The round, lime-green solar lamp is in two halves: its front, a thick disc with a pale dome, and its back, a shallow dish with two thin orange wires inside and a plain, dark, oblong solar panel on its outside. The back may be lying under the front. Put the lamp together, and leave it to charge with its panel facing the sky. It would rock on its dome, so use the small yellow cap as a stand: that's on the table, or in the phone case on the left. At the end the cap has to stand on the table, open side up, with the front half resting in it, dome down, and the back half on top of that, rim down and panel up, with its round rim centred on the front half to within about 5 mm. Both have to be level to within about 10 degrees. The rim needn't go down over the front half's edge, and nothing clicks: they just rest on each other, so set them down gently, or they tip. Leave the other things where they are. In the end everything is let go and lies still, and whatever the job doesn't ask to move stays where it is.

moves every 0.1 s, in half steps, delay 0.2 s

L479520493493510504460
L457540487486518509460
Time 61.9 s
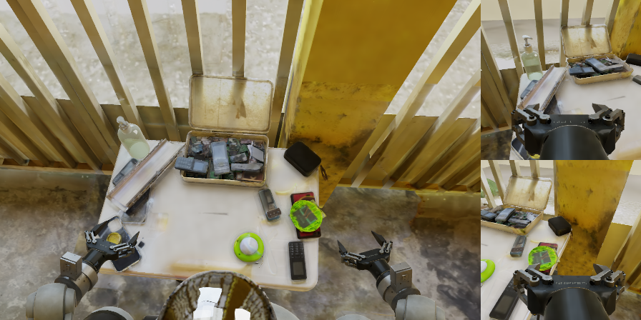C565 R575772320477557579597502526102e570731175 L411767327524554580596500471102e403723177

L443546487485516510470
L443546484485518510489e416450530
L439546483483520509500e410440536
L440544481483518509500
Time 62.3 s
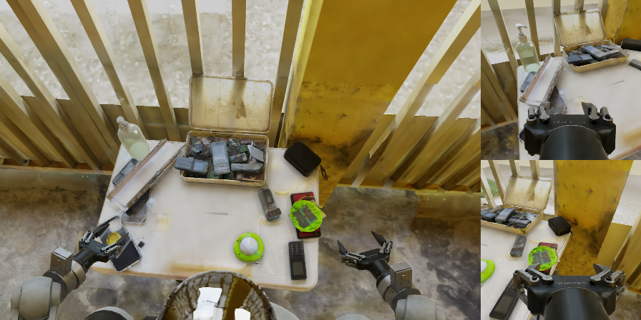C565 R575772320477557579597502526102e570731175 L405773326531562572591502459063e392719182

L443546484485518510500
L447550485485518510500
L452548487486516509500
L470530491490508504500e465474527
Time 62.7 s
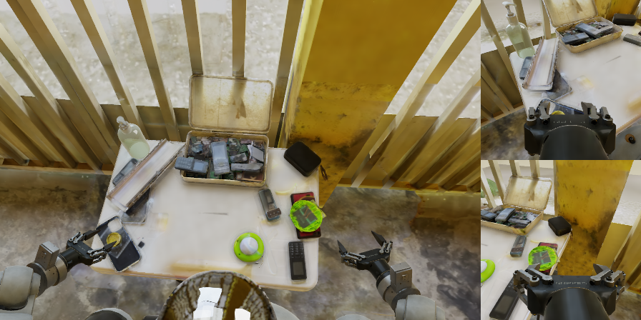C565 R575772320477557579597502526102e570731175 L394782322536571560584503446063e378710189

L483530495490508504500e469478529
L491534497492510506500
L492532500493508504500
L494526500494506503500
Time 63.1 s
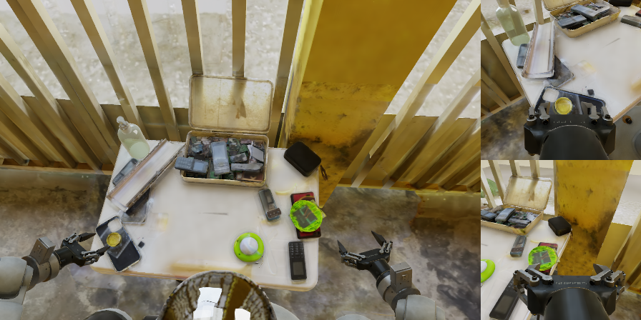C565 R575772320477557579597502526102e570731175 L389789321538577551579502439063e370705196

L496520501494506503500
L497516500496506501500
L496514501
L496514499497504503500
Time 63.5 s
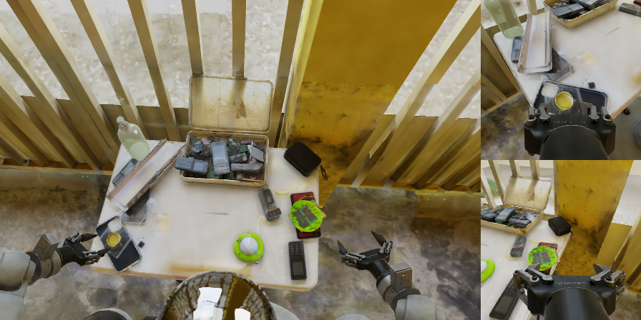C565 R575772320477557579597502526102e570731175 L389794321538580547576501435063e366704201

L496514499497504503500e486488517
L496514501497504503500
L497512497
L499504499
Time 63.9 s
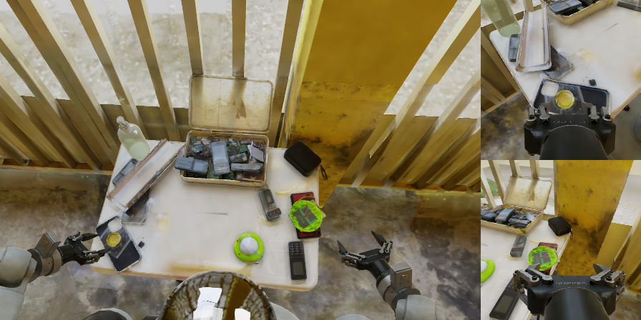C565 R575772320477557579597502526102e570731175 L388797321539581544574501433063e364703204

hold
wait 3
L504516507
L510526513
L512526514
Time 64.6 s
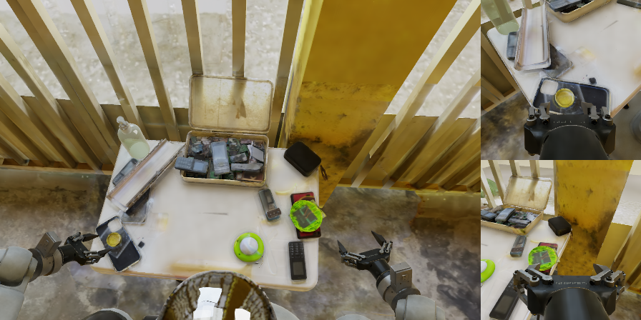C565 R575772320477557579597502526102e570731175 L388798322538582543574501433063e363703206

L510520513
L507516510
L506510508
L506508508
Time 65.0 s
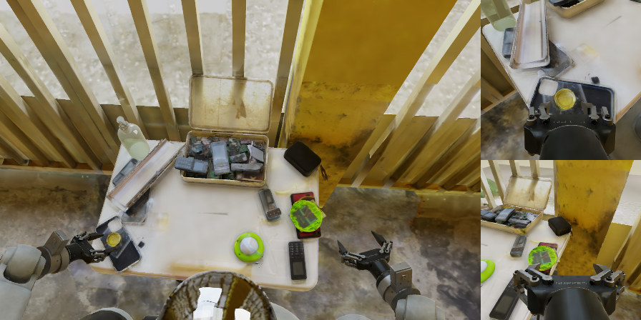C565 R575772320477557579597502526102e570731175 L390803324538582543574501432063e362704209

L506508508
L504508507
L504508507
L506508508
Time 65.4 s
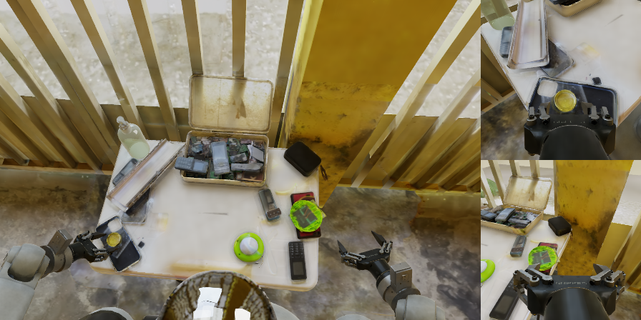C565 R575772320477557579597502526102e570731175 L391805325538582543574501432063e361705210

L504504504
hold
hold
hold
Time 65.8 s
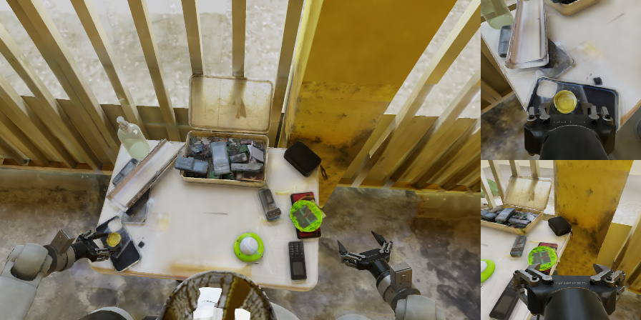C565 R575772320477557579597502526102e570731175 L392806325538582543574501432063e361705211

hold
L500498503500500500494
L500498503500500500494
L500498503500500500488
L500500500500500500488
L500500500500500500488
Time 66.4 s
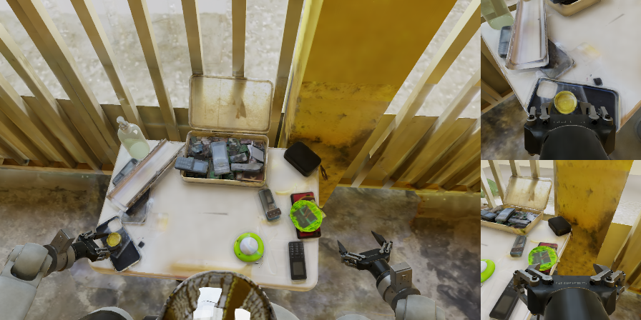C565 R575772320477557579597502526102e570731175 L392806326538582543574501432057e361705211

L500500500500500500488
L500500500500500500488
L500500500500500500488
L500500500500500500494
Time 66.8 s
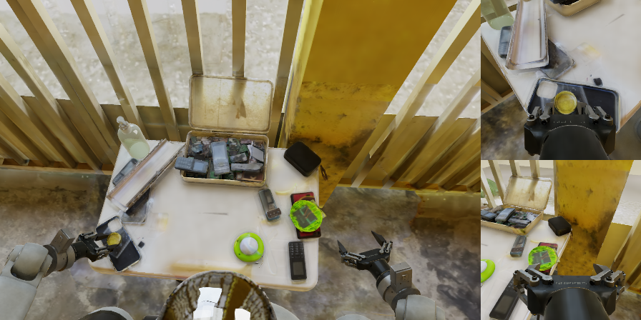C565 R575772320477557579597502526102e570731175 L392806326538582543574501432044e361705211

L500500500500500500494
L516462504500500500494
L534424508500500500504
L560428513
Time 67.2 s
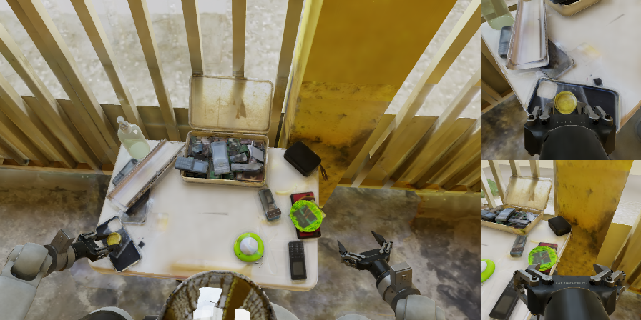C565 R575772320477557579597502526102e570731175 L392804326537582543574501433044e361705211

L571456513
L568468513
L572474514e484484529
L575482514e478480537
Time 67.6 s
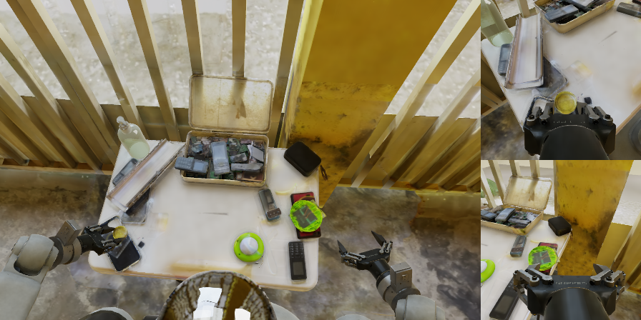C565 R575772320477557579597502526102e570731175 L402794328538582543574501433044e361704211

L574490507
L575492511
L577492516e477484558
L575494511e473470568
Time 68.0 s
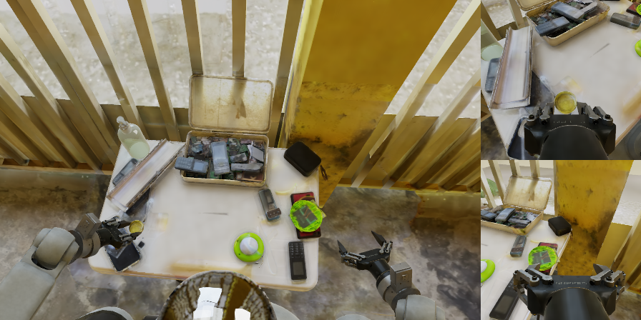C565 R575772320477557579597502526102e570731175 L417790332538582544575501433044e357702220

L572500509
L575504509
L572502511e476442611
L572504511e482434625
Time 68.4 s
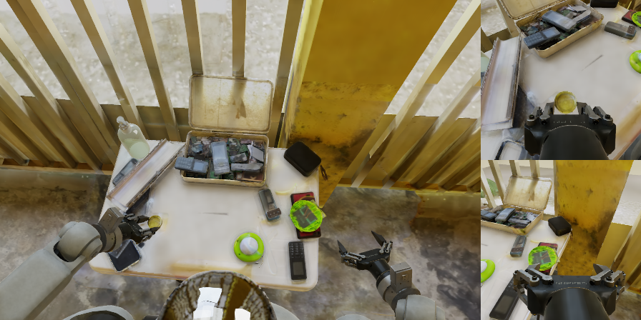C565 R575772320477557579597502526102e570731175 L430790336538582544574501433044e353696234

L569508509
L561514503497502506500e522666468
L568520499497504503500e505770388
L564514514e501780381
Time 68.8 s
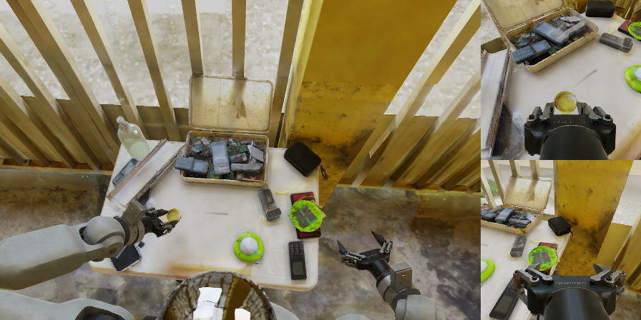C565 R575772320477557579597502526102e570731175 L447790339539581543573501431044e353675269

L566510527e513754415
L577514527e524738440
L580518518e530720449
L562518513e526706433
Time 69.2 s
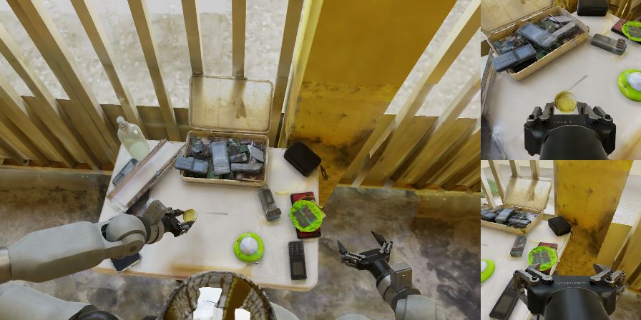C565 R575772320477557579597502526102e570731175 L457793341538582543574502432044e355685276

L534514508e513692406
L524518504e505696391
L521524504e504698387
L521522501e501698384
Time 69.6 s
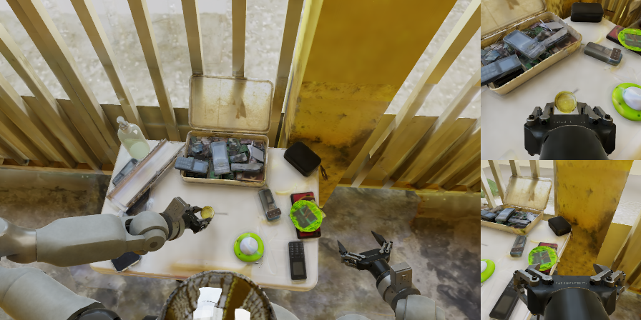C565 R575772320477557579597502526102e570731175 L469795344539581544574501432044e361691289

L516520501e495694376
L514516500e489690373
L510514498e486686370
L508512500e482682369
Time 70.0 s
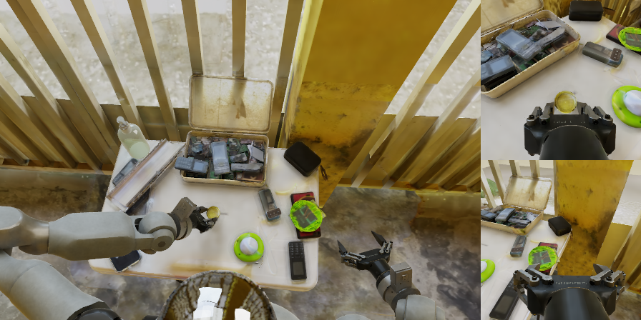C565 R575772320477557579597502526102e570731175 L473799345539581544574501432044e365692295

L507512498e479680372
L508512500e478676373
L507512498e478672376
L504508499e474666375
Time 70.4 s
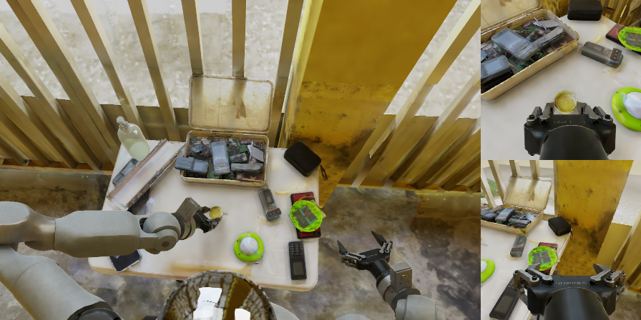C565 R575772320477557579597502526102e570731175 L476801346539581544574501432044e368693299

L500506497e469666370
L500504497e468664369
L500504497e467664368
L500504497e467664368
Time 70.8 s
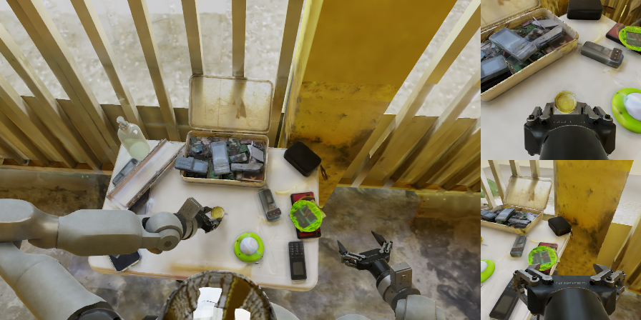C565 R575772320477557579597502526102e570731175 L476801346538581544574501432044e369693300

Le467664368
Le467664368
Le467664368
Le467664368
L500508500
L500514500
L500514500e516482524
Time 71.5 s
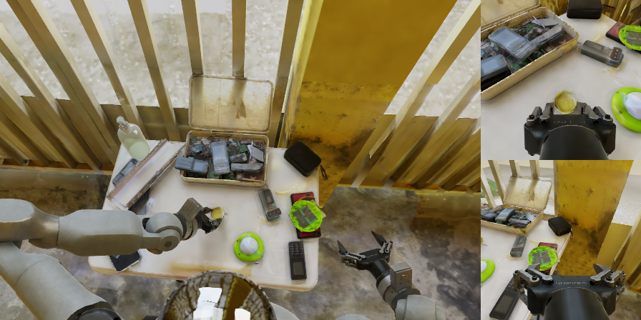C565 R575772320477557579597502526102e570731175 L476802346538581543574501433044e369693301

L500512500e520476528
L499510504
L499508501
L501506501e517478522
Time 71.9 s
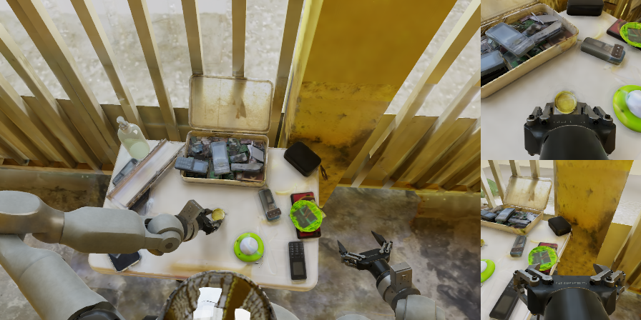C565 R575772320477557579597502526102e570731175 L476805346538582543574501433044e372691304

L501508499e525472529
L499504504500502500520
L499502501499500501520
L499500501499500501515
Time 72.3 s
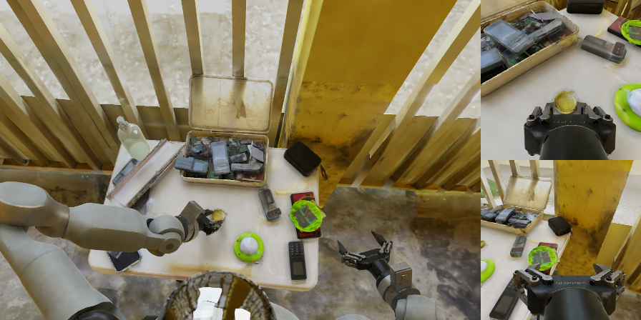C565 R575772320477557579597502526102e570731175 L477807346539581543574501433046e375688308

L501498501500500500505
hold
hold
hold
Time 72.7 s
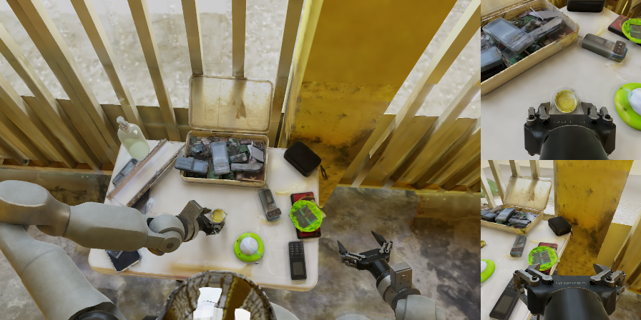C565 R575772320477557579597502526102e570731175 L476807346538582543574501433063e375688308

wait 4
R472510498497496497500
R443520495493492496500
R423522493491488497500e530478495
R452510495496492499500e532476495
R450512491496492499500
R440518493493492496500
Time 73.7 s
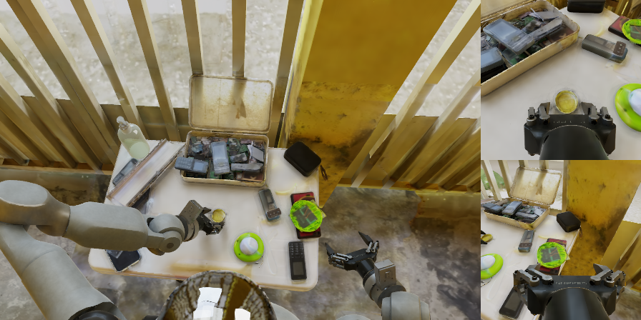C565 R566776319475560576595501530102e573729174 L476807346538582543574501433063e375687308

R423518490491490497500
R453506497497492500500e531490508
R452506495496492499500e538490512
R440516490491490494500
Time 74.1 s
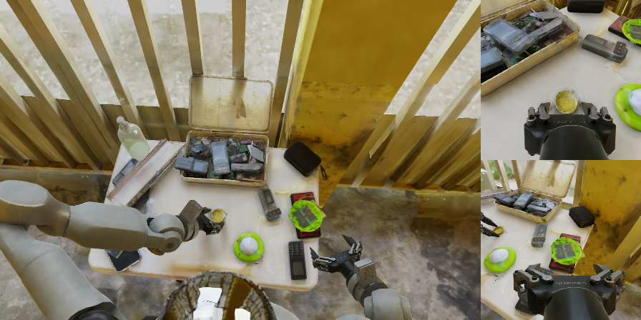C565 R555779317473564572594501535102e577728175 L476807346538582543574501433063e375687308

R419512492493488499500
R452504498497494500500
R450508494496492499500e610464553
R440514493493490496500
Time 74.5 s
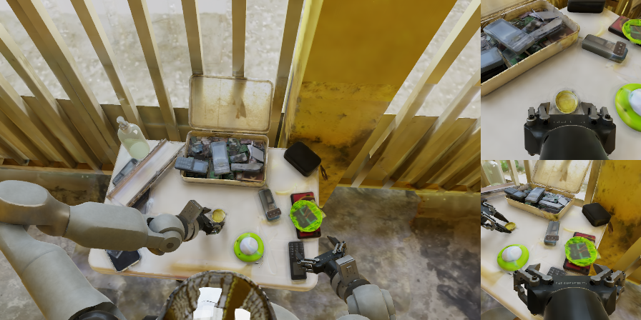C565 R543782316470568567592501540102e590726182 L476807346538582543574501433063e375687308

R421520484491484494500
R450510491496490496500e591478593
R450510491496490496500e570492595
R440516493493488496500
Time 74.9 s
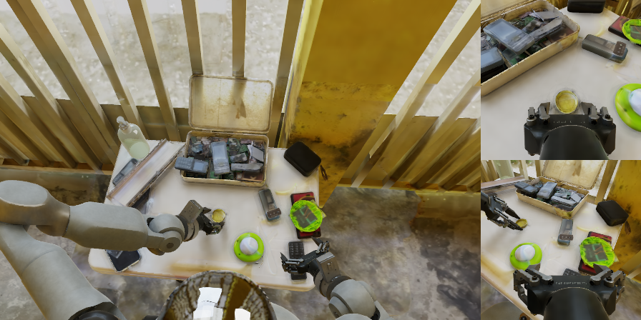C565 R532785314469572562589500545102e610722199 L476807346538582543574501433063e375687308

R425518491491486497500
R458510498497492497500
R456516497497492497500
R445526497494492494500e509530614
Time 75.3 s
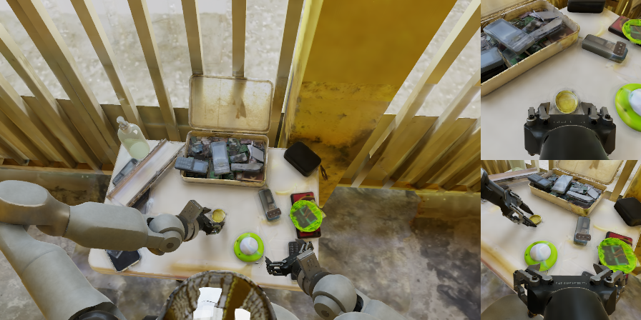C565 R521787313467575557586500550102e620724221 L476807346538582543574501433063e375687308

R438526495494488494500e502530624
R458514501497490497500
R472520503497494500500
R479526505497496497500
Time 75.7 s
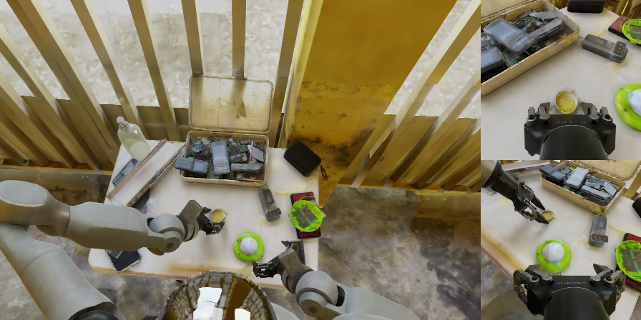C565 R512792312466578552584500554102e621728237 L476807346538582543574501433063e375687308

R480528500497496497500e492512545
R482520502499496499500
R487518502497496497500
R489514503e498500534
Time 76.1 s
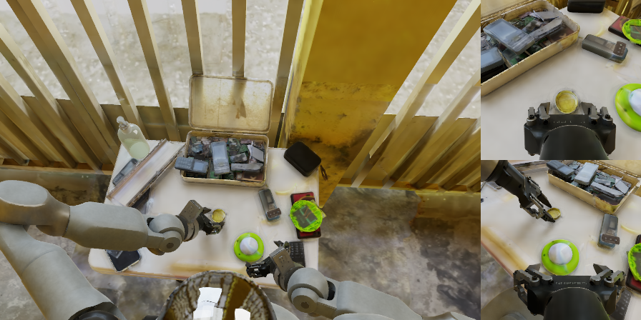C565 R508796312466580550582500557102e619731245 L476807346538582543574501433063e375687308

R492512503e502492535
R493512502499498499500
R494512500
R492508503499498499500e502492530
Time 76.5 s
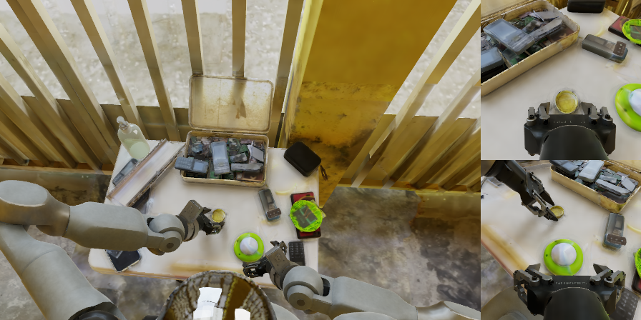C565 R506799312466581548581500558102e618732252 L476807346538582543574501433063e375687308

R493508502e503486537
R499504504
hold
hold
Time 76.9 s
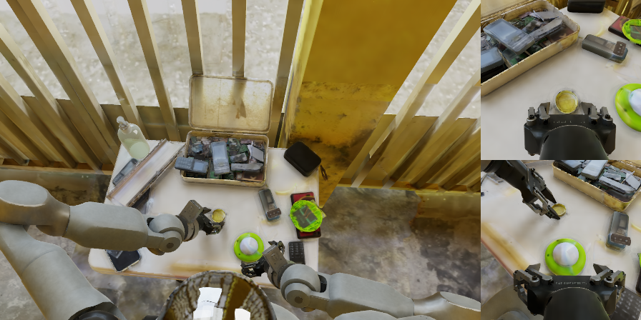C565 R505801312466581547581500559102e618731256 L476807346538582543574501433063e375687308

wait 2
R496520504
R493536507
R493540507e495498526
R494530503e499492533
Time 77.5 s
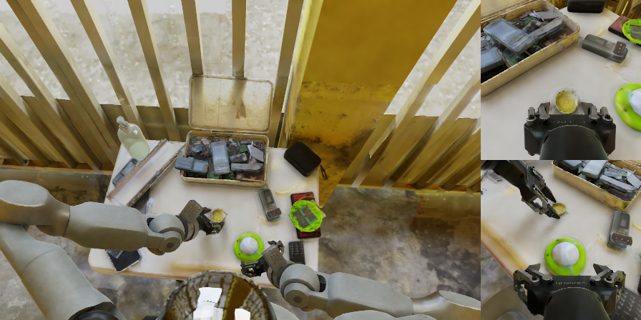C565 R504804313466581547581500559102e617732258 L476807346538582543574501433063e375687308

R493518510
R490510513
R490506513
R490506510e498490534
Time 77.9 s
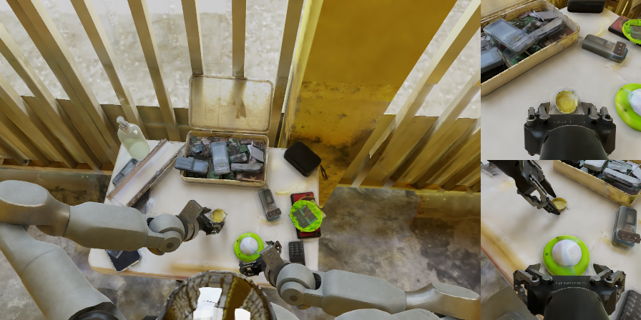C565 R503808315466581547581500559102e616732262 L476807346538582543574501433063e375687308

R490504510e498486540
R492502511
R493502510
R493502507e498490526
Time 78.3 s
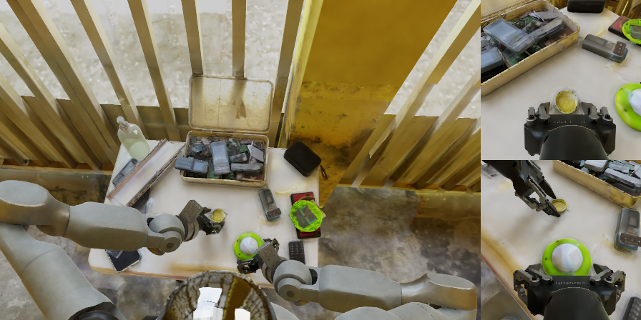C565 R501810317466581547581500559102e615731267 L476807346538582543574501433063e375687308

R496500504e500488523
R497498503
hold
hold
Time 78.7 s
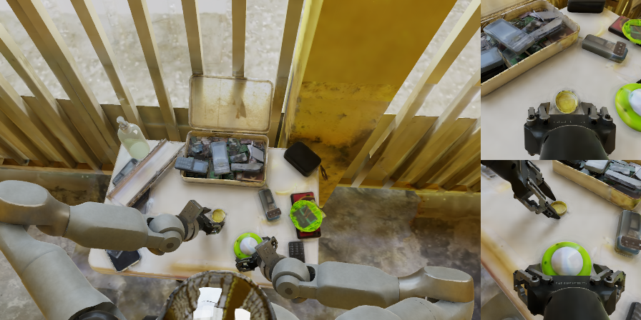C565 R500810318466581547581500559102e614730271 L476807346538582543574501433063e375687308

R497500500499498501460
R500500500499498501460
R504500501500500500460
R501500501500500500460
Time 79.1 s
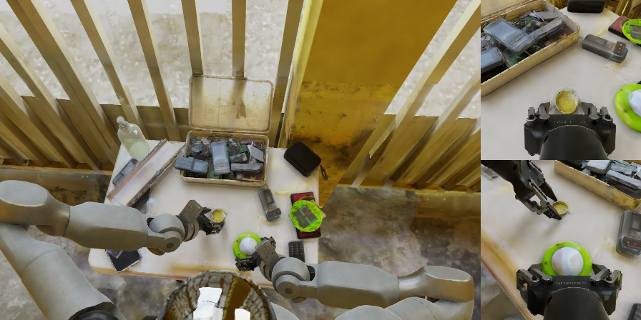C565 R500810318465581546580501559096e614730271 L476807346538582543574501433063e375687308

R500500500500500500460
R499484499499502504490 L496472496
R499466501496504507490 L493444490
R497456506490508521490 L498446490500502489538e475454474
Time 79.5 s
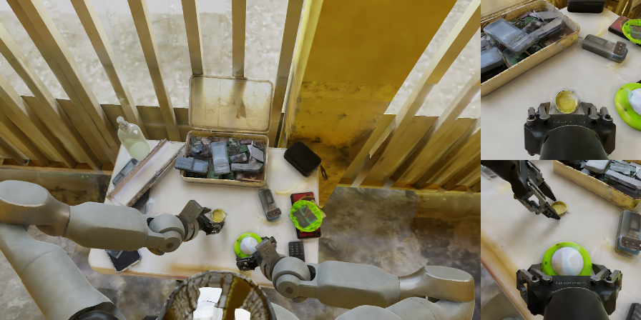C565 R500809318465582546581501559096e616729271 L475805346538582543574501433063e374686307

R496452510488512530490e535452487 L504460490498502476538e473462468
R505458515485516530490e534452482 L494472492498500476527
R499456516485514530490 L494472492498500476509
R503458520485516530490 L497470492497500475500
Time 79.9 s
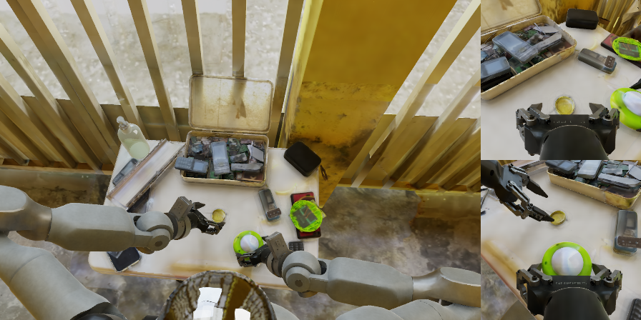C565 R499802318455579542583520552096e620723268 L475796345547578543574493433096e369680301

R502458521486516531490 L496472496498498476500e474490458
R503460523486516531490 L496472499498498476500e478490465
R502464521485516530490 L496472496498500476500
R502464524485516530490 L494472500500500475500
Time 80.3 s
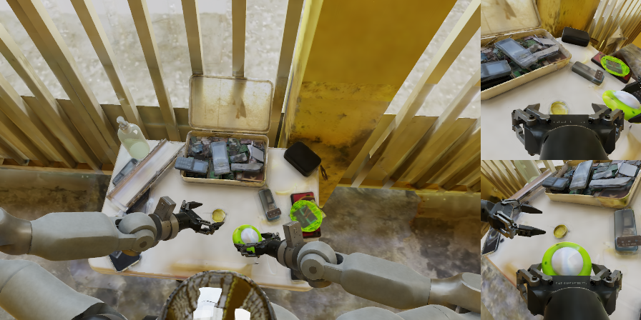C565 R498791321440570538579548538096e625716263 L475789343562567541571476434101e361679290

R502464524485514530490 L494472500498500476500
R503466525485514530490 L493476499498500476500
R502466527485516530490 L497474497498498476500
R500468528484516529490 L497476497497498477500e496498490
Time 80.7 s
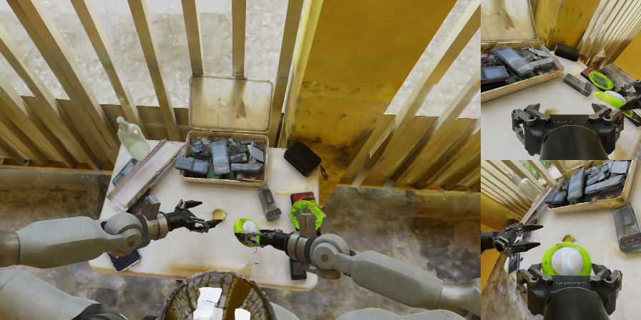C565 R497784325430561537570567525096e628712259 L475782343572556541565464433101e358679284

R500468528484516531490e501506482 L500474497497500475500e499498499
R499468530484516531490e500510483 L499474501498500476500
R500474528485516530490 L500476500498500476500
R498470528485514530490 L503474500498500476500
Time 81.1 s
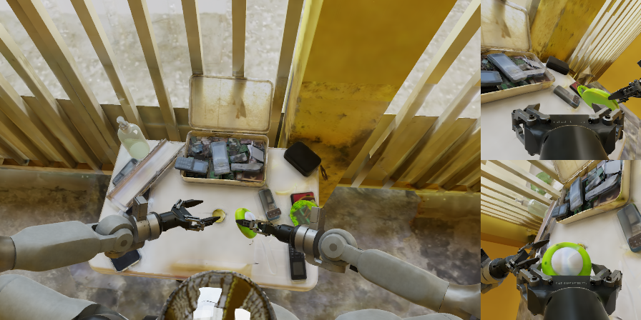C565 R496776330421548538555583508096e628711256 L476776343581541541558451435101e357680281

R496470527484514531490 L503476503498498476500
R496468530484514531490 L509476503498498476500e515500531
R496472530484516531490 L511478500498500476500e519500541
R493472530485516530490 L514478503498502476500
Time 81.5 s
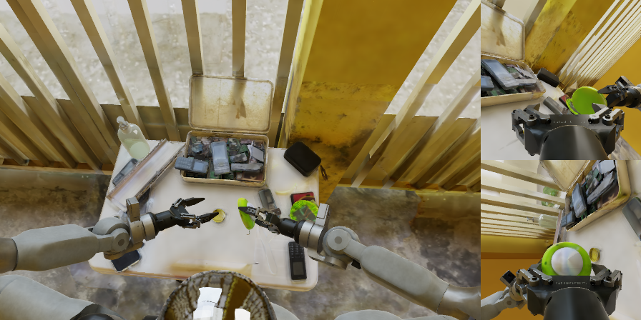C565 R495769336416533543531594490096e628714255 L477768343588524542547439436101e357682283

R492474528484514531490 L516484504497502477500
R489472531485514533490 L520484505498502476500
R491474533485514530490e483538495 L521484507498500476500
R493484519490508519490e489526492 L513496504498500487500e525508541
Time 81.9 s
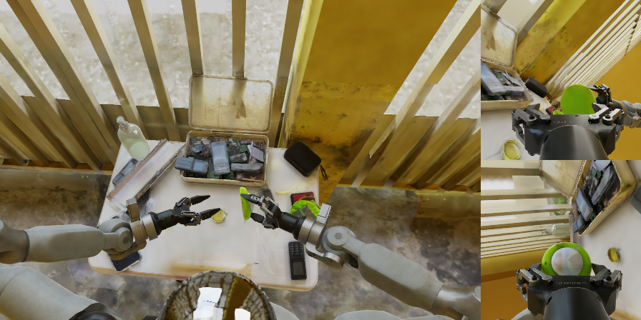C565 R494763342415520548510597477096e626717255 L480763344591510541536431437101e361684289

R493486516492508517490 L514498503498500487500e528506543
R492484520489510520490 L517496503500502486500
R490484519490510519490 L516500501498502487500
R495490511496506510490 L509500503500500492500
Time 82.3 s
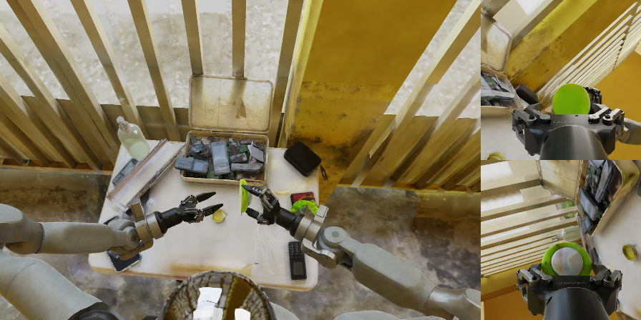C565 R492759347416510554491594468096e623723255 L483761346591497541526426438101e366688297

R494494509497504509490 L510500501500500492500e522506526
R493494513497504509490e486526492 L510500501500502492500e525506532
R492494511497504509490e484528490 L511502500500504494500
R493494510497504509490 L509502503500500494500
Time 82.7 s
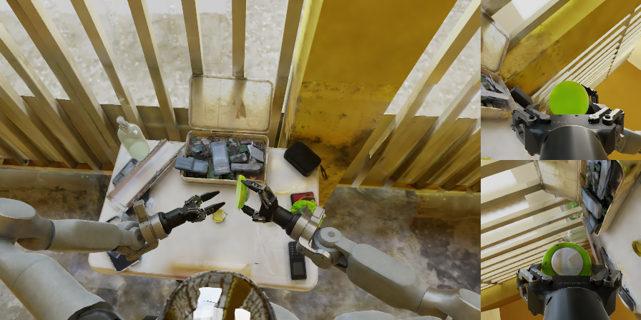C565 R491758349418506556483592465096e621726255 L485760347591491541520424438101e369691301

R493494510496504507490 L511500500498500493500
R493494510496504507490 L511500500500502492500e522510524
R493494507 L508500500500502494500e525502526
R497496503e491516489 L506504497
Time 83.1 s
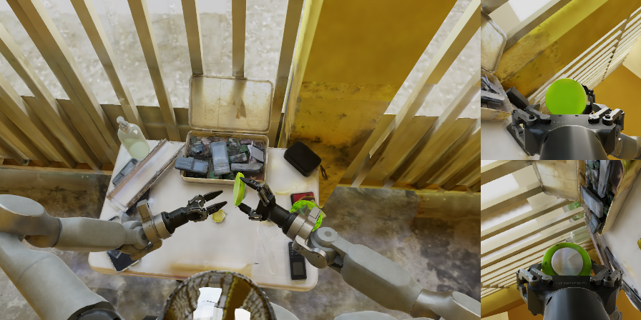C565 R490757351419504558478590463096e619730254 L487760348590487542517423439101e371693303

R500498503e494512489
hold
hold
hold
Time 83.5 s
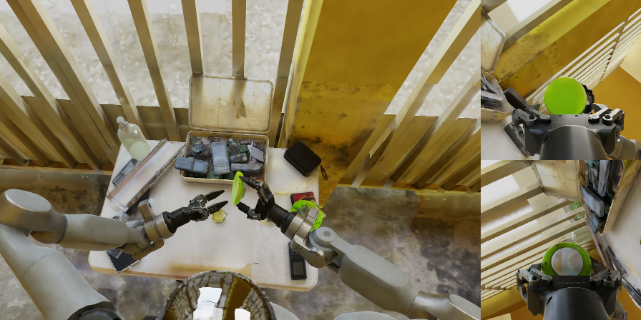C565 R489757351419503559477590463096e618732253 L487760348590486541516423439101e374693306

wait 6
L518500504
L533500507
L535500506
L520502502
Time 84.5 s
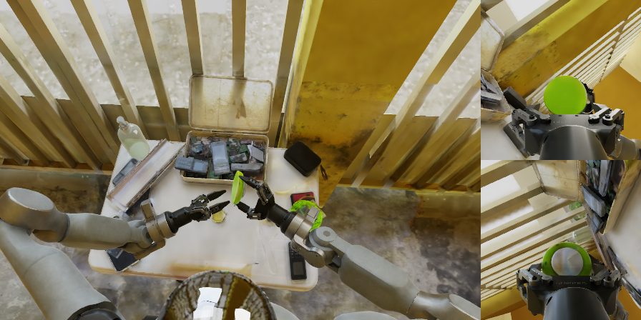C565 R489756352419503559477590463096e618732253 L491760348590486541516423438101e376694308

L513498507e519496518
L510494513e519492518
L511490508
L506494508
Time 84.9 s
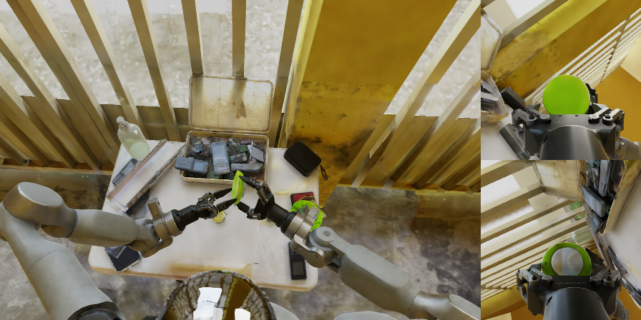C565 R489756352419503559477590463096e618732253 L494760350590486541516423439101e378694310

L504500504
L506494508
L507490515e513490513
L504492513500500497460e512492511
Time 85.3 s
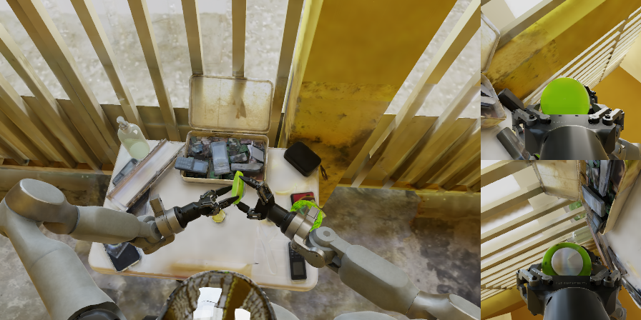C565 R489757352419503559477590463096e618732253 L495758351590486541516423438101e380693312

L503498500501500499460
L500502497500500500460
L500502497499500501460
L500502497499500501460
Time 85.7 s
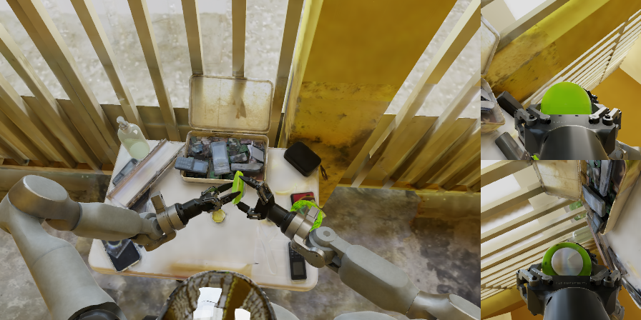C565 R489756352419503559477590463096e618732253 L496757353590485541515423438096e381691313

hold
hold
hold
hold
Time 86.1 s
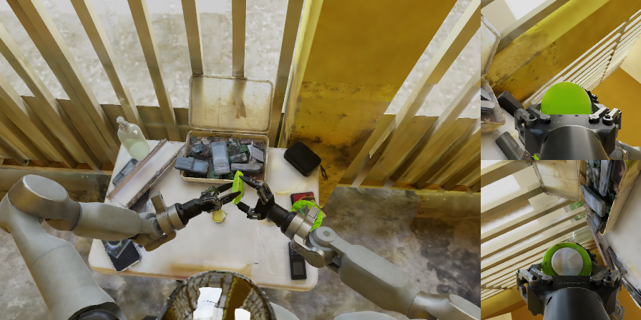C565 R489756352419503559476590463096e618732253 L496757353590485541516423439096e381691313

hold
hold
R501498501500500500514
R501498501500500500506
R501498501500500500505
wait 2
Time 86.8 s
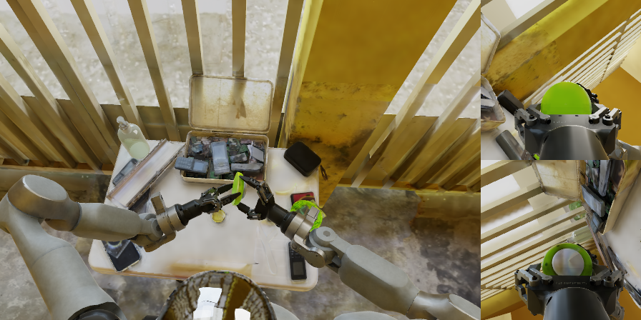C565 R489757352419503559477590463100e618732253 L496757352590486541516423439096e381691313

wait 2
R518500487 L494498503
R536500474 L489496503
R542502471504496493460 L473500499501500504490
R536504471507494487460e524464473 L463502492500500508490
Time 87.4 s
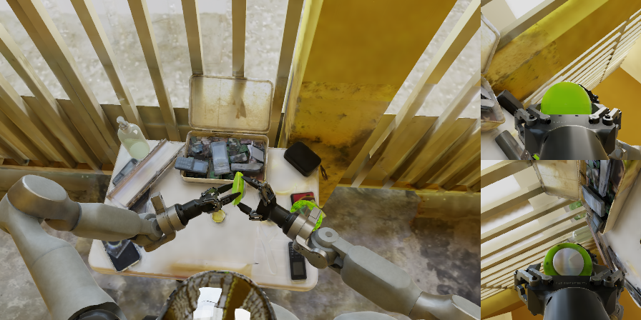C565 R493756349419503559476590463101e620729251 L495757353590486541516422439096e380690313

R536504477512490479460e524462476 L466514481502500521490
R536508474515486473460 L477522472502502532490
R539508480518486470463 L484522468501502534490
R538510481518484470476 L488524466502502532490e480446478
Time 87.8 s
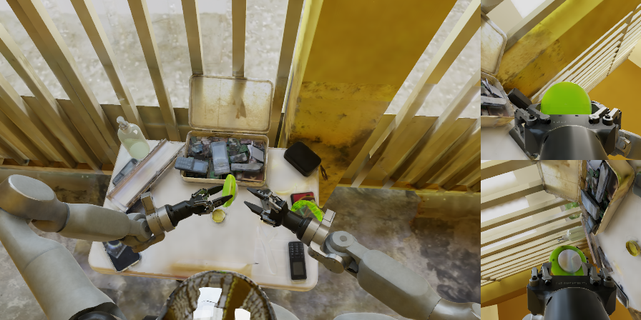C565 R499757344416509554490594468053e625721247 L489760351591496541525426438096e377684310

R538510481518484470490 L494528463502502535490e478456474
R541512484518486470500 L492526470502498532490
R538514484518486470500 L499522466502502532490
R537516485518486470500 L501530462501504534490e503458491
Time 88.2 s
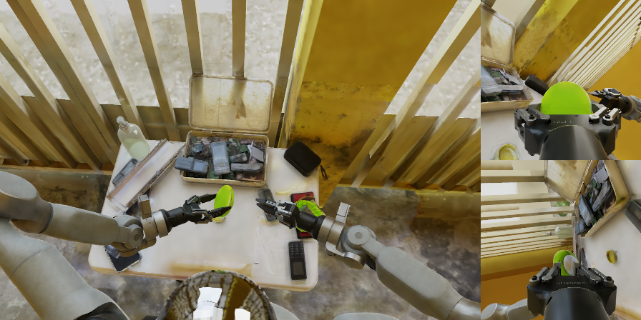C565 R507760340414521546514597481022e629711246 L486766345589519541543436436096e375672307

R537518485518484470500 L501526465502502535490e493470485
R538520487518484470500 L499528469502500532490
R538520489518486470500 L506524465502502532490
R538520489518486470500 L502532463502502535490e511482505
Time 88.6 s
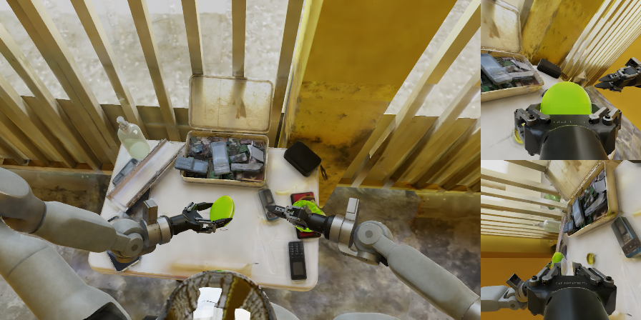C565 R515764336415536539539592499022e632701244 L485773338580543541559452435096e377662307

R535522489518486470500 L505530463501504534490e503496500
R535524489518486470500 L504528470502500532490
R534524491518484470500 L508530469502502532490
R535524492518484470500 L508532466502504532490e552498539
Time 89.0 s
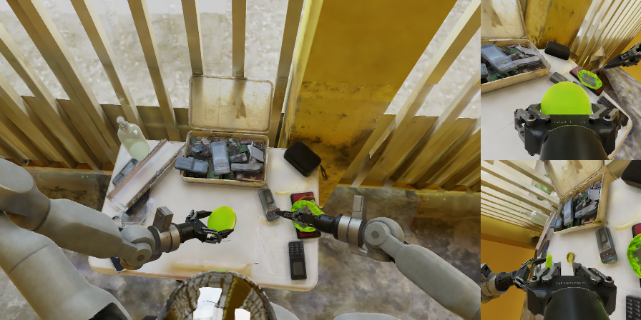C565 R522769333420548536556582514022e633696243 L484780333568561542569468435096e381659310

R534524494516486471500 L504536470501504534490e556508540
R532528492516486471500 L507536473501504534490
R531528491518484470500 L507536481502502530490
R531530491518484470500 L505540483502502524490
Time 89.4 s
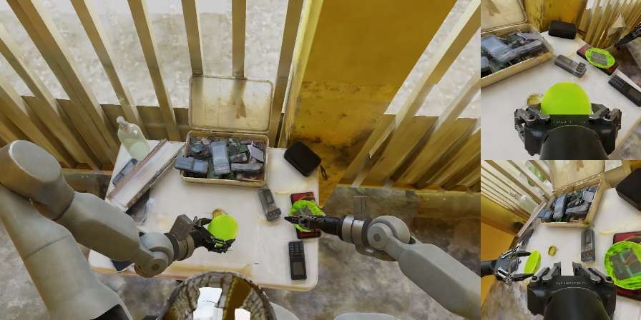C565 R530776332430562535571562533022e634692242 L484789328548577542574491433096e395658319

R528530491516484471500 L504526490500502514490
R527532492515486470500 L504508499
R525534494516486471500 Le493504499
R522534491516484471500 Le491504497
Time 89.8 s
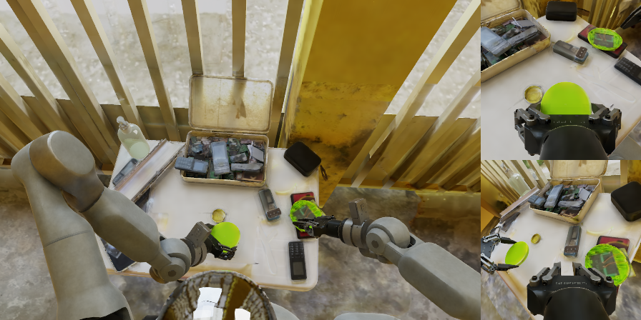C565 R537782331439571536578543547022e634690241 L485794326539582542574499433096e405661325

R511522491508492483500
R506520491507492487500
R510526493511490483500
R508526491508490483500
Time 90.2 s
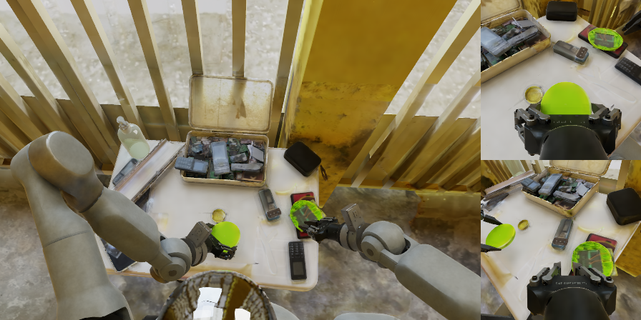C565 R541787330449577539579523557022e634691241 L485794326539582542574499433096e404661325

R498514493503494491500
R500514497504496493500
R501516499506496491500
R498516493504496493500
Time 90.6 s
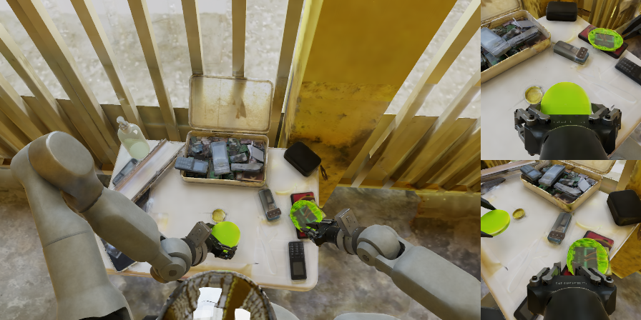C565 R544791330455580541578512562022e634692241 L485794326539582542574499433096e404661325

R499514496504494493500
R500516494503494491500
R499516496503496491500
R499512496504496493500
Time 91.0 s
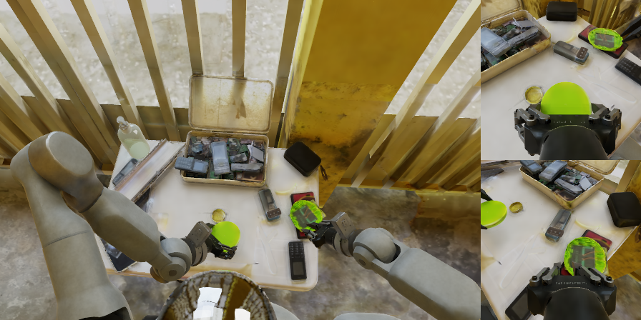C565 R545794330459581543576504565022e634694242 L485794326539582542574499433096e404662325

R497508494
R497504494
R497502497
R497502497
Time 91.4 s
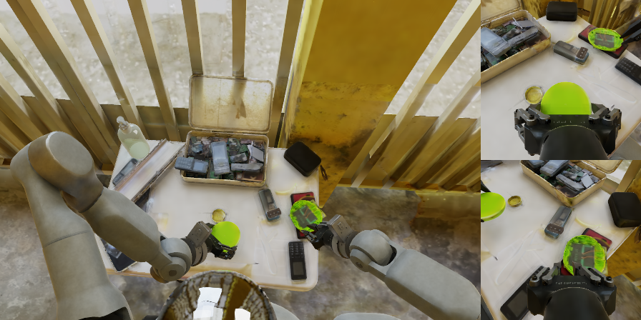C565 R545795329461581543575500566022e633695242 L485794326539582542574499433096e404661325

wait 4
L492502528
L481506557
L474506578
L483504553
L485506544e479502490
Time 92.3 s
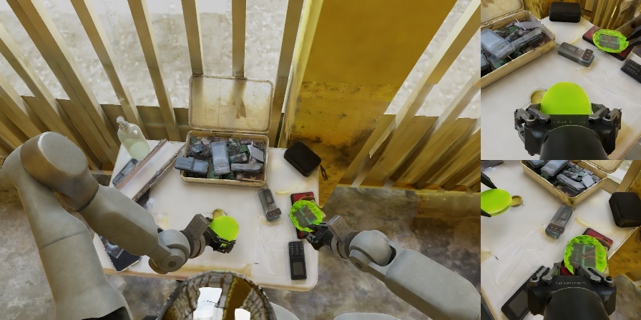C565 R544796329461581543575500566022e633695242 L483795334540582541573499432096e401660323

L487512540e479508490
L487512545
L491510536
L492508528
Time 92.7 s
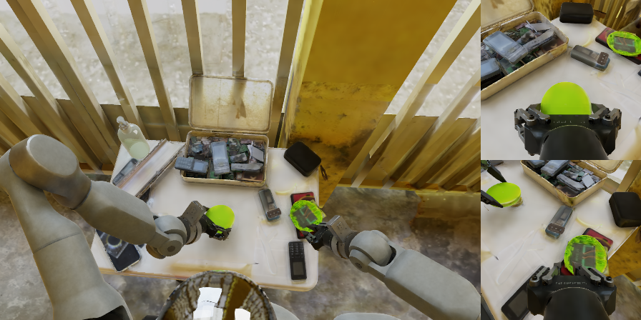C565 R544796329461581543575500566022e633695242 L480797342539582542574499433096e398660322

L493508521
L495506514
L496508504
L497512500
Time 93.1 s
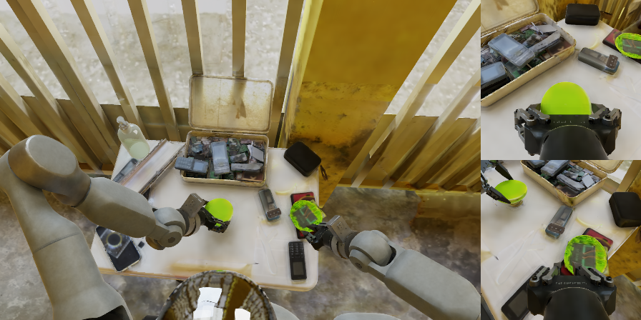C565 R544796329461581543575500566022e633695242 L479798347539582542574500432096e397660321

L499514499
L501512499
L503512497
L501512499
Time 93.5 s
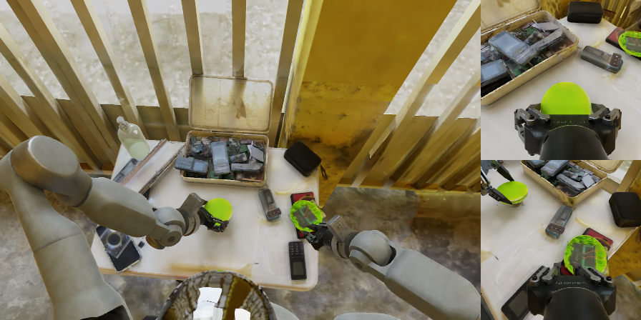C565 R544796329461581543575500566022e633695242 L478800348539582542574500433096e397662322

L500506500501500499514
L499504499500500500507
L497504497499500501505
hold
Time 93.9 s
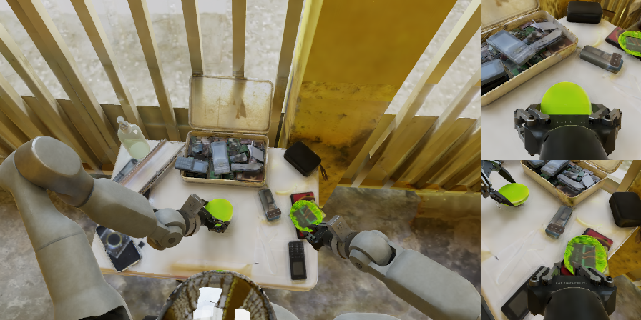C565 R544796329461581543575500566022e633695242 L479801348540581543574499433097e398663323

hold
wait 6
R503510500500484500500
R506518497500468500500
R509524511500482500500
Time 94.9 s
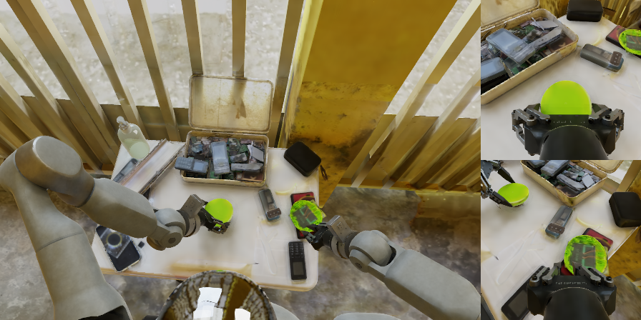C565 R544796328460581542573501569022e633696243 L479802348539582542574499433101e398663323

R500522517
R490518510
R494516509
R499510507
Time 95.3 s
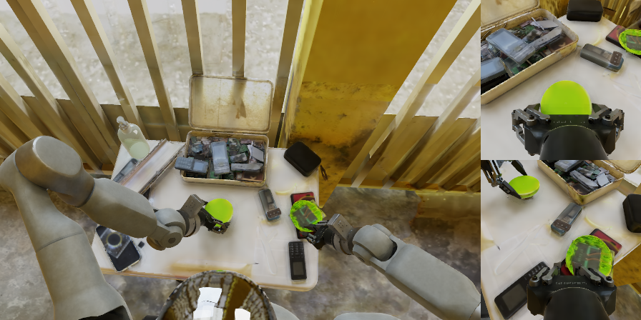C565 R543800329455581537564501576022e633699244 L479802348539582542574499433101e398663323

R499508507
R499508507
R497510506
R497510506
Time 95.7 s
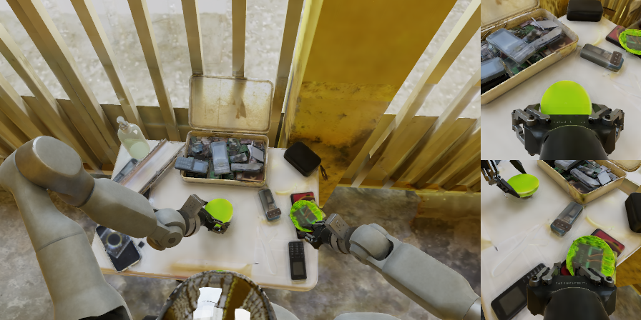C565 R542802330455581537564501576022e632702245 L479802348539582542574499433101e398663323

R497510506
R500506506
R501502504
R503500503
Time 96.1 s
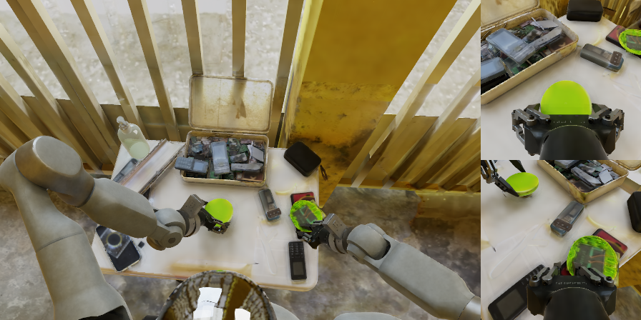C565 R541804331455581537564501576022e632704246 L479802348539582542574499433101e398663323

R503500503
R503500503
R503500503
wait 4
R500500500500500500478
R500500500500500500478
R500500500500500500488
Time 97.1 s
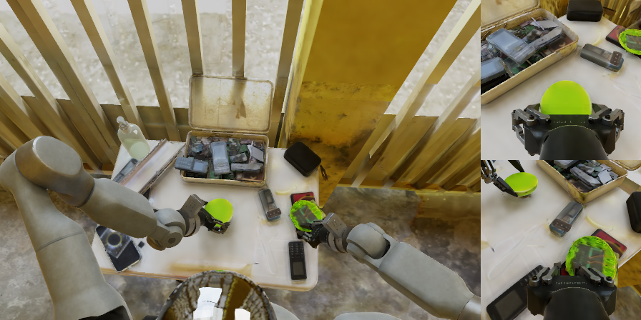C565 R542804332455581537565501576017e631704246 L479802348539582542574499433101e398663323

hold
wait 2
R497480500497502503498 L483488480
R496462501496504507498 L467474462
R493450507490508519498 L472474462498502490484
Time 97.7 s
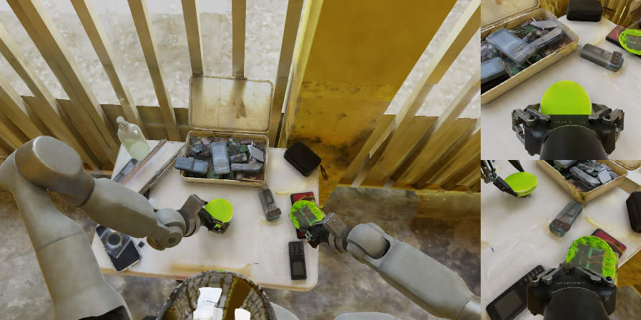C565 R541804331455581537565502576003e632704246 L478801347539582543574500433101e397663322

R490450507483514526498 L485482472500504480484
R493452513483516526498 L483486483500502477488
R489454512482516527498 L484484482500502477500
R487456513482516527498 L486480489501502479500
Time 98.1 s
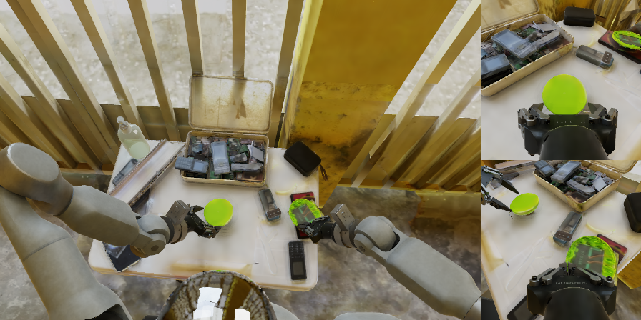C565 R539795331446577532569519570003e632700245 L473797341548578542572493431087e388660316

R486458514482516527498 L484482490500502480500
R483460514482516527498 L486480495501502479500e444514451
R480462514482516527498 L486480495501502479500e445518450
R478462515482516527498 L486478497501502479500
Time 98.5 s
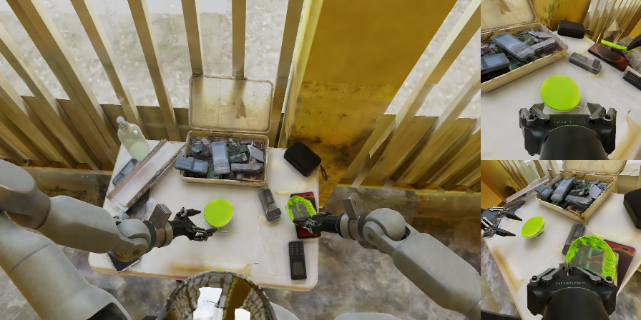C565 R534785333434569529570543557003e633699245 L471793338561569540568481429085e378661308

R476462513482516527498 L489476500501502479500
R473464513481516529498 L490476502501502479500
R472466512481516529498 L490476502501502479500
R473466513481516529498e500502511 L492476503502502480500e464528457
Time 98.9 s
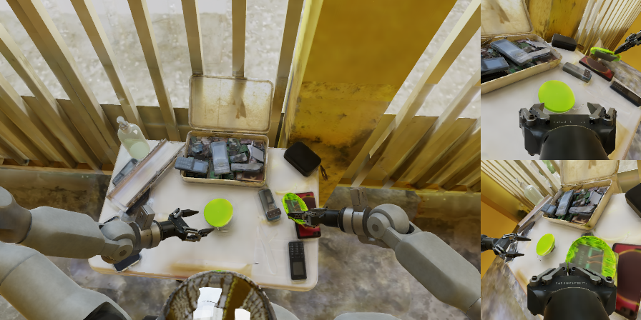C565 R529777336424558529564565541003e632700245 L470788337572558538562470427085e369665299

R473468513481516529498e499500513 L493478502501502479500e465532455
R472468515481516526498 L496476504501502479500
R469468515482516527498 L497476509501502479500
R468468513482514527498 L500476508501502479500
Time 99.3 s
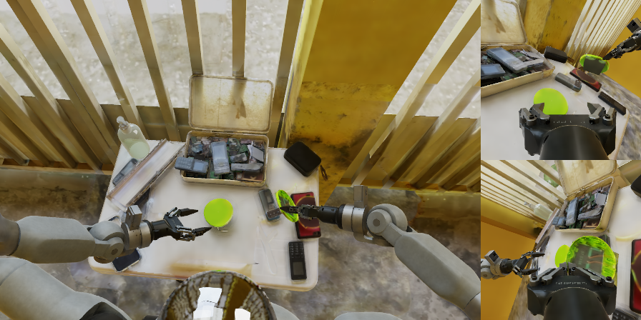C565 R523769338416545531552582523003e632702247 L469782336581545536555462426085e363669291

R468470510481514529498 L500478508501502479500e483536475
R468470513481516529498 L503478508501502479500e484540476
R468472513481516529498 L503480508501502479500
R465472511481514529498 L509480508501502479500
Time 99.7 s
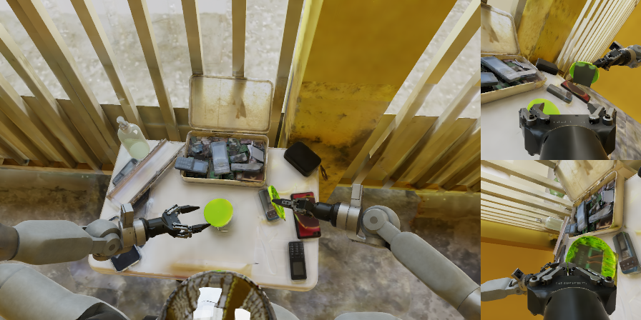C565 R516761342412531535535593505003e631705248 L470776337589531534546453424085e361675289

R463472512479514530498 L511484508500502480500
R463472512479516530498 L514484508501504479500
R462474511481516529498 L516486510502504480500e512536520
R461474509481514529498 L517492508501504482500e513538521
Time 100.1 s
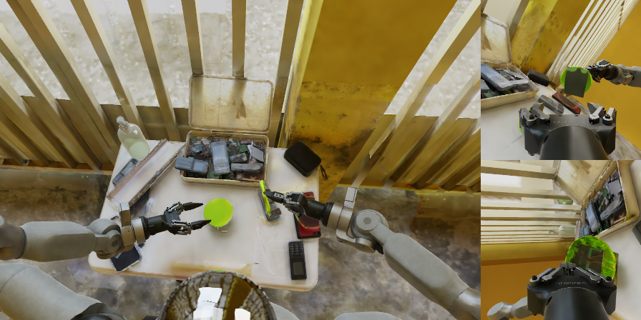C565 R509754346411516544511598486003e629711249 L473771339594514532534446423085e362682291

R462474511481514529498 L519490510501502479500
R476484505488508516498 L511496505501502487500
R477488503489506514498 L509500503500502492500
R478484512488510519498 L511496505501502487500
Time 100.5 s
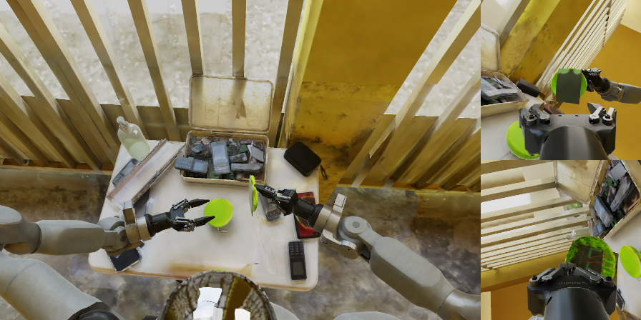C565 R503749349414507550493596475003e627716250 L476768340595502530526443422085e365688295

R475484509488510519498 L516498504501502487500e523524528
R484490502493504510498 L507502504500500494500e519510524
R487494502496502507498 L506502500500502494500
R489496506496504507498 L504500501501500493500
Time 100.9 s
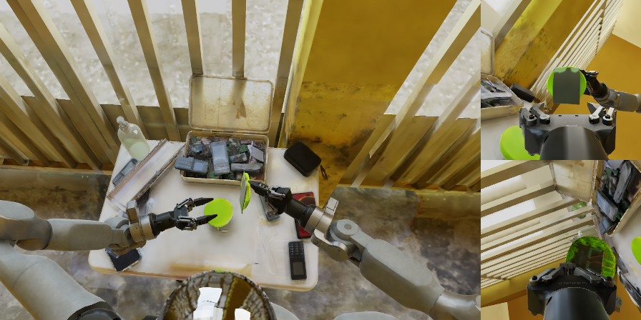C565 R499747351416502555481593468003e625721251 L478768341596495529520441422085e368692299

R486496506496504507498 L506500503500500494500
R489496506496504507498e487528490 L506500500500502494500
R490496504497504506498e484528488 L506502500
R492494506497504506498 L506504500499502496500
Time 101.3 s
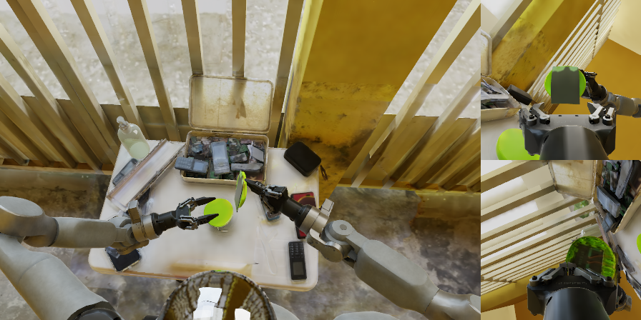C565 R497746352418499557476591466003e623724251 L480767342595490528517441421085e371694302

R490494504496502504498 L504502501500500494500
R493496502 L504504499
R497496500e493514490 L500504497
Re493512490
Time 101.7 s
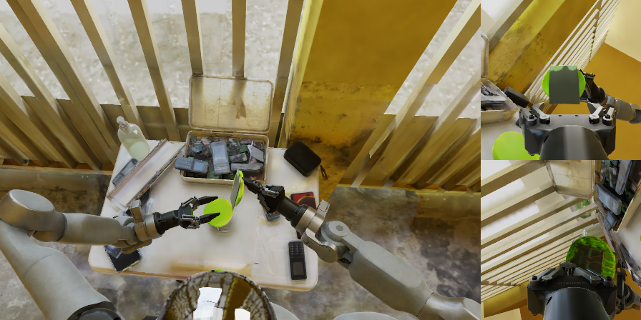C565 R495745353419498558472589464003e621728250 L481767342595486528514440421085e374695306

hold
hold
hold
hold
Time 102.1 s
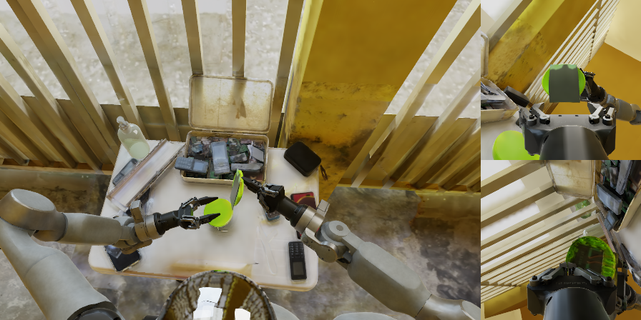C565 R495745353419498559472589464003e620729249 L481767342595487527514440421085e375695307

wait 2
L516498504
L528496508
L533492507
L527492507
L523494505
L518492504
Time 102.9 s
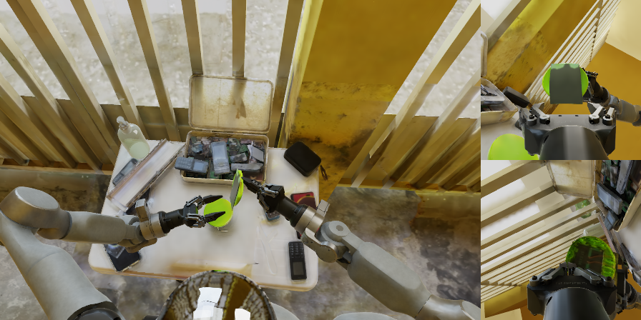C565 R495745353419498559472589464003e620729249 L485767343595487528515440421085e376695308

L516494501
L516496501
L517496503
L517498500
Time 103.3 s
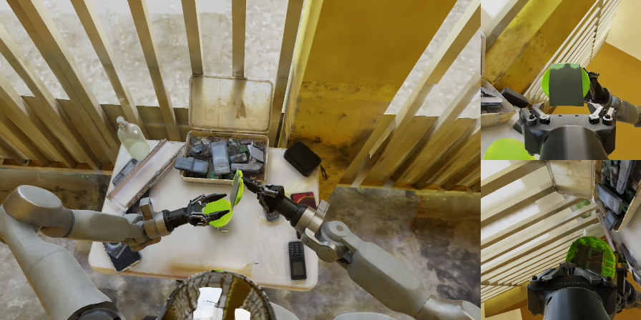C565 R495745353419498559472589464003e620729249 L488766344595487528515440421085e378696309

L514498500
L510498498499500499460
L506498500499500499460
L504498499500500497460
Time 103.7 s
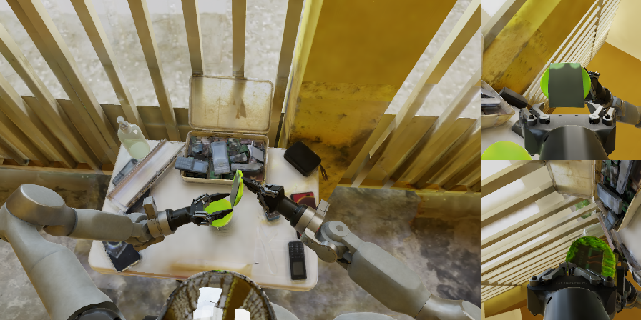C565 R495745353419498559472589464003e620729249 L490766345595487528515440421080e378696310

L503500500500500500460
L503500500500500500460
L503498500500500500460
hold
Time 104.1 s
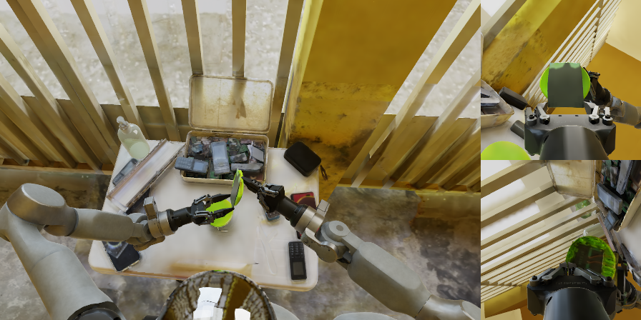C565 R495745353419498559472589464003e620729249 L491766345595487528514440422072e379696310

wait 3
R500500500500500500522
R500500500500500500522
R500500500500500500517
R501502501500500500505
hold
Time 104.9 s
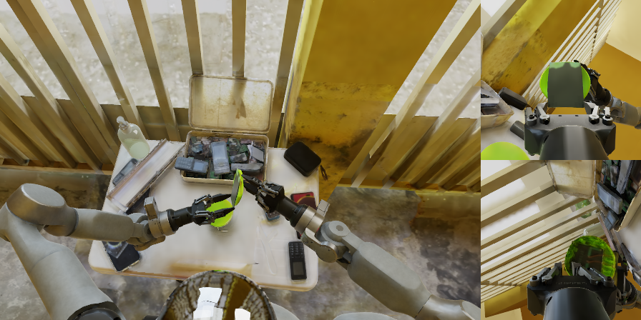C565 R495745353419498559472589464021e620729249 L491766345595487528515440422072e379696310

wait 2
R518502490 L493500499
R536502477 L487498499
R538504475504500493540 L474496498500500503490
R531504480507496487540e518468476 L467494493500500508490
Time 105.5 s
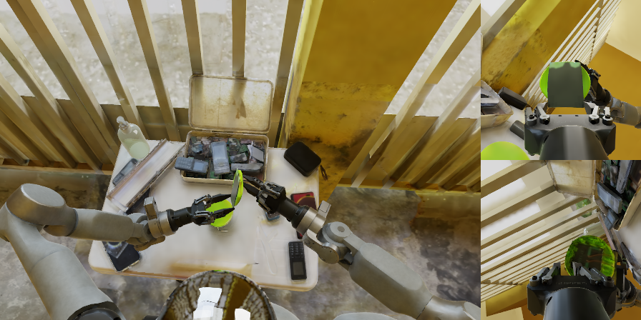C565 R497745352419498558472589464024e621727248 L490766344595487528514440422072e378695310

R527502481511494477540e518464478 L471502484499496521490
R529504484515494470540 L481510473499494533490
R528500483518490467536 L494508463496496535490
R528502485518490467522 L501510462496494535490e468436464
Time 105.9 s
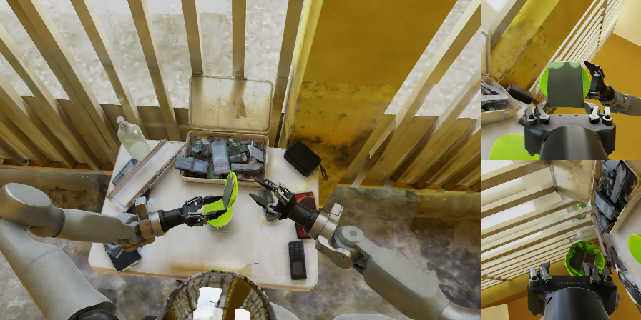C565 R503746347417504556484594469072e626719244 L485767342596498529523442422072e374687307

R527500487519492469508 L506510459498496534490e464452454
R527504484518490470500 L506508465496494533490
R527506484516490469500 L512510467498494534490
R527508487518492467500 L513514460498496534490e485468475
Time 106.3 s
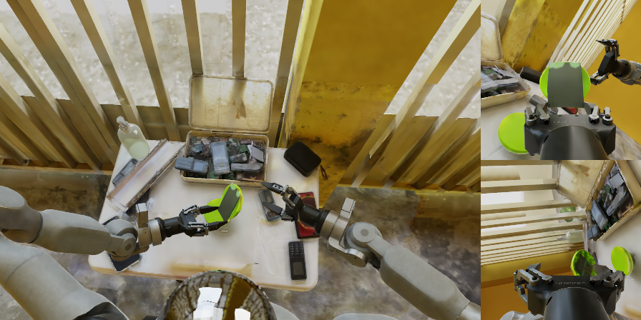C565 R508748343416517551509598482101e630708242 L484771336591525533541450424072e369674302

R524508487519492469500 L515514459498498534490e485478475
R524508487518492467500 L514510469496494533490
R525510488518490467500 L516512466498496534490
R524510487518490470500 L515518462498496534490
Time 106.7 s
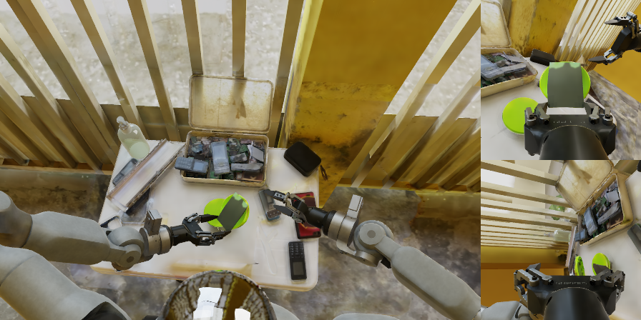C565 R513751339418531548533594495101e633699241 L485776330579549536557463427072e369666300

R522516488518492470500 L515520464498498534490
R522516488518492467500 L516522466498498534490
R521516490516490469500 L514526469496498535490e565506560
R520516491518490470500 L512530470495498534490e573516560
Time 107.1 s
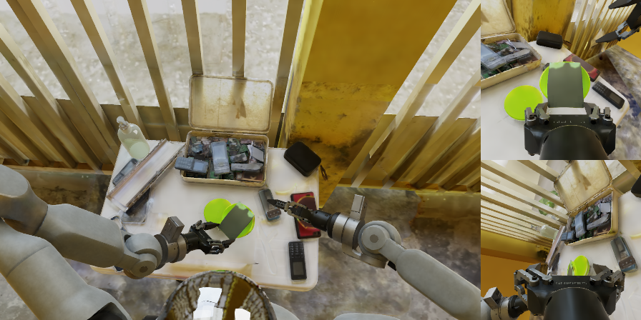C565 R517755336423543547554584510101e634691240 L486781324562569538568479429072e379660309

R517518491518492470500 L512530481498496528490
R515520490516492469500 L511534486498498526490
R514520488516490469500 L506520491499500513490
R515520490518490470500 L504504501
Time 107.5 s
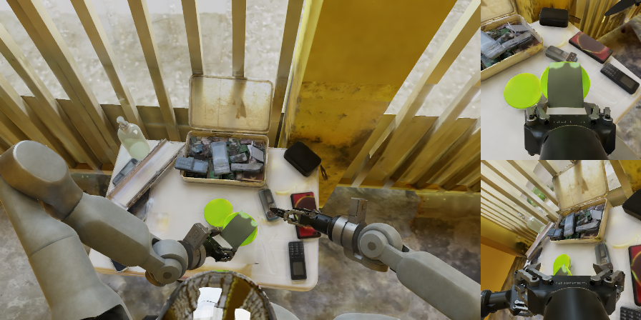C565 R522760334432554549570567524101e634687239 L488788320542583538573495432072e393662320

R517520488518490470500 L499502501
R517522486516490469500 L499504501
R517522486515490470500
R514522486515490470500
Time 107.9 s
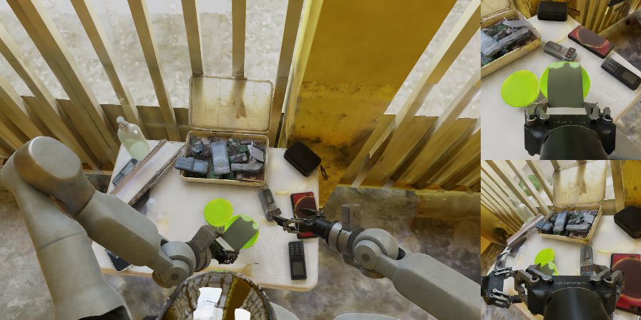C565 R526765333442563552582544537101e634686239 L488789319539584538573497431072e398663323

R508514489508496483500
R503508489507496487500
R513512493511494480500
R511512488510494481500
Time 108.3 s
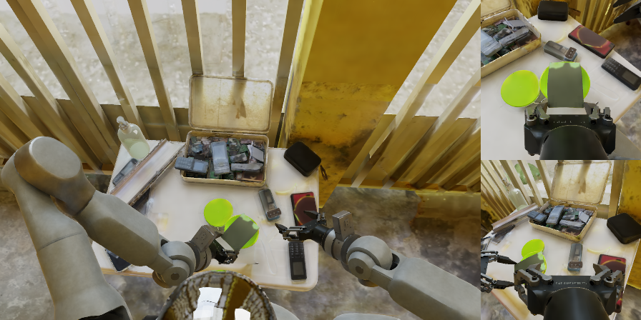C565 R530769331452567556586523546101e634686239 L488789319539584538573497432072e398664323

R503506491503496491500
R503506491501498493500
R507504496507498490500
R507506493507496487500
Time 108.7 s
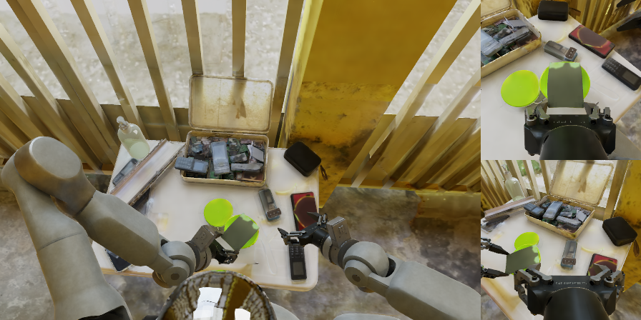C565 R531771329457569558586513549101e634686239 L488789319539584538573497432072e398664323

R507508493505496489500
R507506493505496489500
R504506493504498493500
R499502496
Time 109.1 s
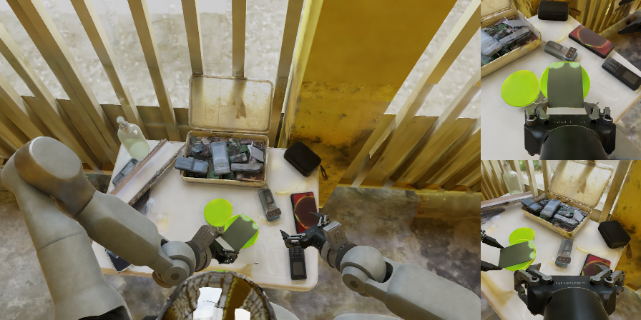C565 R533772329461570560586503552101e634687239 L488789319539584538573497432072e398664323

hold
hold
hold
L478502520
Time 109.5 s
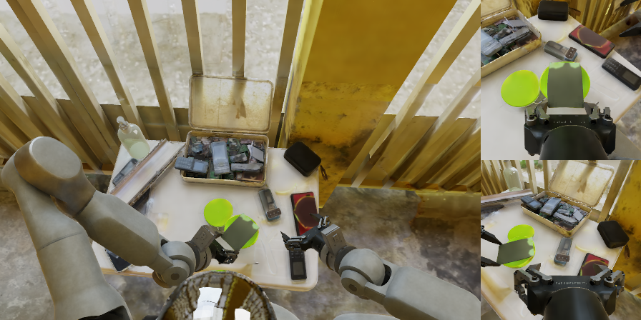C565 R534773328462570561585501552101e634687239 L488789319539584538573497432072e397663322

L457504542
L458502546
L458502546
L454502550
L460502547
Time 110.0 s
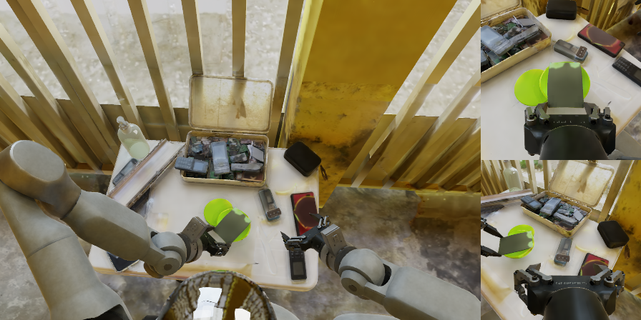C565 R533773328462570561585501552101e634687239 L481790325539584537573496432072e391660318

L460508545
L456518546e464504474
L460516542e473506479
L482516522
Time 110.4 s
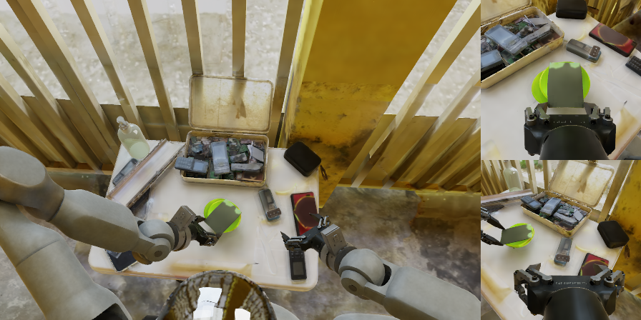C565 R533773328462570561585501552101e634687239 L473792334540584537572496431072e385657313

L499518504
L503516500
L501510501
L503504503501500501517
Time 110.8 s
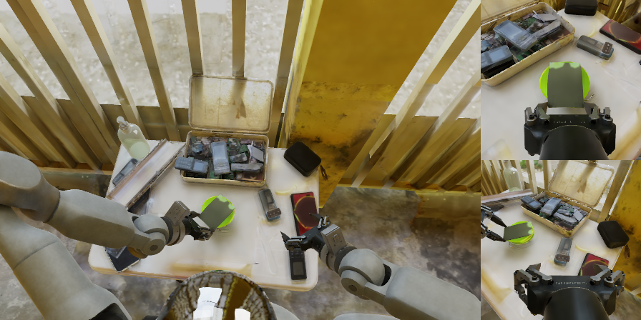C565 R533773328462570561585501552101e634687239 L469796337539584538573497432072e383659312

L501500501501500501517
L503498500500500500514
L501498499499500499505
hold
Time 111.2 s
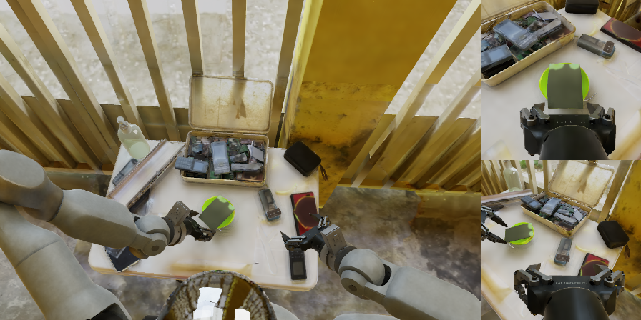C565 R533773328462570561585501552101e634687239 L469797338538584539573498432085e384660313

hold
hold
L493478490
L483458480
L478440468
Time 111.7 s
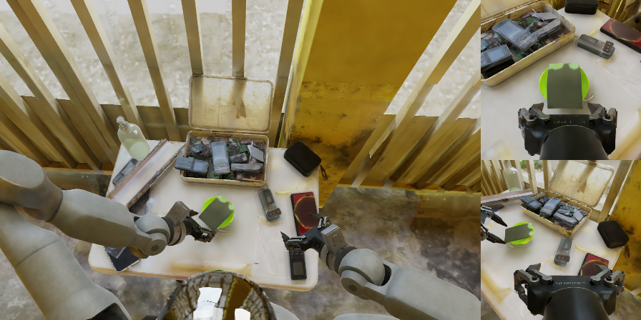C565 R533773328462570561585501552101e634687239 L469795338538584538573498432087e381658310

L474430461e438462415
L472426457e432466398
L471428455
L487458471
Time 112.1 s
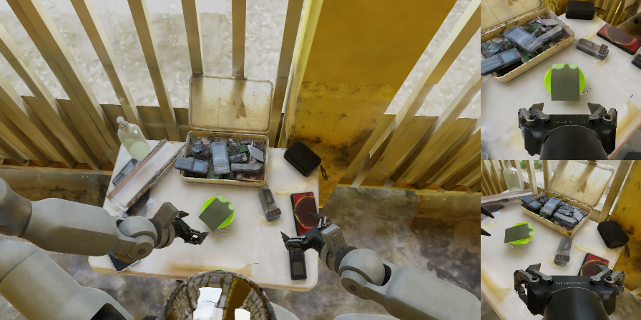C565 R533773328462570561585501552101e634687239 L463784332538584538574498432087e374652299

L500488489
L503500497
hold
hold
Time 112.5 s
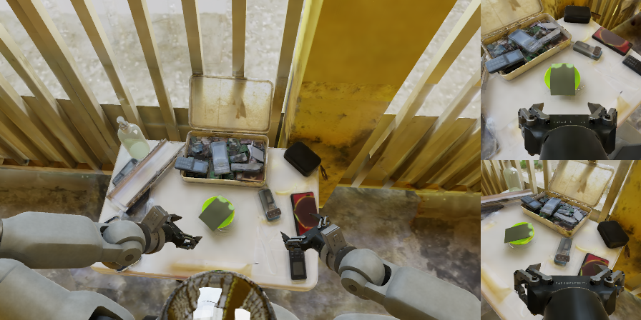C565 R533773328462570561585501552101e634687239 L460777328538584538573497432087e367648287

hold
hold
hold
hold
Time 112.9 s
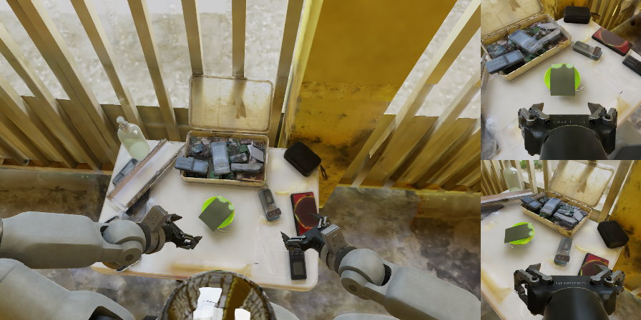C565 R533773328462570561585501552101e634687239 L460777328539584538573497432087e367648287

hold
hold
hold
hold
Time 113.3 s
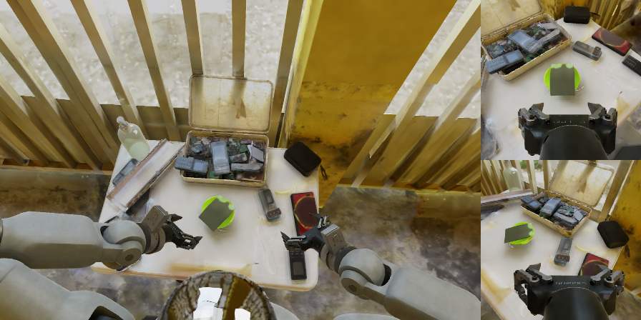C565 R533773328462570561585501552101e634687239 L460777328539584538573497432087e367648287

hold
hold
hold
hold
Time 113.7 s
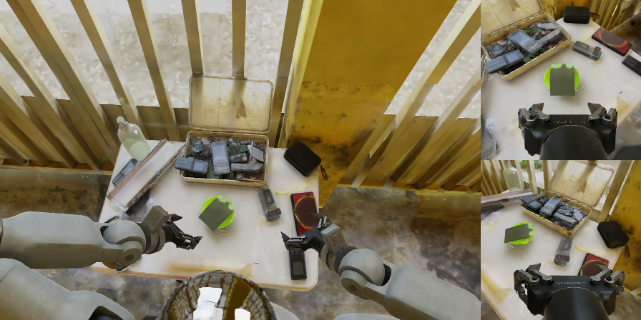C565 R533773328462570561585501552101e634687239 L460777328539584538573497432087e367648287

done
